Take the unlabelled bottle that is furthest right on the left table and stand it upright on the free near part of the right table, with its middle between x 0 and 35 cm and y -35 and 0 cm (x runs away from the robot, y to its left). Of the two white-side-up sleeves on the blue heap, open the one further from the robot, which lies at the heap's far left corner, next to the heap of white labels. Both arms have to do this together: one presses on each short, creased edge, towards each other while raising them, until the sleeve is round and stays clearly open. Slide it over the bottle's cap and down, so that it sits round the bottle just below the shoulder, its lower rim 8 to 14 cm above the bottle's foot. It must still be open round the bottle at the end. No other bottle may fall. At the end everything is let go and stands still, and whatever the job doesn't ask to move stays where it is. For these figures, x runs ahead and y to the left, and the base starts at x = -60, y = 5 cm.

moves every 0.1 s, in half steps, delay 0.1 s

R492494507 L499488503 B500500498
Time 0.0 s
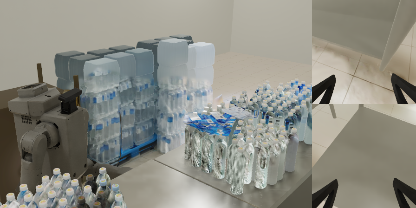C521 R463864623568564464464487408089e326829687 L515861754575562477461513409089e373829805 E500516

R484488515501498497500 L494476502497500499500
R467474531502494495500 L490450508495498498500
R452468545504490494500 L486432514495496498500
R434456557503490492500 L483410516492496497500
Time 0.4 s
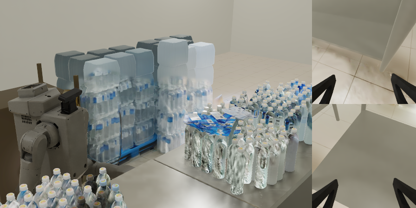C521 R459859627572561467467488406089e321829689 L515854756576561477462512408089e372829806 E500516

R424450563504488490500 L481398516490498497500
R420448569504488490500 L480392519490498496500
R419450567504488490500 L480392519490496496500
R422446568504488490500 L477392518490496497500
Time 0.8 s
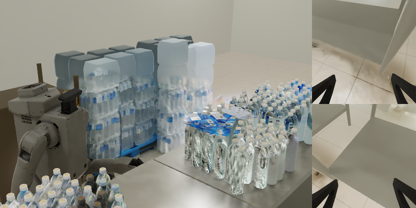C521 R446848640579557475474493404089e302826694 L512834761578558476465508407089e371829809 E500516

R422444568504488490500 L478392515490498497500
R423446566504488490500 L480392521492498497500
R423446566504488490500 L478382531495498498500e587438700
R433446559504490494500 L474364532495498498500e591430688
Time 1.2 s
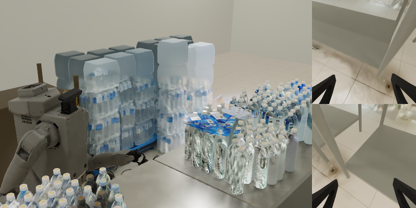C521 R431836653585550484482497402089e284819699 L510818764580555475468503405089e375827819 E500516

R444446553502492495500 L469350525495498498500e596426673
R463444541500494496500 L467352520496498500500e598424652
R473444535 L465356514e599424633
R482444529 L466360507499498498500e598426609
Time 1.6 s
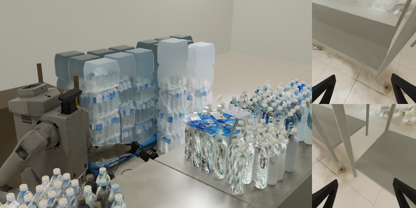C521 R422824663588546488488499401089e272812703 L507802768581554475470500404089e384820838 E500516

R487442527 L468372502e593432585
R491440525 L474384500502498499500e586440562
R491442525 L480398497e551454518
R491442525 L487412494
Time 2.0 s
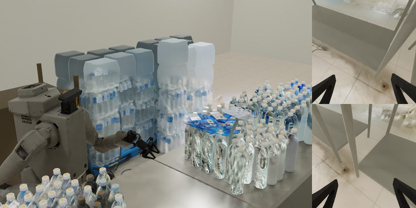C521 R419812668588546489489499401089e269809704 L503781769581553477473500404089e398810850 E500516

R487438522 L485430495498498501500
R488430524 L484432498497500499500
R493452514 L488450496502496504500
R493452516e484424502 L488448498500498500500
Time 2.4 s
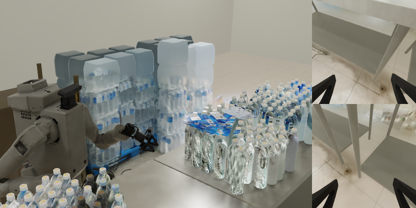C521 R417802673588546489489499401089e267800706 L501769768583551476472500404089e399802850 E500516

R493470509e484426498 L490464497500496504500
R493458516 L490454496500496506500
R492446516 L488440496498500501500
R495458515 L490452497502498504500
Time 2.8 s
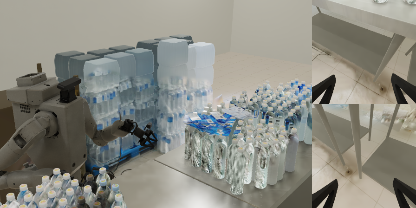C521 R416795675588546489488499401089e264787707 L500761769583551478474500403089e396794848 E500516

R499450509 L489450494499500503500
R501466502 L492462497500498504500
R502454506 L491452493500498506500
R505442502 L491442493498502501500
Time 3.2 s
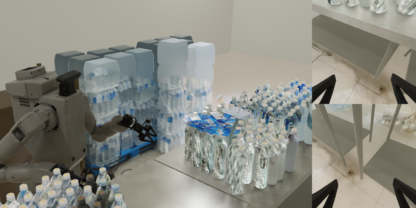C521 R416788677588546489488499401089e264777708 L499753769583552478475500403089e394785848 E500516

R505454502 L493454494502498504500
R510448498e504436490 L491452493501500502500e486440493
R506466500e498422490 L493462494503496507500e479434485
R509452501e503422490 L493450492504496509500e483428490
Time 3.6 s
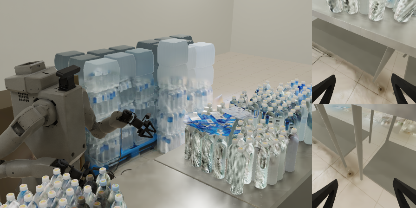C521 R417780677588546489488499401089e264770707 L498745768583551478474500403089e394778848 E500516

R512438497e510426494 L490440491500500504500e488424492
R510450498e507424495 L493452492503496507500e482428488
R513444499e507424495 L493450492500500506500e485426489
R507464501e501418497 L493462492502496510500e480430487
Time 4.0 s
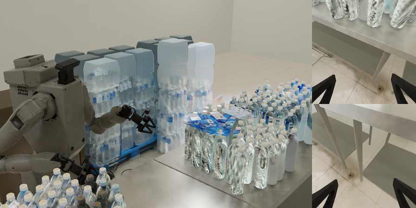C521 R419771677588546489488499401089e266761706 L497737767583552478474500403089e393768847 E500516

R509452501e505422496 L493452492500498506500e482428488
R506466498e503420497 L493464494504496509500e477430486
R510448498e507422495 L492452490504498509500e484426492
R512438497e511426495 L490440491500500504500e489424494
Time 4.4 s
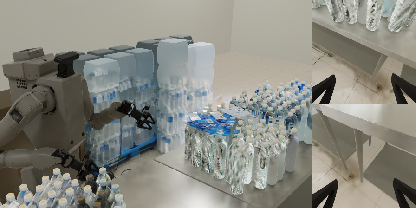C521 R420765677588546489488499401089e266752705 L496730767582554478474500403089e391759846 E500516

R511450500e507424495 L493450494503496507500e482428488
R513444499e509424494 L493448492502498506500e485426489
R506464500e503420497 L493462492504496509500e480428487
R510452498e507422497 L493452492500498506500e483426490
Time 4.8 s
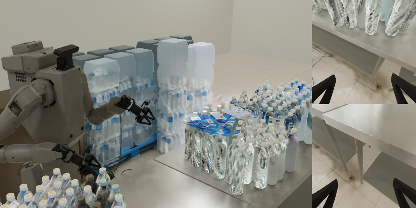C521 R422756677588546489488499401089e268743704 L495721766581554478474500403089e390750845 E500516

R507466497e504420498 L493464492504496509500e479430485
R512448497e509424496 L493450492504498509500e484426492
R513438499e513426495 L490440491500500504500e490422496
R511450500e509424496 L493452492503496507500e482426488
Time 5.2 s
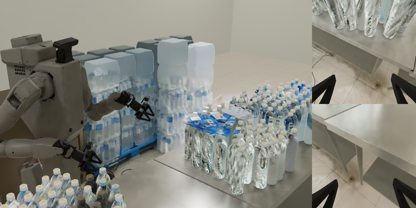C521 R423750676588547489488499401089e269734704 L495714765580556478474500403089e389740845 E500516

R523442493e520432492 L493452492502500506500e485424491
R517462493e515428494 L493466492504498509500e482426488
R528448489e525434492 L493456492504498509500e485424491
R538442482501500497500e539442489 L494454491504498509500e488424492
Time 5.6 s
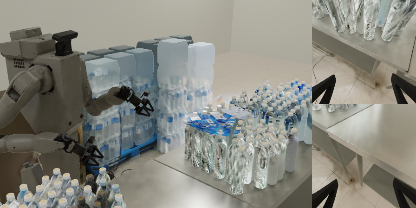C521 R426741675588546489488499401089e273727702 L494707764579557479474500403089e388731844 E500516

R549434478e550448484 L496452491502498510500e490424491
R551438477e550446484 L494458490502500510500e489424489
R552442474e552446483 L496462491504500509500e487424490
R554444474501500497500e554446485 L496462491503500507500e489426489
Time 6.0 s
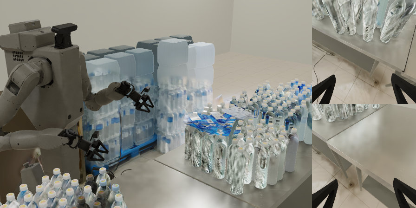C521 R435732672589545489488499401089e281721699 L494700763578559479473500404089e388721844 E500516

R558442472e556450484 L496462491503500507500e492430490
R539456480e539460489 L497472493e492450490
R539456480501500497494e539464489 L497474493e493452492
R545454478501500497494 L497470493500500504500
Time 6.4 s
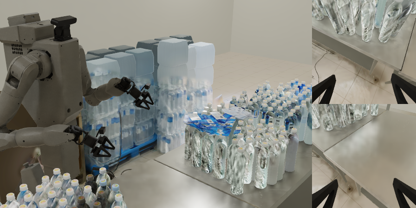C521 R444724667589544490489499401088e291717695 L494695762576562479473501404089e387712844 E500516

R557446470 L497466493
R543454478 L498476494499502503500
R542458481e542476485 L497480493502502504500e501462502
R544464480502500499500e547478483 L497474493502502506500e506462504
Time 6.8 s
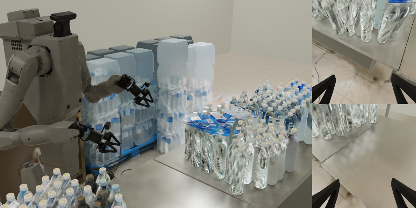C521 R452716663590542489489499401083e300714692 L493691762575563479472500404089e387706844 E500516

R554452474e556466479 L496464491
R542454481e543478483 L498472494
R543452483500500496495 L497472493502502504500
R547458479501500497495e546470481 L499474492e505460502
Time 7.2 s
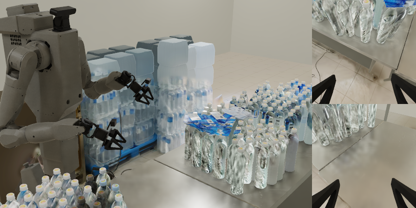C521 R460709659590542489489499401082e308709689 L493687761573564479472500404089e388699844 E500516

R554454474e556464477 L499468492500502504500e504454500
R541454483 L500474494
R542452485500500496500 L497474493
R544460482 L497474493501502502500
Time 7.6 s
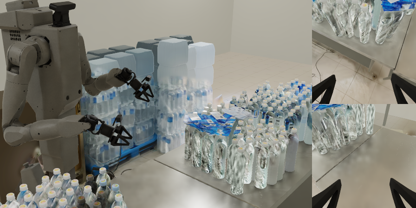C521 R469701654591540489488499401079e317704685 L493682760572566478471500404089e388693844 E500516

R555458476501498497500e556464477 L497470493502502504500e509458505
R543458483 L497474493
R541454483 L500472494500502504500
R546456481 L497474493
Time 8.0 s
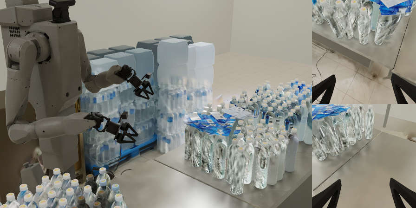C521 R477696650591539490489499401079e325700682 L493678759572566478470500405089e389687845 E500516

R553452476502500499500 L497470493502502504500
R543454483e538458482 L498478494e502460499
R534464488501500497494 L497476493502502504500
R527474491500500500494 L498480494
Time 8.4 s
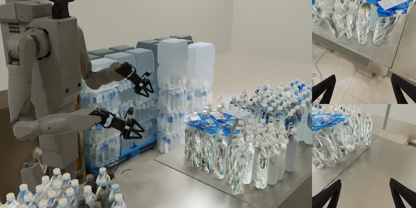C521 R485688647592538490489499401077e333694679 L493674758570568477468501405089e390682845 E500516

R526478489 L500482494
R525476488e523478488 L498488494e501482497
R520480492 L496486495
R515484494 L496490495499500503500
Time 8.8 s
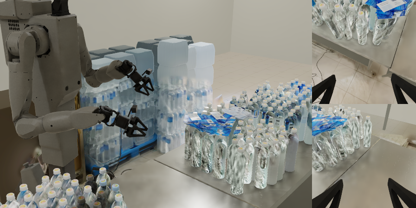C521 R489685645592538490489499401073e337691677 L493672758570568477468501405089e391678845 E500516

R513488495501500497500 L498494494
R513492495e508482493 L498494494e502484499
R513492495e510482492 L498492494e503484501
R512486493 L496490495502502504500
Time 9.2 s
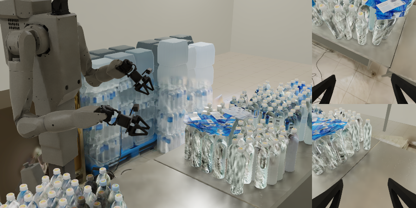C521 R491683644592537490490500401073e339689676 L493671758569568477468500405089e391677845 E500516

R510486494 L497492497
R506492498 L498496496
L498498496
L496498495
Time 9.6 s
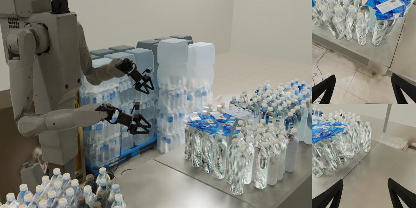C521 R493681643593536490490500401073e340687675 L493669758569569477467501406089e392675846 E500516

L496500495
L497500497
hold
hold
hold
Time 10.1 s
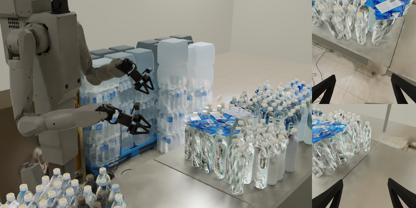C521 R493681643593536490489500401073e340687675 L493670757569569476467500406089e392675846 E500519

hold
E500665
E500665
E500620
E500547
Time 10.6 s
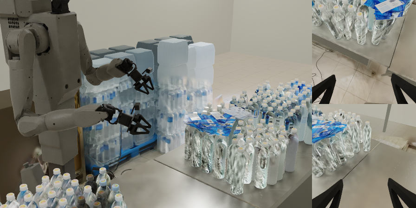C521 R493681643593536490489500401073e340687675 L493670757568569476467500406089e392675846 E500540

E500507
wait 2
B505501500
B510502500
B514503500
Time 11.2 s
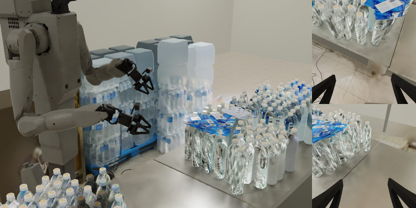C521 R493681643593536490489500401073e341687675 L493670757568569476467500406089e392675846 E500548

B518504500
B519505500
B519505500
B519505500
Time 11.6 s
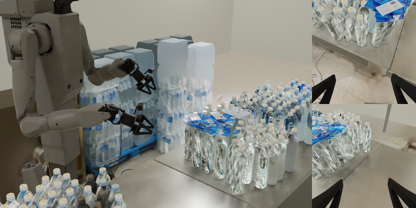C521 R497681642593537490489500401073e344687674 L497670756568569476467500406089e396675845 E500548

B519505500
B519505500
B520505500
B520505500
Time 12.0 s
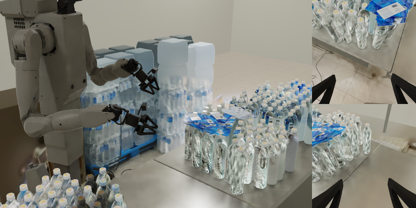C521 R502681642593537490489500401073e349687674 L502670756568569476467500406089e400675844 E500548

B520506500
B520506500
B519506500
B519505500
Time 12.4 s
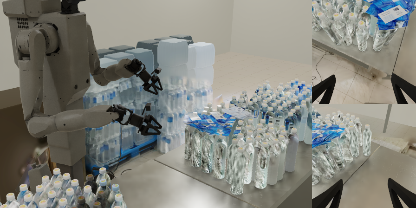C521 R507681641593537490489500401073e354687673 L507670755568569476467500406089e405675844 E500548

B519505500
B519505500
B520505500
B520505500
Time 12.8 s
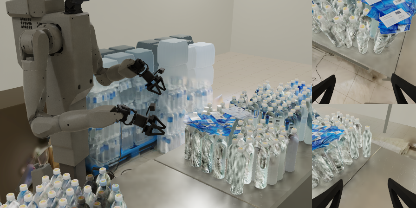C521 R511681640593537490489500401073e359687672 L512670754568569476467500406089e410675843 E500548

B520505500
B519505500
B519505500
B519505500
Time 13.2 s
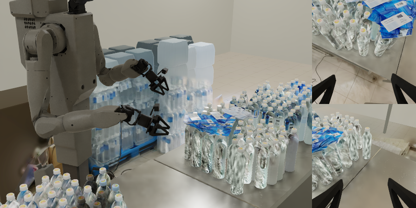C521 R516681640593537490489500401073e364687672 L516670754568569476467500406089e415675842 E500548

B519505500
B520505500
B520505500
B520505500
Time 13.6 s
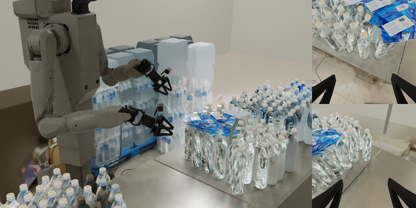C521 R521681639593537490489500401073e369687671 L521670753568569476467500406089e420675842 E500548

B519505500
B519506500
B519506500
B519506500
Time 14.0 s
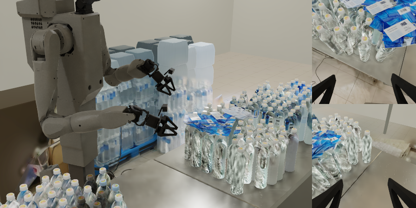C521 R526681638593537490489500401073e374687670 L526670752568569476467500406089e425675841 E500548

B520505500
B520505500
B520505500
B519505500
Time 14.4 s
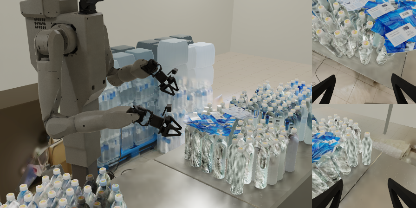C521 R531681638593537490489500401073e378687670 L531670752568569476467500406089e430675840 E500548

B519505500
B519505500
B519505500
B520505500
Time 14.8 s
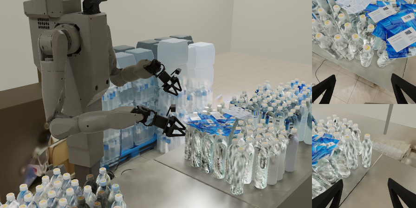C521 R536681637593537490489500401073e383687669 L536670751568569476467500406089e434675840 E500548

B520505500
B520505500
B519505500
B519505500
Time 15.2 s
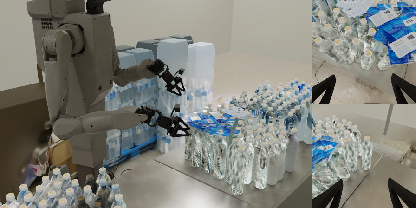C521 R541681636593537490489500401073e388687668 L541670750568569476467500406089e439675839 E500548

B519505500
B519505500
B520505500
B520506500
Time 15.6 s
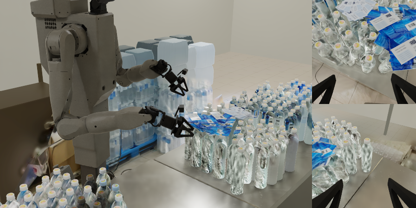C521 R545681635593537490489500401073e393687667 L545670749568569476467500406089e444675838 E500548

B520506500
B519506500
B519505500
B519505500
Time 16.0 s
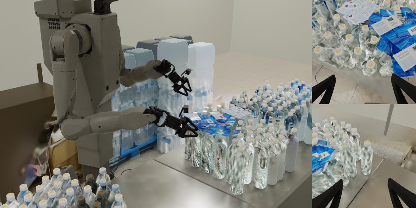C521 R550681635593537490489500401073e398687667 L550670749568569476467500406089e449675837 E500548

B519505500
B520505500
B520505500
B520505500
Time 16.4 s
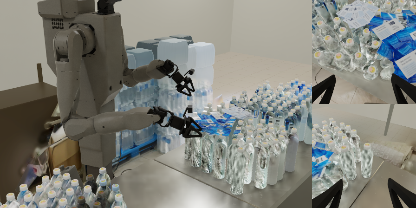C521 R555681634593537490489500401073e403687666 L555670748568569476467500406089e454675837 E500548

B519505500
B519505500
B519505500
B519505500
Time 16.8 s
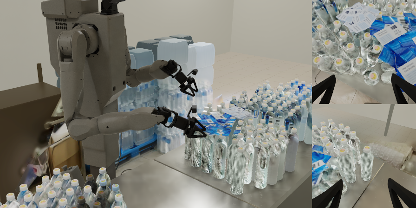C521 R560681633593537490489500401073e407687665 L560670747568569476467500406089e459675836 E500548

B520505500
B520505500
B520505500
B519505500
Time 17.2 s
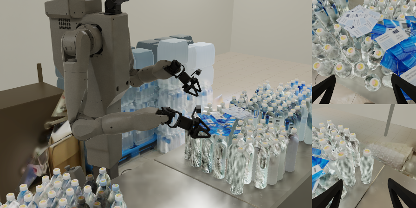C521 R565681633593537490489500401073e412687665 L565670747568569476467500406089e463675835 E500548

B519506500
B519506500
B515504500
B510503500
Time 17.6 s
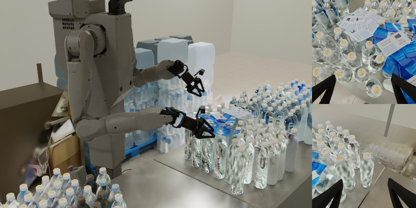C521 R569681632593537490489500401073e417687664 L570670746568569476467500406089e468675835 E500548

B505502500
hold
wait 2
R527512493500498504495
R553526487500498511495
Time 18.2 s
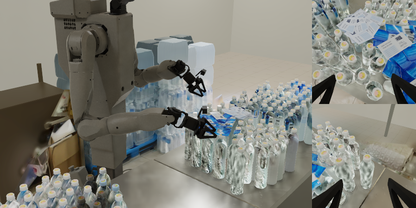C521 R571682632592537490489500401072e420687663 L571670746568569476467500406089e470675835 E500548

R545514488499498509500
R549502487500498504494
R556516490501498508494
R566534488501498513500
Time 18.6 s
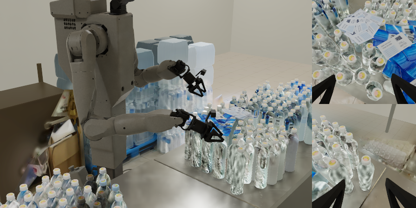C521 R580687629590543491490499400063e428685660 L571670746568569476467500406089e470675834 E500548

R547510494500498506500
R549506493500498506494
R551518492501496508494
R555526491502496510500
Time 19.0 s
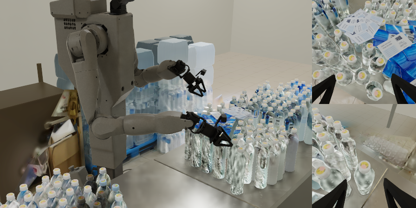C521 R590693627587549493492499400057e439682658 L571670746568569476467500406089e470675835 E500548

R541508494
R533506497
R527514502
R520520507
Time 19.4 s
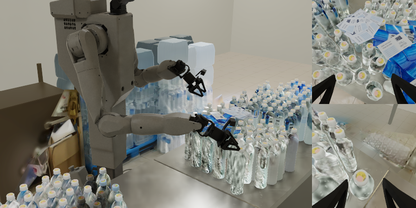C521 R598696625585552493493499400056e447679656 L571670746568569476467500406089e470675834 E500548

R517512506
R512502504
R514498503
R514500503
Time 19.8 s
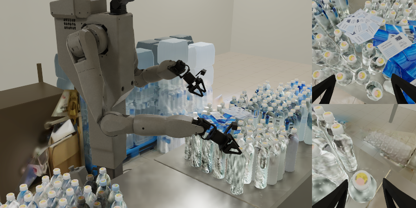C521 R600700625585553494493500400056e449678656 L571670746568569476467500406089e470675834 E500548

R513506506
R513506506
R513506506
R510500504500500500460
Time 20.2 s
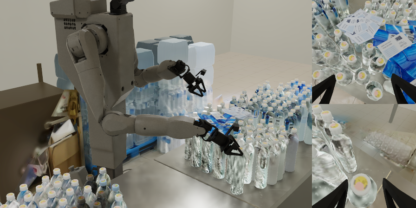C521 R601703625585553494493500400056e450677657 L571670746568569476467500406089e470675834 E500548

R507494506500500500460
R504494505500498500460e501496493
R503494503500500500472e501496491
R502494499500500500472
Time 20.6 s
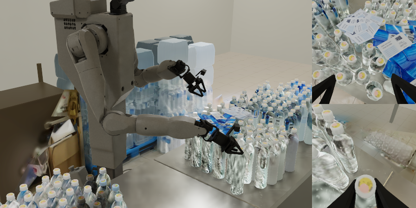C521 R603703626585553494493500400029e451677657 L571670746568569476467500406089e470675834 E500548

R501494497500500500472
R502494499
R502494499
R501494497
R501494497
R499496498
hold
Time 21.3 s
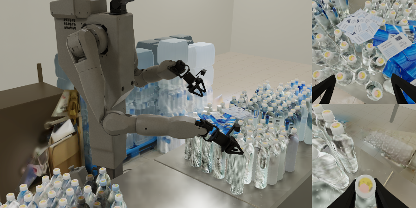C521 R603703626584553494493500400029e451677656 L571670746568569476467500406089e470675835 E500548

R500496500
hold
hold
R500496500
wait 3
R495492498
R490486496
R478478489
R471468486
R454464486 L504502494499498498494
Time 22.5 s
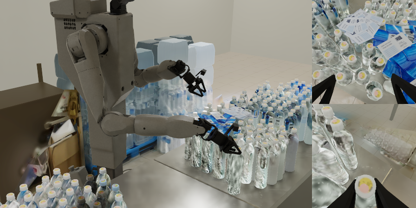C521 R599703626583556494493499400029e448678655 L571670746568569476467500406089e470675834 E500548

R442460491499500492490 L507506491499498498494
R434468503499498492490 L511510485498498496483
R431480511500498494490 L515508483498496496486e521490504
R430488513 L515510483498496496493e524488505
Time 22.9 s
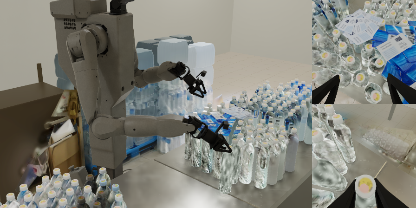C521 R586700624583555493493498400029e437681654 L572672744570568477468500405072e471675834 E500548

R458486508 L511504491e518490508
R458480504 L514502497500498496486
R450474503501500493490 L514506488500496496486
R436472507501500493490 L517510482498496496492
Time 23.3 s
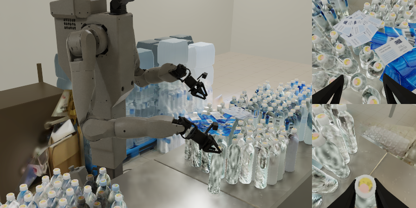C521 R575701627583556494493499400029e425684655 L574674741571566478469501405058e474674834 E500548

R457484505e449502492 L509506485e514494498
R455490505e447500491 L511504489498496496486e514492503
R447480507500498494490 L513506490500496496486
R434474507499500492490 L516510487500496496493
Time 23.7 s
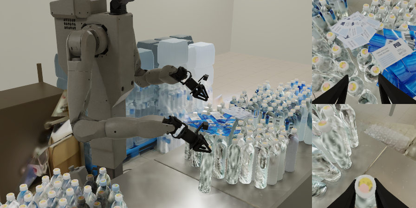C521 R563701628582557494493500400029e414685654 L576676738573565478471500404043e475675833 E500548

R457482505500500494490 L510504487
R455488507 L510504487498498496486
R447480509500498494490 L514506486498496494486
R432476508499500492490 L515510483498496494493
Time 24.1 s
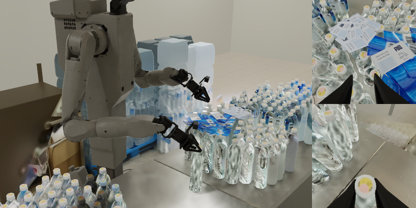C521 R552701629582556494493500400029e402685655 L578677736575563480473501404029e476675830 E500548

R456484503500500494490 L507506486
R455488505e445488492 L510504487499498498486e491514471
R447480509500498494490e435484490 L514508486498496496486e487518464
R437476509497498493490 L511512480497496497493
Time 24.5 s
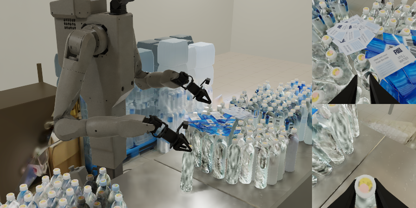C521 R541701631583556494493500400028e391684656 L580679733577561481475501403015e476677827 E500548

R454486504 L507508486
R463490504 L507504491499498498495
R470484506501500493490 L510502492500498496495e485514469
R471480503499500492490 L510502492e481516464
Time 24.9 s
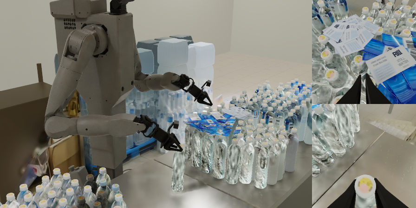C521 R530702632582556494493500400028e380682656 L582681731578560481476501403004e475679823 E500548

R477484501500498494490e467484492 L502506488498498501505
R484484502500498494490e473486487 L501506493498498501505
R493486499500500494490 L503502497
R499490498497500493490 Le484508481
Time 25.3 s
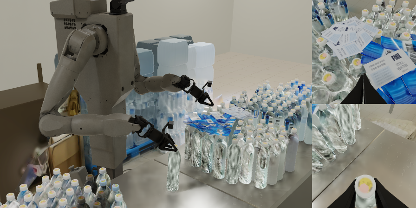C521 R525703633582556494493500400028e374680656 L583682730579559482478500403001e473682818 E500548

R503492501500500494490 Le480510478
R503496501500500494490 L497502497
R504498500 L497504497
R504502498
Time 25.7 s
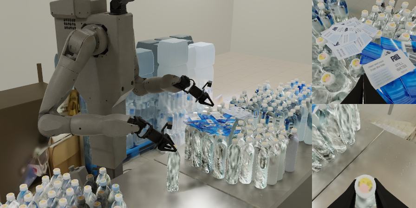C521 R524703633583555494493499400028e372679656 L583682729579558482478500402001e471683815 E500548

Le488504487
Le488504486
hold
hold
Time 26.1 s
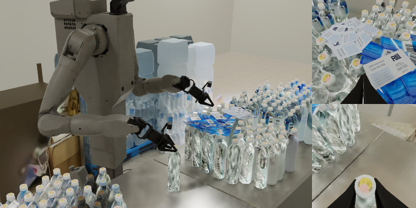C521 R525703633584554494493499400028e372679656 L583682729579558482478500402001e470683814 E500548

L503496501
L503496501
hold
hold
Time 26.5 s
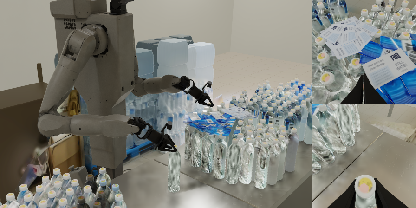C521 R525703633584553494493499400028e372679656 L583682729579559482478500403001e469684814 E500548

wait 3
R500500500500500500522
R500498500500500500522
R500498500500500500519
hold
hold
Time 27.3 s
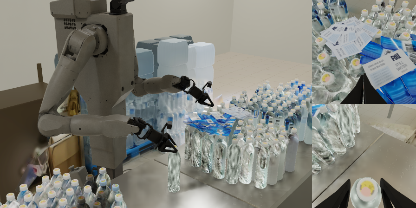C521 R525702633585552494493499400048e372679656 L583682729579558482478500403001e469684814 E500548

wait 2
R500484504
R500470506
R506444509
R508428510
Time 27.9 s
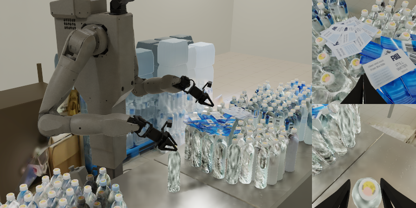C521 R525700633584553494493499400048e373679656 L583682729579558482478500403001e469684814 E500548

R509442507 Le485504485
R525456520499494498500e524498473 L500500500e484506483
R538466536501488502500e539498463 L497504499
R536468531500488500500 L497504497
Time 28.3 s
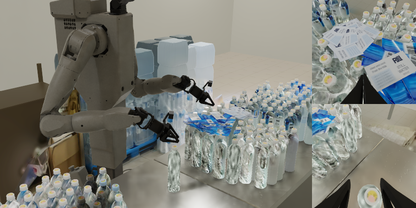C521 R528690637585553496495500400048e376680655 L583682729579558482478500402001e468684812 E500548

R542472524497490499500 L501500502
R549484536498486501500 L501500502
R559490549499482503500e560496456 L502500504e486504486
R541488522498490501500e541492457 Le485504485
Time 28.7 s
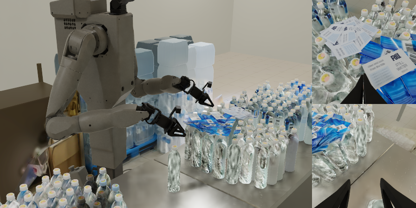C521 R537687646584553504505500400048e385681649 L583683729579558482477500403001e468685811 E500548

R541486516496490500500 L500502500
R547490526496488502500 L499502498
R558492548499484503500
R544484528497490499500 L500500500
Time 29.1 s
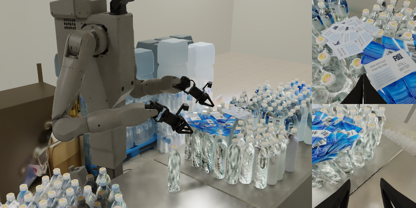C521 R545686652583555511514499401048e394680643 L583683730579558482478500402001e466685810 E500548

R542484524497490499500e547488466
R547492537498486501500e555484460 L500502500
R559492543499482503500 L501502502e491502489
R543482515497490499500 Le490502487
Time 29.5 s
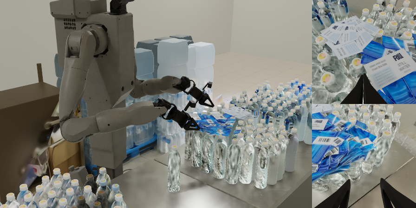C521 R554686661581556519524499403048e405679638 L583683730579558482478500402001e466685810 E500548

R544482519497492499500 L499502498
R548492539498486501500 L499502498
R557494555499482503500e575480476
R544482528500490500500e554478474 L503498501
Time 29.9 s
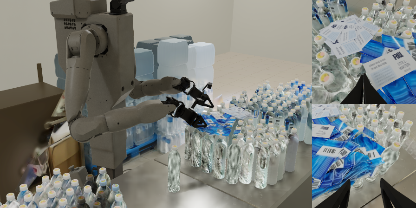C521 R563684668578556526532498405048e416678636 L583684729579559482478500403001e464686809 E500548

R546478518497492499500 L503500501
R550488523496488500500 L503502501
R557496544497484503500
R542484530500490500500 Le494502490
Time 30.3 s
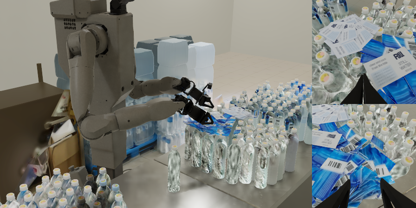C521 R572683674575558532540498409048e427674632 L583685729579559482478500403001e464686809 E500548

R546480529499490498500e557474486 L500500500e492502490
R549488536498486501500e564468483 L500502500500498500500
R560492541496484502500 L500502500
R549478519499492498500
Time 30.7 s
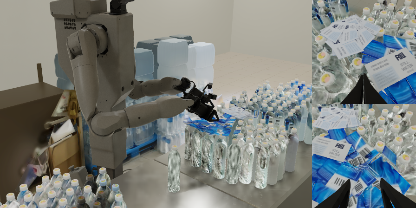C521 R580683683571559539549498413048e439671631 L584685730579558483478500402001e464686808 E500548

R541484522499492498500 L500500500
R532502532500490500500e542478498 L500502500
R532512530499492503500 L499504498
R525498520
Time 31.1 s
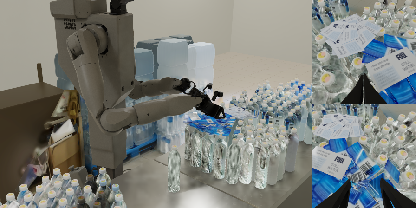C521 R588682688568559543555498416048e448667632 L584686730579558483479500402001e463686808 E500548

R521496509 L500502500
R513508510 L502502499
R508516510e509492496
R505518511500498500500e509490494 L500502500
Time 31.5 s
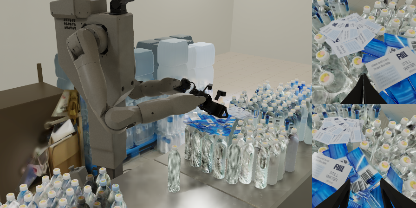C521 R592682691568558544555498417048e453666633 L584686730579559483479500402001e463686808 E500548

R505512507
R511506495 L500500500
R509508501 L500502500
R507508506
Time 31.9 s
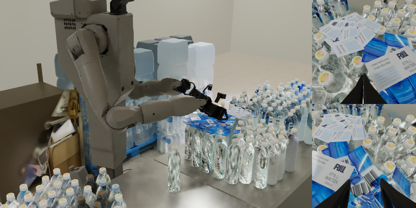C521 R592686693568559544556498417048e454665633 L584687730579558483479500402001e463686808 E500548

R504502505 Le494500490
Re504492494 Le494500491
Re503490492
hold
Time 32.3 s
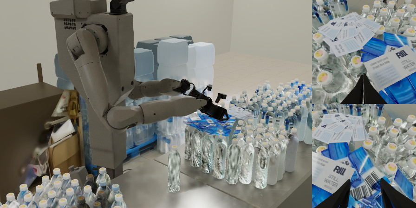C521 R593686694568558545556498417048e454665634 L583687730579558483479500402001e462686807 E500548

R501500491
R499500492
R500500496
R499500498
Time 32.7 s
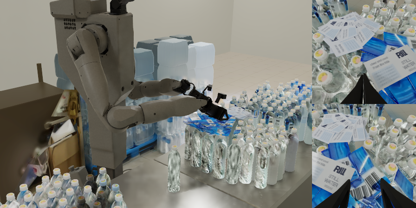C521 R593687694568558544556497417048e454665633 L583687730579558483478500402001e462686807 E500548

hold
hold
R502502499 L501500497
R502508499 L500502496
R503512501 L500504494
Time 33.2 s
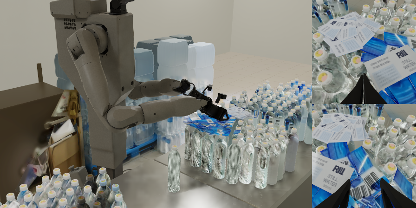C521 R593687693568558544556497417048e454665633 L584688730579558483478500402001e462686807 E500548

R502514504498498501500 L500504494
R500512504 L500504496
R500508504 L500504496
R502506504 L500504496
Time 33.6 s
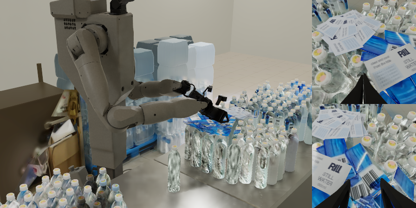C521 R594690693568559544556497417048e455665633 L584689730579559483479500402001e462686807 E500548

R500508504e505490491 L501506497
R499510503e505490491 L499504498
R496510502 L499504498e493500492
R497508497 L498502496e493500492
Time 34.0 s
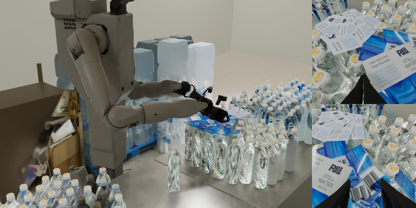C521 R595689694569557545557497418048e455664632 L584690729579558483479501402001e462687807 E500548

R497506499 L497502497
R497506499
R497506499
R497506499
R500500500 L500500500
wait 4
R500498504 L501498497
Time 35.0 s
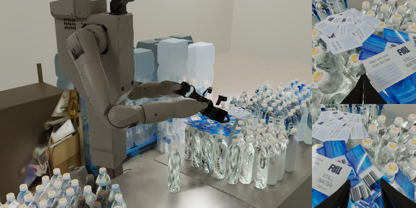C521 R595690694569557545557497418048e455664632 L584691729579558483479501402001e461687806 E500548

R499498507 L502500495
R497498508 L504498494
R497498508 L501498493
R496498512 L501496487
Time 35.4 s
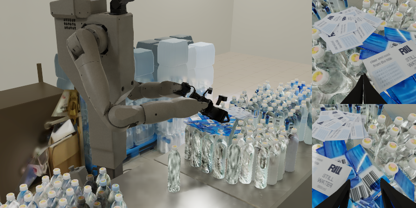C521 R595690694568558544556497418048e456664632 L584692729579559484479501402001e461687806 E500548

R496498517 L502494484
R494494517503500501500 L500494485490500497500
R491490521507498501500 L499492487481500495500
R493488520509498501500e500494496 L499492492476500495500
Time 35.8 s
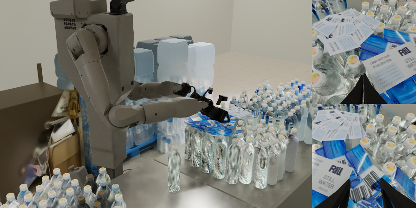C521 R595690693569558543555496417048e456664632 L585691727580557482479497402001e461687805 E500548

R497486519512498502500e501492493 L497494497480500497500
R499486503508498499500 L494494502493502499500
R504486488506498498500 L493494505504502500500
R504492488499498498500 L495496504514502503500
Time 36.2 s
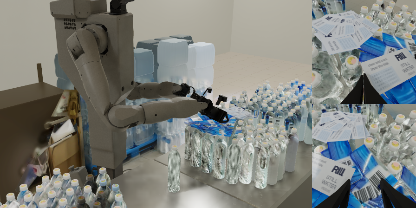C521 R594690695567558546555501417048e455663632 L585691728581554476479488403001e459687807 E500548

R506496487494498496500 L499496507521500504500
R504494498493500494500 L502494499518500501500
R500496506494500496500 L507490497513500499500
R500496515 L506494493508500499500
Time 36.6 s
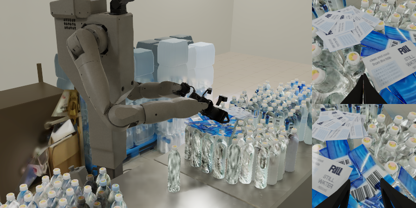C521 R594690693568558545556498417048e456663631 L583692728579558482479498402001e460687806 E500548

R496496523 L506494493
R496496521 L504494494499498498500
R495494524e505492496 L504492494497498497500
R493492520505498502500e504492494 L502492495485500495500
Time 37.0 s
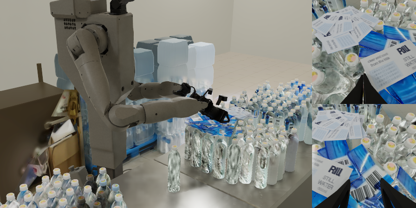C521 R595690693569558542555496416048e456663631 L584692727579559483479500402001e461687805 E500548

R493490516510496503500 L502490495476500495500
R493484516518496501500 L498490494469502493500
R497480514522498502500 L493488494467502494500
R496478517528498504500 L494484496467502494500
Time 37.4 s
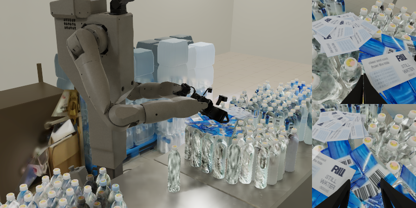C521 R594690694568558546555502416048e456662630 L585690727582551474479484403001e458687806 E500548

R498474516529498503500 L494482496467500494500
R499472518529498503500 L497480497472500494500
R501474513527500502500 L497480497476500495500
R501474513522500502500 L501476497483498496500
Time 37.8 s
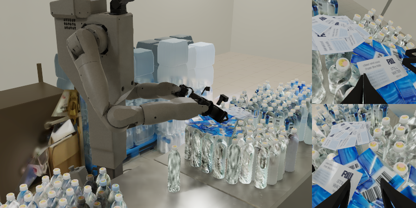C521 R593687696565551556555520419048e455664632 L584688725583541462477464410001e453687808 E500548

R502476514519498499500 L502474495488498496500
R500474517513498499500 L502472488493500499500
R502472514508500499500 L504472488
R500468517506500498500 L506472487
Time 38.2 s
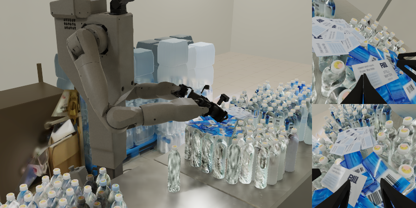C521 R593684697564546562555529422048e454665633 L584685724584537460477458412001e452687807 E500548

R499468520e505492496 L507470484
R500472522e504492494 L505472485
R499476520 L503476486
R503476507 L502480488
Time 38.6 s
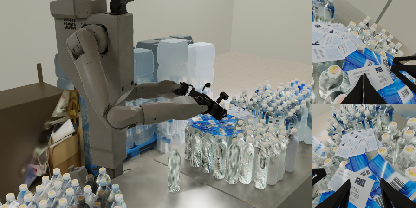C521 R592682701563546562555531422048e455665633 L585681722584537460477458412001e453688804 E500548

R502480506 L501484493
R504490500 L500488500
R506502493 L499492507
R506514489 L498498512
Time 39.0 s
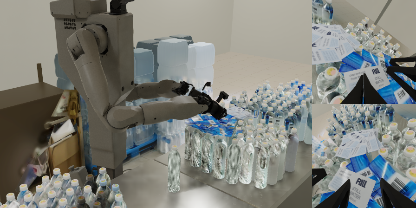C521 R592682701563546562555530422048e455665633 L585680721584537460477457413001e454688803 E500548

R507524484 L498504512e488498503
R504522483491500495500 L497510514e486498503
R506516483482500492500 L497514514
R507502486477500492500 L497510510504500498500
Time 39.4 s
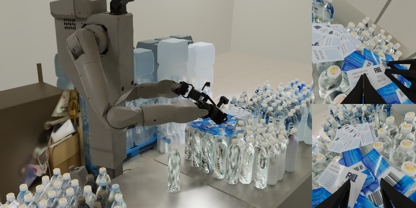C521 R593689698564547561555527421048e454665633 L585681723584537459476457413001e453688804 E500548

R509494485475502493500 L500508511
R507488480485500495500 L500500515511498500500
R505482476494500496500 L499496518519498503500
R507464465 L496488523516514496509
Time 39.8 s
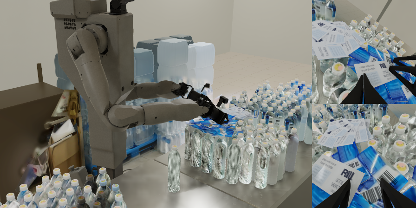C521 R594690695566552554556515418048e455662630 L584684725583540462477461411001e452687807 E500548

R509446458 L495474526507530484509
R501446444500506494500 L501484528507530484514
R494454431499514492500 L503498524508522488510
R483472427498516494500 L503500507505520491506
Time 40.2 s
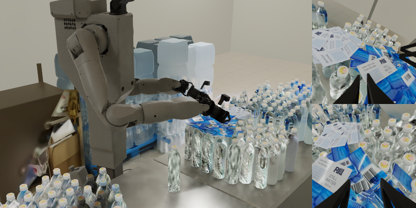C521 R595683685568552551553512416048e454660626 L583681729578536449459468414013e456683820 E500548

R480494456499510498500 L502498499504512494500
R481496458499510498500 L503496503504512494509
R483482447500512496500 L505494502503516492509
R481474437500514496500 L506496504504520490505
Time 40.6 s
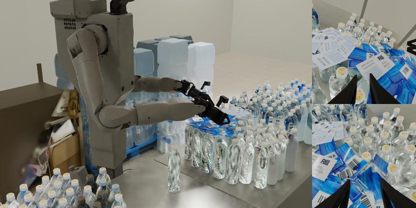C521 R591682674573553543545510411048e447660621 L583681728573534441449470420021e459680827 E500548

R487482447498510496500 L507496508505512491500
R486486450498510496500 L507496506503512492509
R483480447500512496500 L502494499503516490509
R479478437500516496500 L504498500504518490506
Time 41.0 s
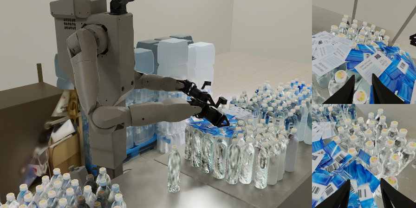C521 R588680662577552536538508408048e441660618 L583681728567531433438474426029e463677834 E500548

R487484451498512496500 L507496506505512491500
R486486454498510496500e475486476 L509494505503512492509
R483482448500512496500e471486475 L504494500503518492509e520484518
R480478435498514494500 L504498500505520491505
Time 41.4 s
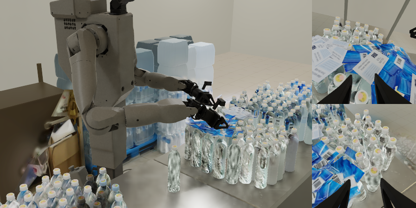C521 R585679651580552528529507404048e435659614 L583681728560528425428478434037e467673838 E500548

R485482448498510496500 L506498504503510492500
R485482452498510496500 L509494505503510490509
R484478446500512494500 L502496499503518490509
R481480438500514494500 L504498500505520491506
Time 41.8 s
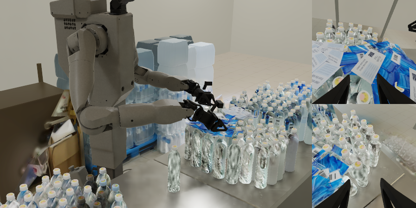C521 R582677639583552520520505402048e430657611 L583681728553526419420482442045e471671841 E500548

R487486451498510496500 L511494506505510491500
R487484453498510496500 L511490506503512490509
R484476446500514496500 L504494500503518490509
R480476435500516494500 L505498502505518491505
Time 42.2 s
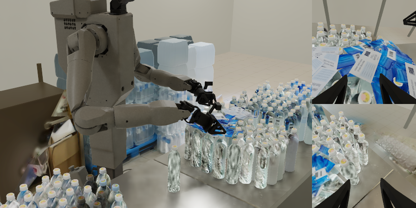C521 R579676628585551512512503401048e425656609 L583681728544525414413486452053e475667844 E500548

R485484452498510496500 L510494504503510492500
R486486454498510496500 L510492503503512490509
R487478447500512496500 L503496501503518490509
R484480440500514494500 L504498500503518492505
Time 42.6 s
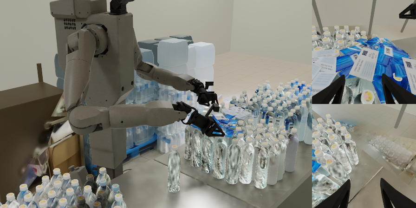C521 R576674617587550504503502400048e421655607 L583681728535524410408491462060e480665846 E500548

R487482451498512494500 L510494504503512492500
R489484463498508496500 L510492503503510492509
R491486471501506497500 L504494500501510493509
R492486471500508496500 L504498498502508495506
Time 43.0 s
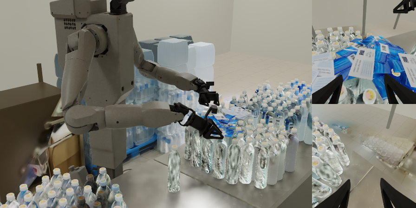C521 R573672607587549496495500400048e417654605 L584681728527524407404495471068e484662847 E500548

R492484471498508496500 L504498500502508495500
R495484478 L504494500502506495500
R496486484501504497500 L507494501502504495500
R498484484e495504504 L502496499502504495500
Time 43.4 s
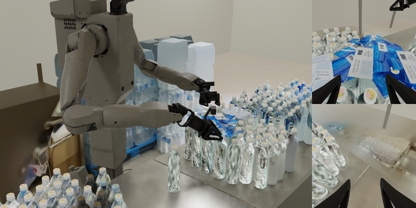C521 R572672602587548492491500400048e416654605 L584681728523524406403498476071e486661847 E500548

R498486486500504496500
R498488490 L502498499501504497500
R498492496501502497500 L502496499501506497500
R501492497 L504496500
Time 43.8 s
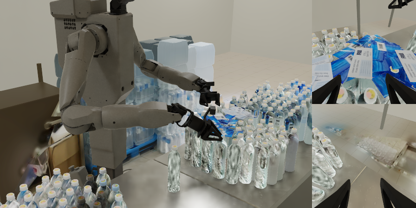C521 R571670598587547490489500401048e415654605 L584682728521524405402499478071e487661847 E500548

R502490499 L503496501
R502488499
R503486501
R503486503
R503488503
R503490501
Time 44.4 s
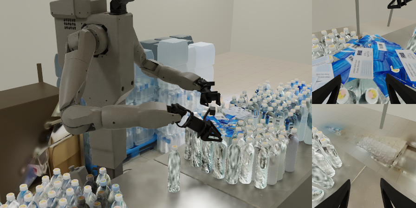C521 R570671597587548489488500401048e415654605 L584681728520525405402500480071e488661847 E500548

R503492501
R501494502
R501494502
R501494502
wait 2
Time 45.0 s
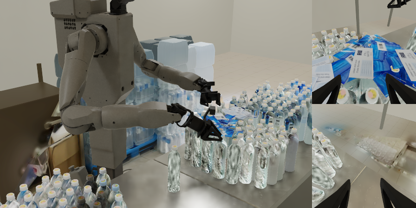C521 R570670598588547489488500401048e415654605 L584681728520525405402500480071e488661847 E500548

R505500517498496501500 L499498498501494502500
R510502535498494501500 L499498498503488503500
R515506559499488503500 L498496496504482505489
R522506575499484503500 L495500498505478507489
R521504573499484503500 L495500498505478507494
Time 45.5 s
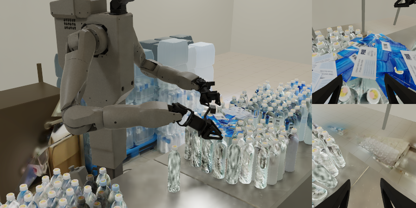C521 R572671604588548493493499400048e416655606 L585681729529528408405500470063e486661847 E500548

R522500571499486503500 L491500495505480507492
R521502572499486503500 L493500494506478509492
R522502575498484501500 L496498495505478507495
R523504577499484503500 L493496494503478507492
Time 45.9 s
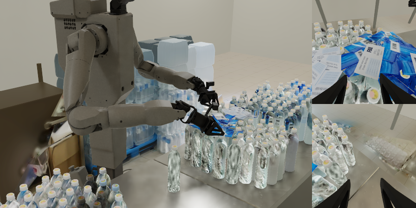C521 R576673618587549501503498400048e421656608 L586682729542534416411498455052e481664847 E500548

R522504575499484503500 L494498496503478507492
R521500573499486503500 L493498494503478507495
R521502572499486503500 L493498494506478509491
R521504573499484503500 L493498494506476509491
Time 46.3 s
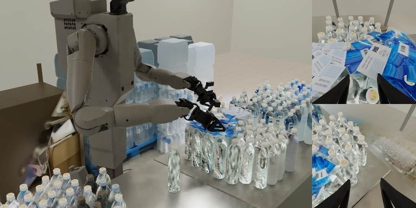C521 R580674633585551510513497401048e427658610 L586682729554539425420497440042e477668843 E500548

R521504573499484503500 L495496493503478507500
R522504571499486503500 L495496493503478507492
R522504571499486503500 L496498495503478507492
R522504571499486503500 L495494493502478506500
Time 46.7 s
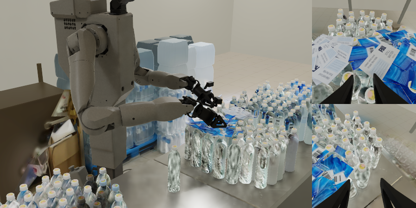C521 R583676647583552518523497403048e433659613 L586683729564545438431497427029e473673836 E500548

R523504573497486503500 L495496493503478507492
R523504573497486503500 L493498494503478507492
R521504572499484503500 L495496493503478507495
R521504572499484503500e543488510 L495496493503476507492
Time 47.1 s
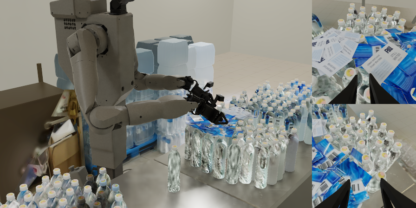C521 R587678662580555526533497406048e440659617 L585683729571550451444497417018e469679827 E500548

R522504569497486503500e546486512 L497496493503476507492e497516456
R523500568499486503500 L498492490502478506500e504510462
R525498567500486500500 L500492494504482505500
R520504561498488501500 L501494497504480505500
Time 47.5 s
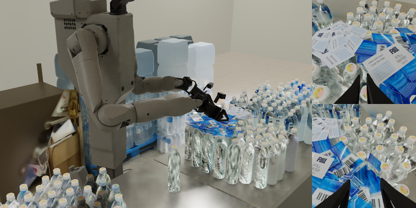C521 R590679675576556533542497410048e448658619 L585684728576555465459499409010e467683818 E500548

R516508554497490503500 L496498491502484506500
R513504542499492503500 L497498493502488504500e510500483
R510506530 L500502494501492502490e517494504
R505512522498496501500e515488500 L504506498501496502490
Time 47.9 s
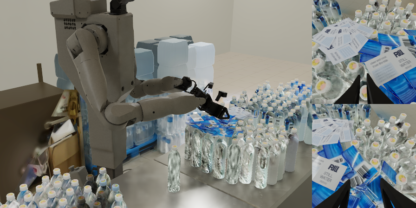C521 R593681685573557538548497412048e454658623 L584684727578558475469500405006e466685810 E500548

R500518517e511488495 L504508505
R503512512 L500506500501496502500
R507504501 L499506498
R505504502 L499506498e507496506
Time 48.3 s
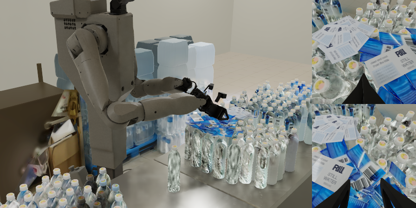C521 R593684689571559539550497413048e455657623 L585686727578559477472500404000e467685811 E500548

R503508507 L502506499e509494511
R501512508e506492498 L502506499
R500514506e505492496 L503508501
R499508503
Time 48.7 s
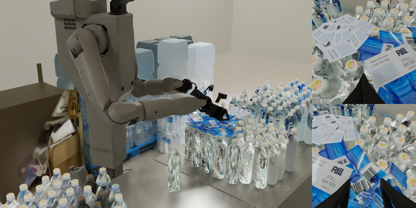C521 R593686690571558539550497413048e456657624 L585687727578559478472500404000e468684812 E500548

R502498495
R504498494
R502498495
R502498495
R502498495
R500498496
R501498497
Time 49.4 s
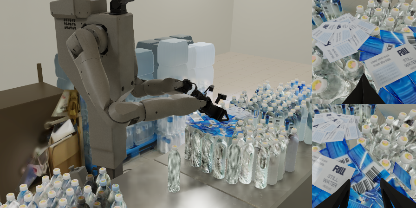C521 R593687691571559539550496413048e456657624 L585688727578559478472500404000e468684812 E500548

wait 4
R500504500 L501500497
R499508498 L502502495
R501514497501500502500 L503506492
R499516498 L505506491500502500500
R498514501 L504504494e510494509
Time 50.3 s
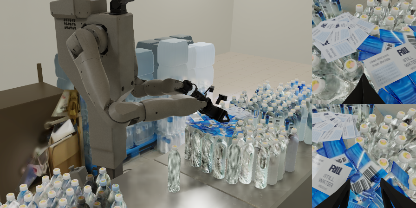C521 R594688689571559538549497413048e456657623 L586689726578559478472500404000e469684812 E500548

R498512505 L503504497
R499510507 L503504503
R497512508 L503504503
R497510508 L502506504
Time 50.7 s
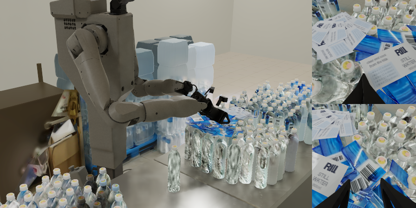C521 R594689688572559538549496413048e456657624 L586690725578558477471500404000e470684812 E500548

R497512508 L501508502
R495510509e503494497 L501506502
R495508509e503494497 L501506502
R500500500500500500500 L500500500
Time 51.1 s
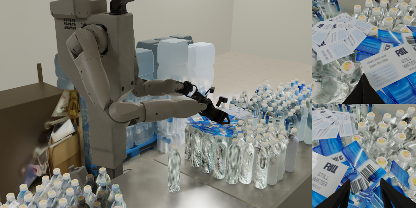C521 R595690689572557538549496413048e456657623 L586690725578558477472500404000e470684812 E500548

R500500500
hold
R497504503
R495506504
R491508506502500504500 L499500498
R492504507
R492502512 L501500497
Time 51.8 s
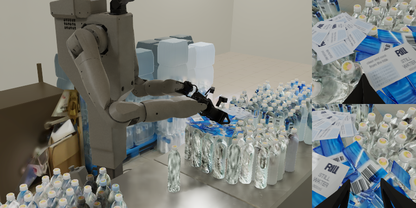C521 R595690689572557538549497413048e457656623 L586690725578558477471500404000e470684812 E500548

R492504518 L502500495
R492506523 L501500491e508496503
R493504525 L499500492497502499500e507496506
R493502525 L498500490494504500500
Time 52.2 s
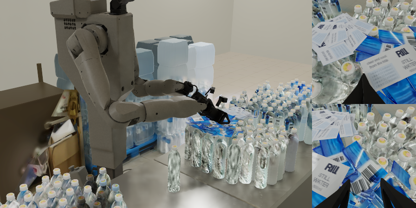C521 R595690689573558537548496412048e456657624 L587690724578558477472501404000e471684812 E500548

R491496521505496502500 L501498497484500498500
R493492516508498503500 L499496498473500498500
R493490516516498502500 L497494497467500498500
R493488516520496502500 L495490498466500497500
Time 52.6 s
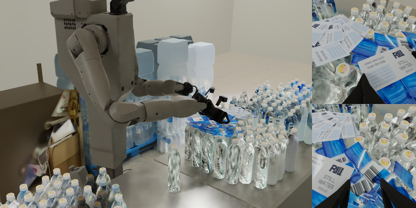C521 R594689691572558539548499412048e456657624 L587690723579554470471489405000e469684814 E500548

R493488514526496505500e491504499 L495484498466500497500
R494486511528498506500 L493482494464502497500
R494486511528500504500 L494476491468502496500
R494490511525500503500 L497474493472500496500
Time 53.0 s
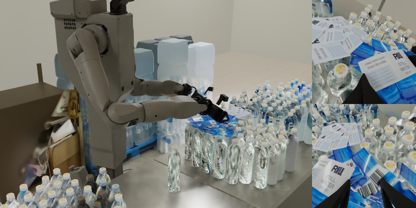C521 R594686692570552549548516414048e455658624 L587688724580544459470469410000e463684816 E500548

R493492514521498504500 L498472490480500498500
R493490516519498503500 L497470488484500498500
R495484519513498501500 L500466485490500497500
R496484523509498501500 L500466485
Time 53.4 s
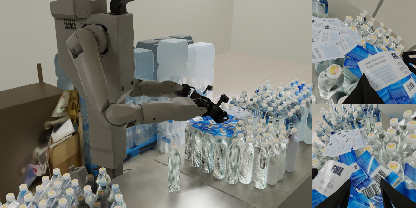C521 R593684692570546555548528416048e454660625 L586686722580538454470459414000e461685815 E500548

R495484526 L502468484
R494482528 L502466480
R494482528 L502470480
R495486524 L500472478
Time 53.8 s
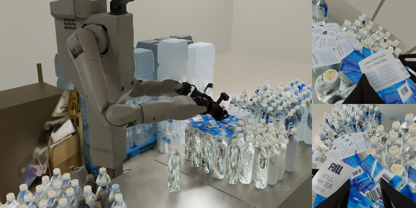C521 R594681694570545556548529417048e454660626 L587682721581537454471458414000e462685813 E500548

R496492521 L500476485
R496496517 L500480489
R496506510 L498486496
R497516503 L497488503
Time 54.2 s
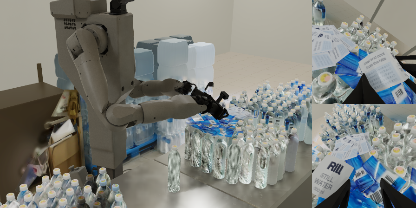C521 R593680696570544556548530417048e454660626 L588679719581537454470458414000e463685811 E500548

R498528496 L497494508
R499536492 L497498508
R497530497 L499500509
R496522495491498499500 L499502509
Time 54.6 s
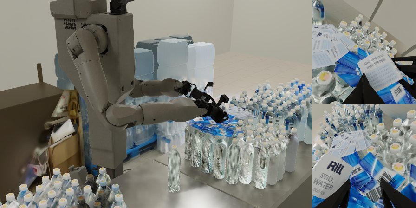C521 R594685694569544557548530418048e454661627 L587680719580537453470458415000e462685812 E500548

R498518494484498498500 L499504509
R500512494485500500500 L499504507
R501502493484500498500 L499504507502500499500
R501500493479498496500 L501502508
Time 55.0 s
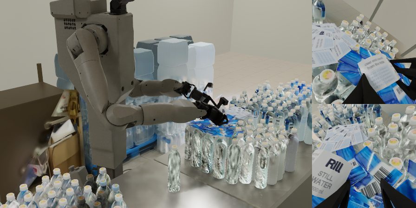C521 R593689693570549553548523415048e454660626 L586681720580537453469457415000e462685814 E500548

R501496491484498498500 L500498511506500500500
R502490488493500499500e499496498 L499496513511500500500
R502490484e497498497 L501492513513500499500
R500494489497500499500 L501488508508500499500
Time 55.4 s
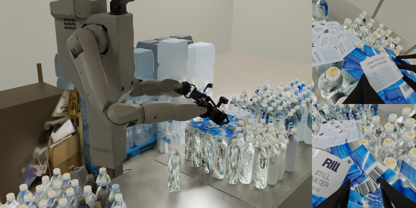C521 R594688691570552548549514414048e455659625 L586683723580540455470462413000e462684815 E500548

R497500497 L502488506
R495500504 L500488500
R496500506 L502488499
R496500506 L502490499
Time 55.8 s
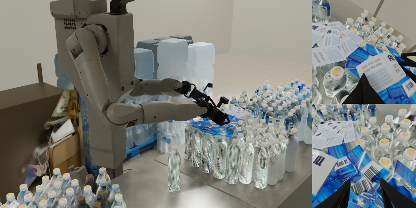C521 R594688689571552548548513413048e454659624 L586683724580542456470464412000e462684816 E500548

R497498503 L503490501
L501492502
L501494502
L500496500
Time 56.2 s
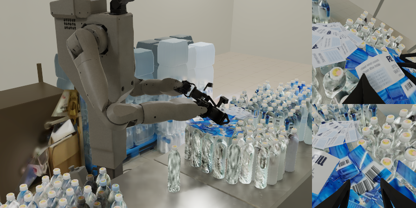C521 R594688690571552548549513414048e454659624 L586682723580541456470464412000e463684816 E500548

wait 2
R501488491 L499494507501508497514
R502476484 L497492514505516496508
R498468458500504500500 L498494520508524493512
R495462435499510498500 L501498523508528493505
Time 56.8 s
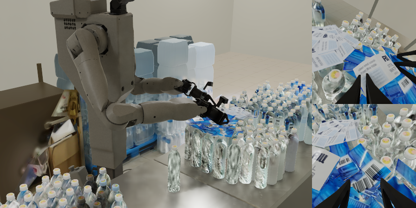C521 R593687688570553548549513414048e453658623 L586680724577539450462466414009e465682821 E500548

R497470441498510496500 L501502519507520495500
R490484439497512499500 L503506514507516495509
R481494438497514499500 L499508503505520496509
R475494434499514498500 L498510501507522495506
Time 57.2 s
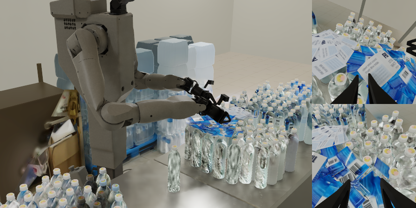C521 R592681676574552542543511410048e449656618 L586680726570538440447471420017e469676832 E500548

R479494422497516499500 L506506509507520495510
R479490418497516499500 L507502508506520493509
R480486424497516497500 L507502506506520493505
R479488427497516497500 L503506503506520493509
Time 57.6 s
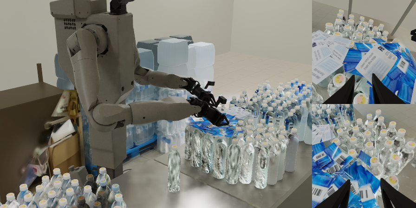C521 R588679662579552533534509406048e442655613 L585681726561538431434476429027e474671839 E500548

R479492427499514498500 L504504505506520493509
R479492427499514498500e461502488 L507502506506520493506
R479488422497516499500e461502490 L507502506506520493510
R479492427497516499500 L507502506506520493509
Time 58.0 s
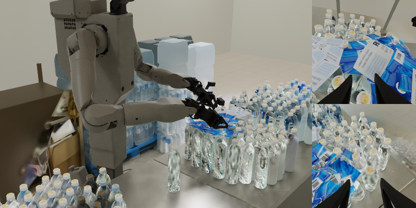C521 R585676647583551524524507403048e434654609 L585682726552538423423482439037e480666845 E500548

R477496432497514499500 L506502504506520493505
R477494427497516499500 L507502506506520493509
R479488422497516497500 L507500506506520493509
R480486424498516496500 L507500506506520493506
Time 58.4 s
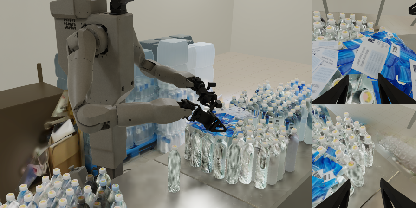C521 R580675633585551514514504401048e428654607 L585683726541539418414487451048e486661848 E500548

R479488427499516498500 L507502506506520493510
R479490427497516499500 L509502505506520493509
R479490427497516497500 L508502503506520493505
R479488427498516496500e471500497 L508498503506520493509
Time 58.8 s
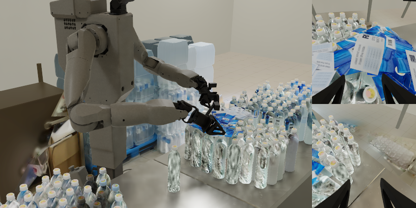C521 R577673619587549504504502400048e422652604 L585684727530541414407493465058e491656850 E500548

R480490435499514498500e476502499 L508496503504518494509
R483498448497512499500 L509498505502514495506e516492496
R486502460498508501500 L506500504503512497500e510496494
R490500470500506500500 L503502501502508499500
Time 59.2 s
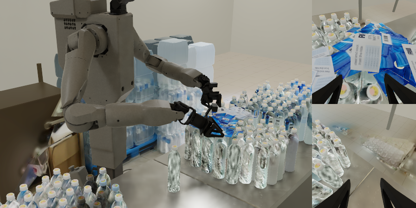C521 R574671607588548496495501400048e418651603 L586684727520542412403498476067e496654850 E500548

R494492470499506498500 L504498500501506497505
R495492472499506498500 L502498499501506497505
R494498474500506500500 L502500499502506499500
R495498476
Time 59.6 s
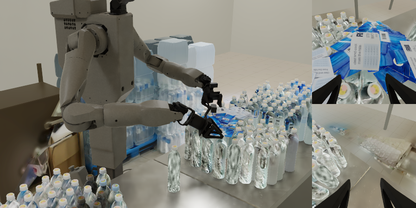C521 R572670603588547493492500400048e416650602 L586685727516543411402499481070e497653849 E500548

R495498478500506500500 L503500501499504498500
R495496478 L501500502499506498500
R496496480499504498500
R495498483 L503500503502502499500
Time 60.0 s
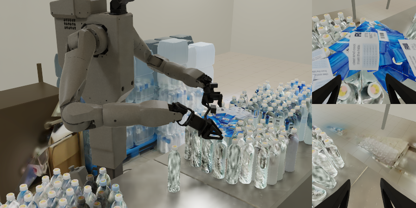C521 R572670600588547491490499401048e415650602 L586685727514543411401500484071e498653849 E500548

R497498488
R499498492
R500498494
R500498496
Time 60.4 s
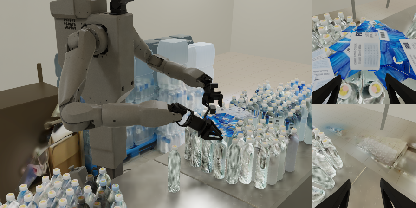C521 R571670598588547490489499401048e415650601 L586685727514544411401500485071e498653849 E500548

R500498496
R500498496
hold
hold
hold
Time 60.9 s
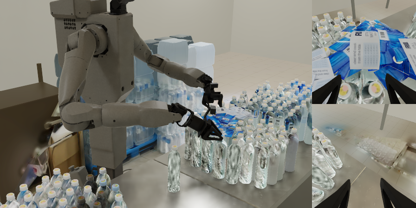C521 R571670598588547490489499401048e415650601 L586685727513544411401500485071e499653849 E500548

hold
L500504489
L500508483
L501508480
L499506481
L500506485
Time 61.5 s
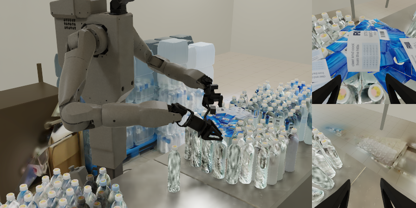C521 R571670598588547490489499401048e415650601 L586687725513544411401500486071e499654847 E500548

L503504486
L502504484
L504502483
L502500488500500500495
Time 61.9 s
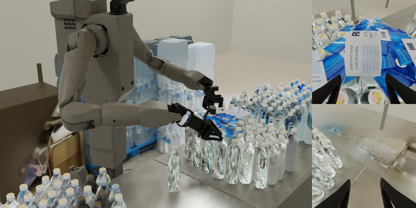C521 R571670598588547490489499401048e415650601 L586688723513544411401500486071e500655845 E500548

L502498495500500500495
L502498499500500500492
L500498500500500500492
L500498500500500500492
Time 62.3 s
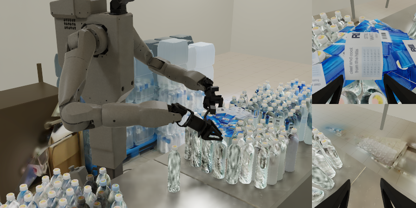C521 R571670598588547490489499401048e415650601 L586688722513544411401501486062e500656844 E500548

L499498498501500502492
L499498498501500502492
L500498500500500500492
L500498500500500500492
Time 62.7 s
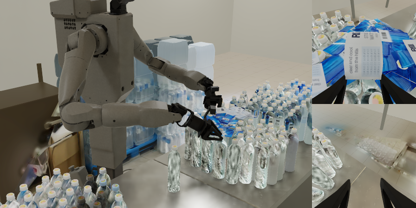C521 R571670598588547490489499401048e415650601 L586688722513544411401500486053e500656844 E500548

L500498500500500500495
L500498500500500500495
L500500500500500500506
hold
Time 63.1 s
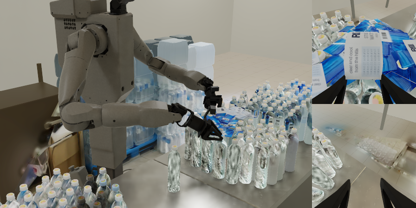C521 R571670598588547490489499401048e415650601 L586688722513544411401500486053e500656844 E500548

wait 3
L499488498499500498500
L498478494500500496500
L491464482501500487500
L482454473502502478500
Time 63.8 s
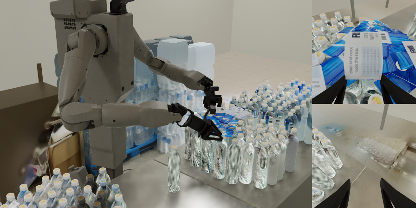C521 R571670598588547490489499401048e415650601 L586687721514544411401503486053e500656844 E500548

L467460457501504471500
L459470448502502467500
L467486462501502480500
L461490458500504483500
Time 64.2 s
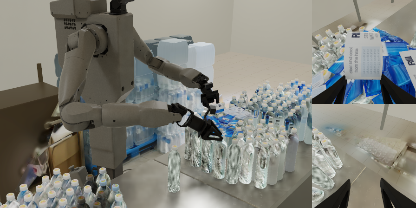C521 R571670598588547490489499401049e415650601 L581680713522542412404523487053e500656844 E500548

L463490452502502473500
L466484458501502476500
L458486450500504478500
L459486448501502471500
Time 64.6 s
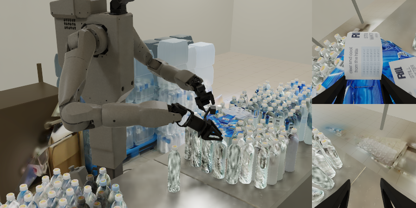C521 R571670598588547490489499401048e415650601 L575680705527540413408538489053e498658842 E500548

L468486459500502478500
L459484452498504479500
L462482449501502470500
L472482457501502476500
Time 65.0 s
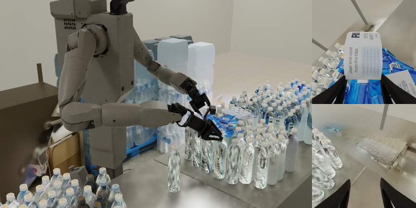C521 R571670598588547490489499401048e415650601 L568679696534536413416554490053e497662839 E500548

L463482450500504478500e492522471
L461484447501502471500e491524467
L467486457500500478500
L456488451499504481500
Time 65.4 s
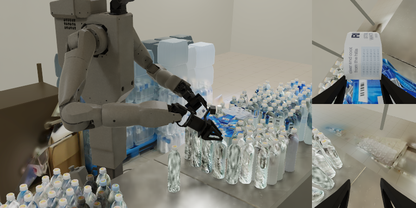C521 R571670598588547490489499401048e415650601 L561677687539531413428569492053e496665834 E500548

L462484449501502471500
L473482459501500476500
L468480453500502478500
L464482448499502472500
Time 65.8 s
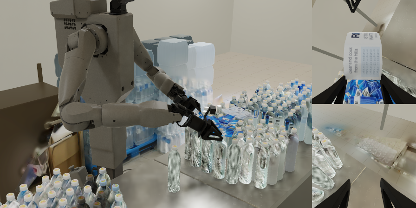C521 R571670598588547490489499401048e415650601 L553677678542526413440580495053e496668828 E500548

L472482457499500477500
L466484453500502478500
L464486448501502471500
L474484459501500476500
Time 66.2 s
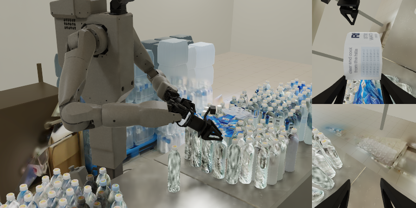C521 R571670598588547490489499401049e415650601 L546675669545519413456590497053e496671822 E500548

L470484454500500478500
L464486448501502471500
L474488459502502478500
L471502456499502481500
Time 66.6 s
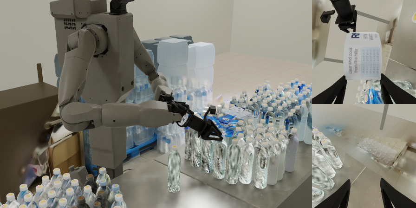C521 R571670598588547490489499401048e415650601 L539674660546512412473596499053e498673815 E500548

L470514454499500477500
L474522459502500480500
L472522462500502485500
L481522469499500487500
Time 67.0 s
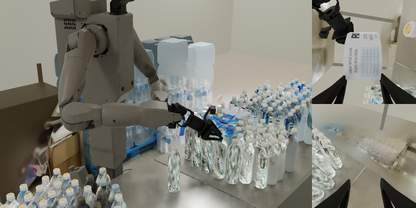C521 R571670598588547490489499401049e415650601 L532678652546506412487599500053e497675808 E500548

L488526475500500489500
L490518480501500491500
L489512483500500494500
L493506488498500496500e488506486
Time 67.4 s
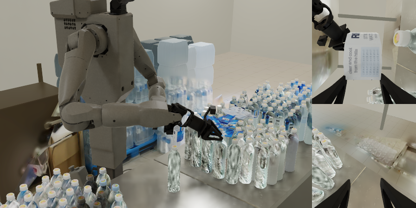C521 R571670598588547490489499401049e415650601 L530683647547503412494600500053e496677804 E500548

L495506489500500496500
L492508490500500496500
L494508491
L492506490498500496500
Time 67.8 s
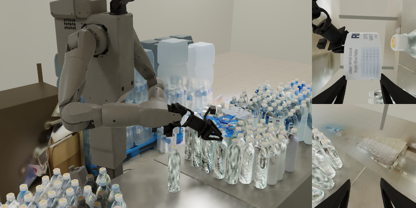C521 R571670598588547490489499401049e415650601 L529685645547502412497600500053e495678801 E500548

L492506490
L495506493501500497500
hold
hold
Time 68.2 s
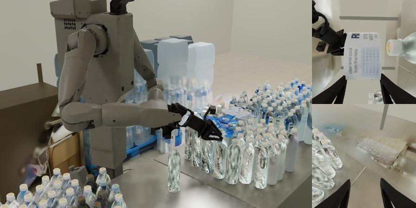C521 R571670598588547490489499401049e415650601 L527687644547501411499600500053e494679800 E500548

hold
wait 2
L495506498499500498509
L488516496
L490530496
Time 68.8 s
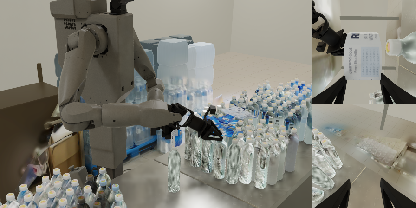C521 R571670598588547490489499401049e415650601 L528687644547500412500600500053e494679800 E500548

L490542496
L493548499
L496550500
L495542498
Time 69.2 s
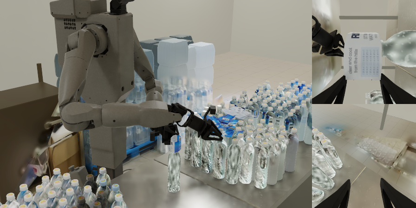C521 R571670598588547490489499401049e415650601 L527695643547500412501600500053e491680798 E500548

L494538496
L495528493
L497526493
L498526494
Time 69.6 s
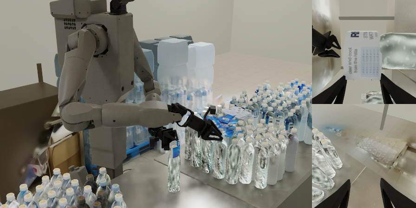C521 R571670598588547490489499401049e415650601 L526702642547499412501600500053e489681796 E500548

L498528494
L497538499
L496548500
L496560502
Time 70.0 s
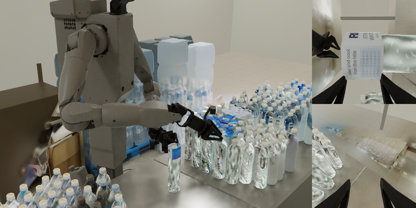C521 R571670598588547490489499401049e415650601 L526705641547497412502600498053e488682794 E500548

L497564503504498505500
L497536503
L496528502
L500526500
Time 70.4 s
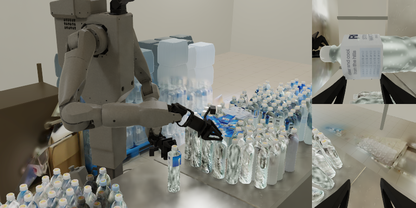C521 R571670598588547490489499401049e415650601 L526715641547499412501600499053e485683792 E500548

L500530500
L498526501
L498520501
L500518500
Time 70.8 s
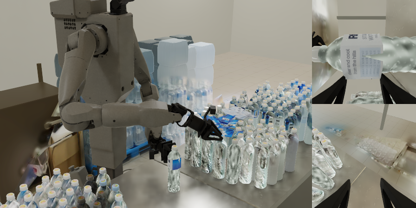C521 R571670598588547490489499401049e415650601 L526719641547499412501600499053e484684790 E500548

L501518502
L499518503
L499516503
L499512503
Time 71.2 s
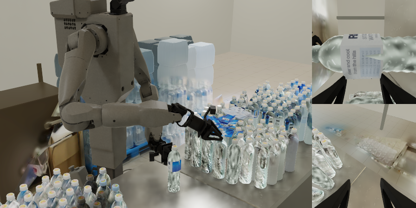C521 R571670598588547490489499401049e415650601 L526722641547499412501600499053e483684789 E500548

L500506500
hold
hold
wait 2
L499502503501500502519
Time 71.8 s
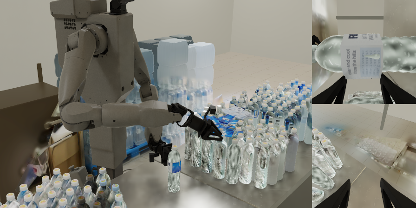C521 R571670598588547490489499401049e415650601 L526723641547499412501600499053e483684789 E500548

L499502503500500500519
L498498501500500500512
L499496498
L500494500
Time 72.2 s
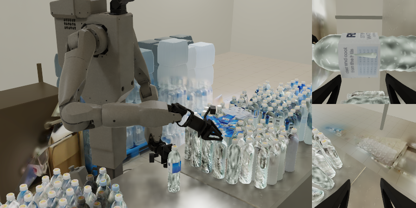C521 R571670598588547490489499401049e415650601 L526724642548500412500600500071e483684789 E500548

L500496500
hold
L492496512
L485496526
L479496539
L481500544
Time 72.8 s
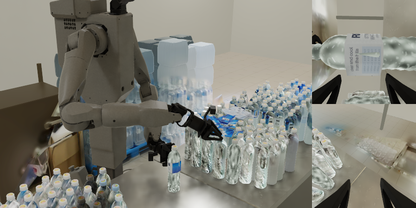C521 R571670598588547490489499401049e415650601 L524722644547499412500600499071e482684792 E500548

L483498537
L488496524
L490492519
L492490516
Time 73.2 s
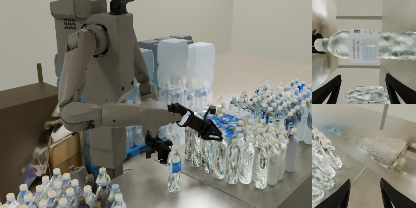C521 R571670598588547490489499401049e415650601 L521722650548500412500600500071e481684799 E500548

L491490515
L493494516
L493494516
L491492515
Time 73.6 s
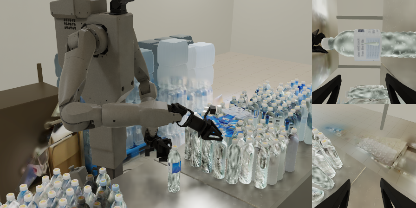C521 R571670598588547490489499401049e415650601 L520721653547500412500600499071e481683801 E500548

L492494512
L495498509
L498500505
hold
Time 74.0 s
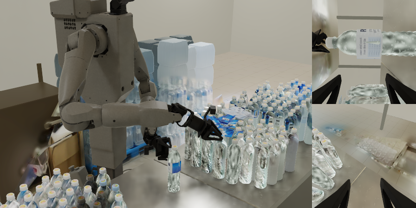C521 R571670598588547490489499401049e415650601 L519720654547500412499600500071e481683804 E500548

hold
hold
hold
hold
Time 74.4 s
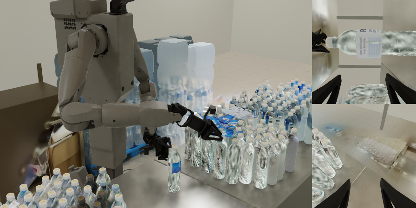C521 R571670598588547490489499401049e415650601 L519720655547500412500600500071e481683804 E500548

hold
hold
hold
hold
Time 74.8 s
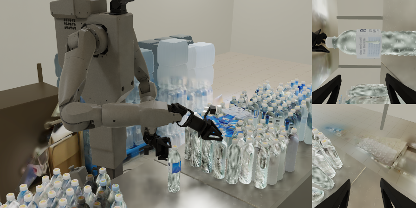C521 R571670598588547490489499401049e415650601 L519720655547500412500600500071e481683804 E500548

hold
hold
hold
hold
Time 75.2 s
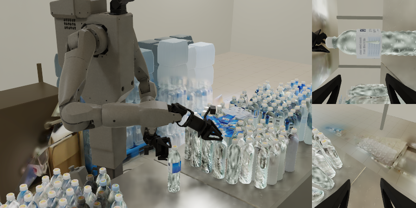C521 R571670598588547490489499401049e415650601 L519720655547500412500600500071e481683804 E500548

done
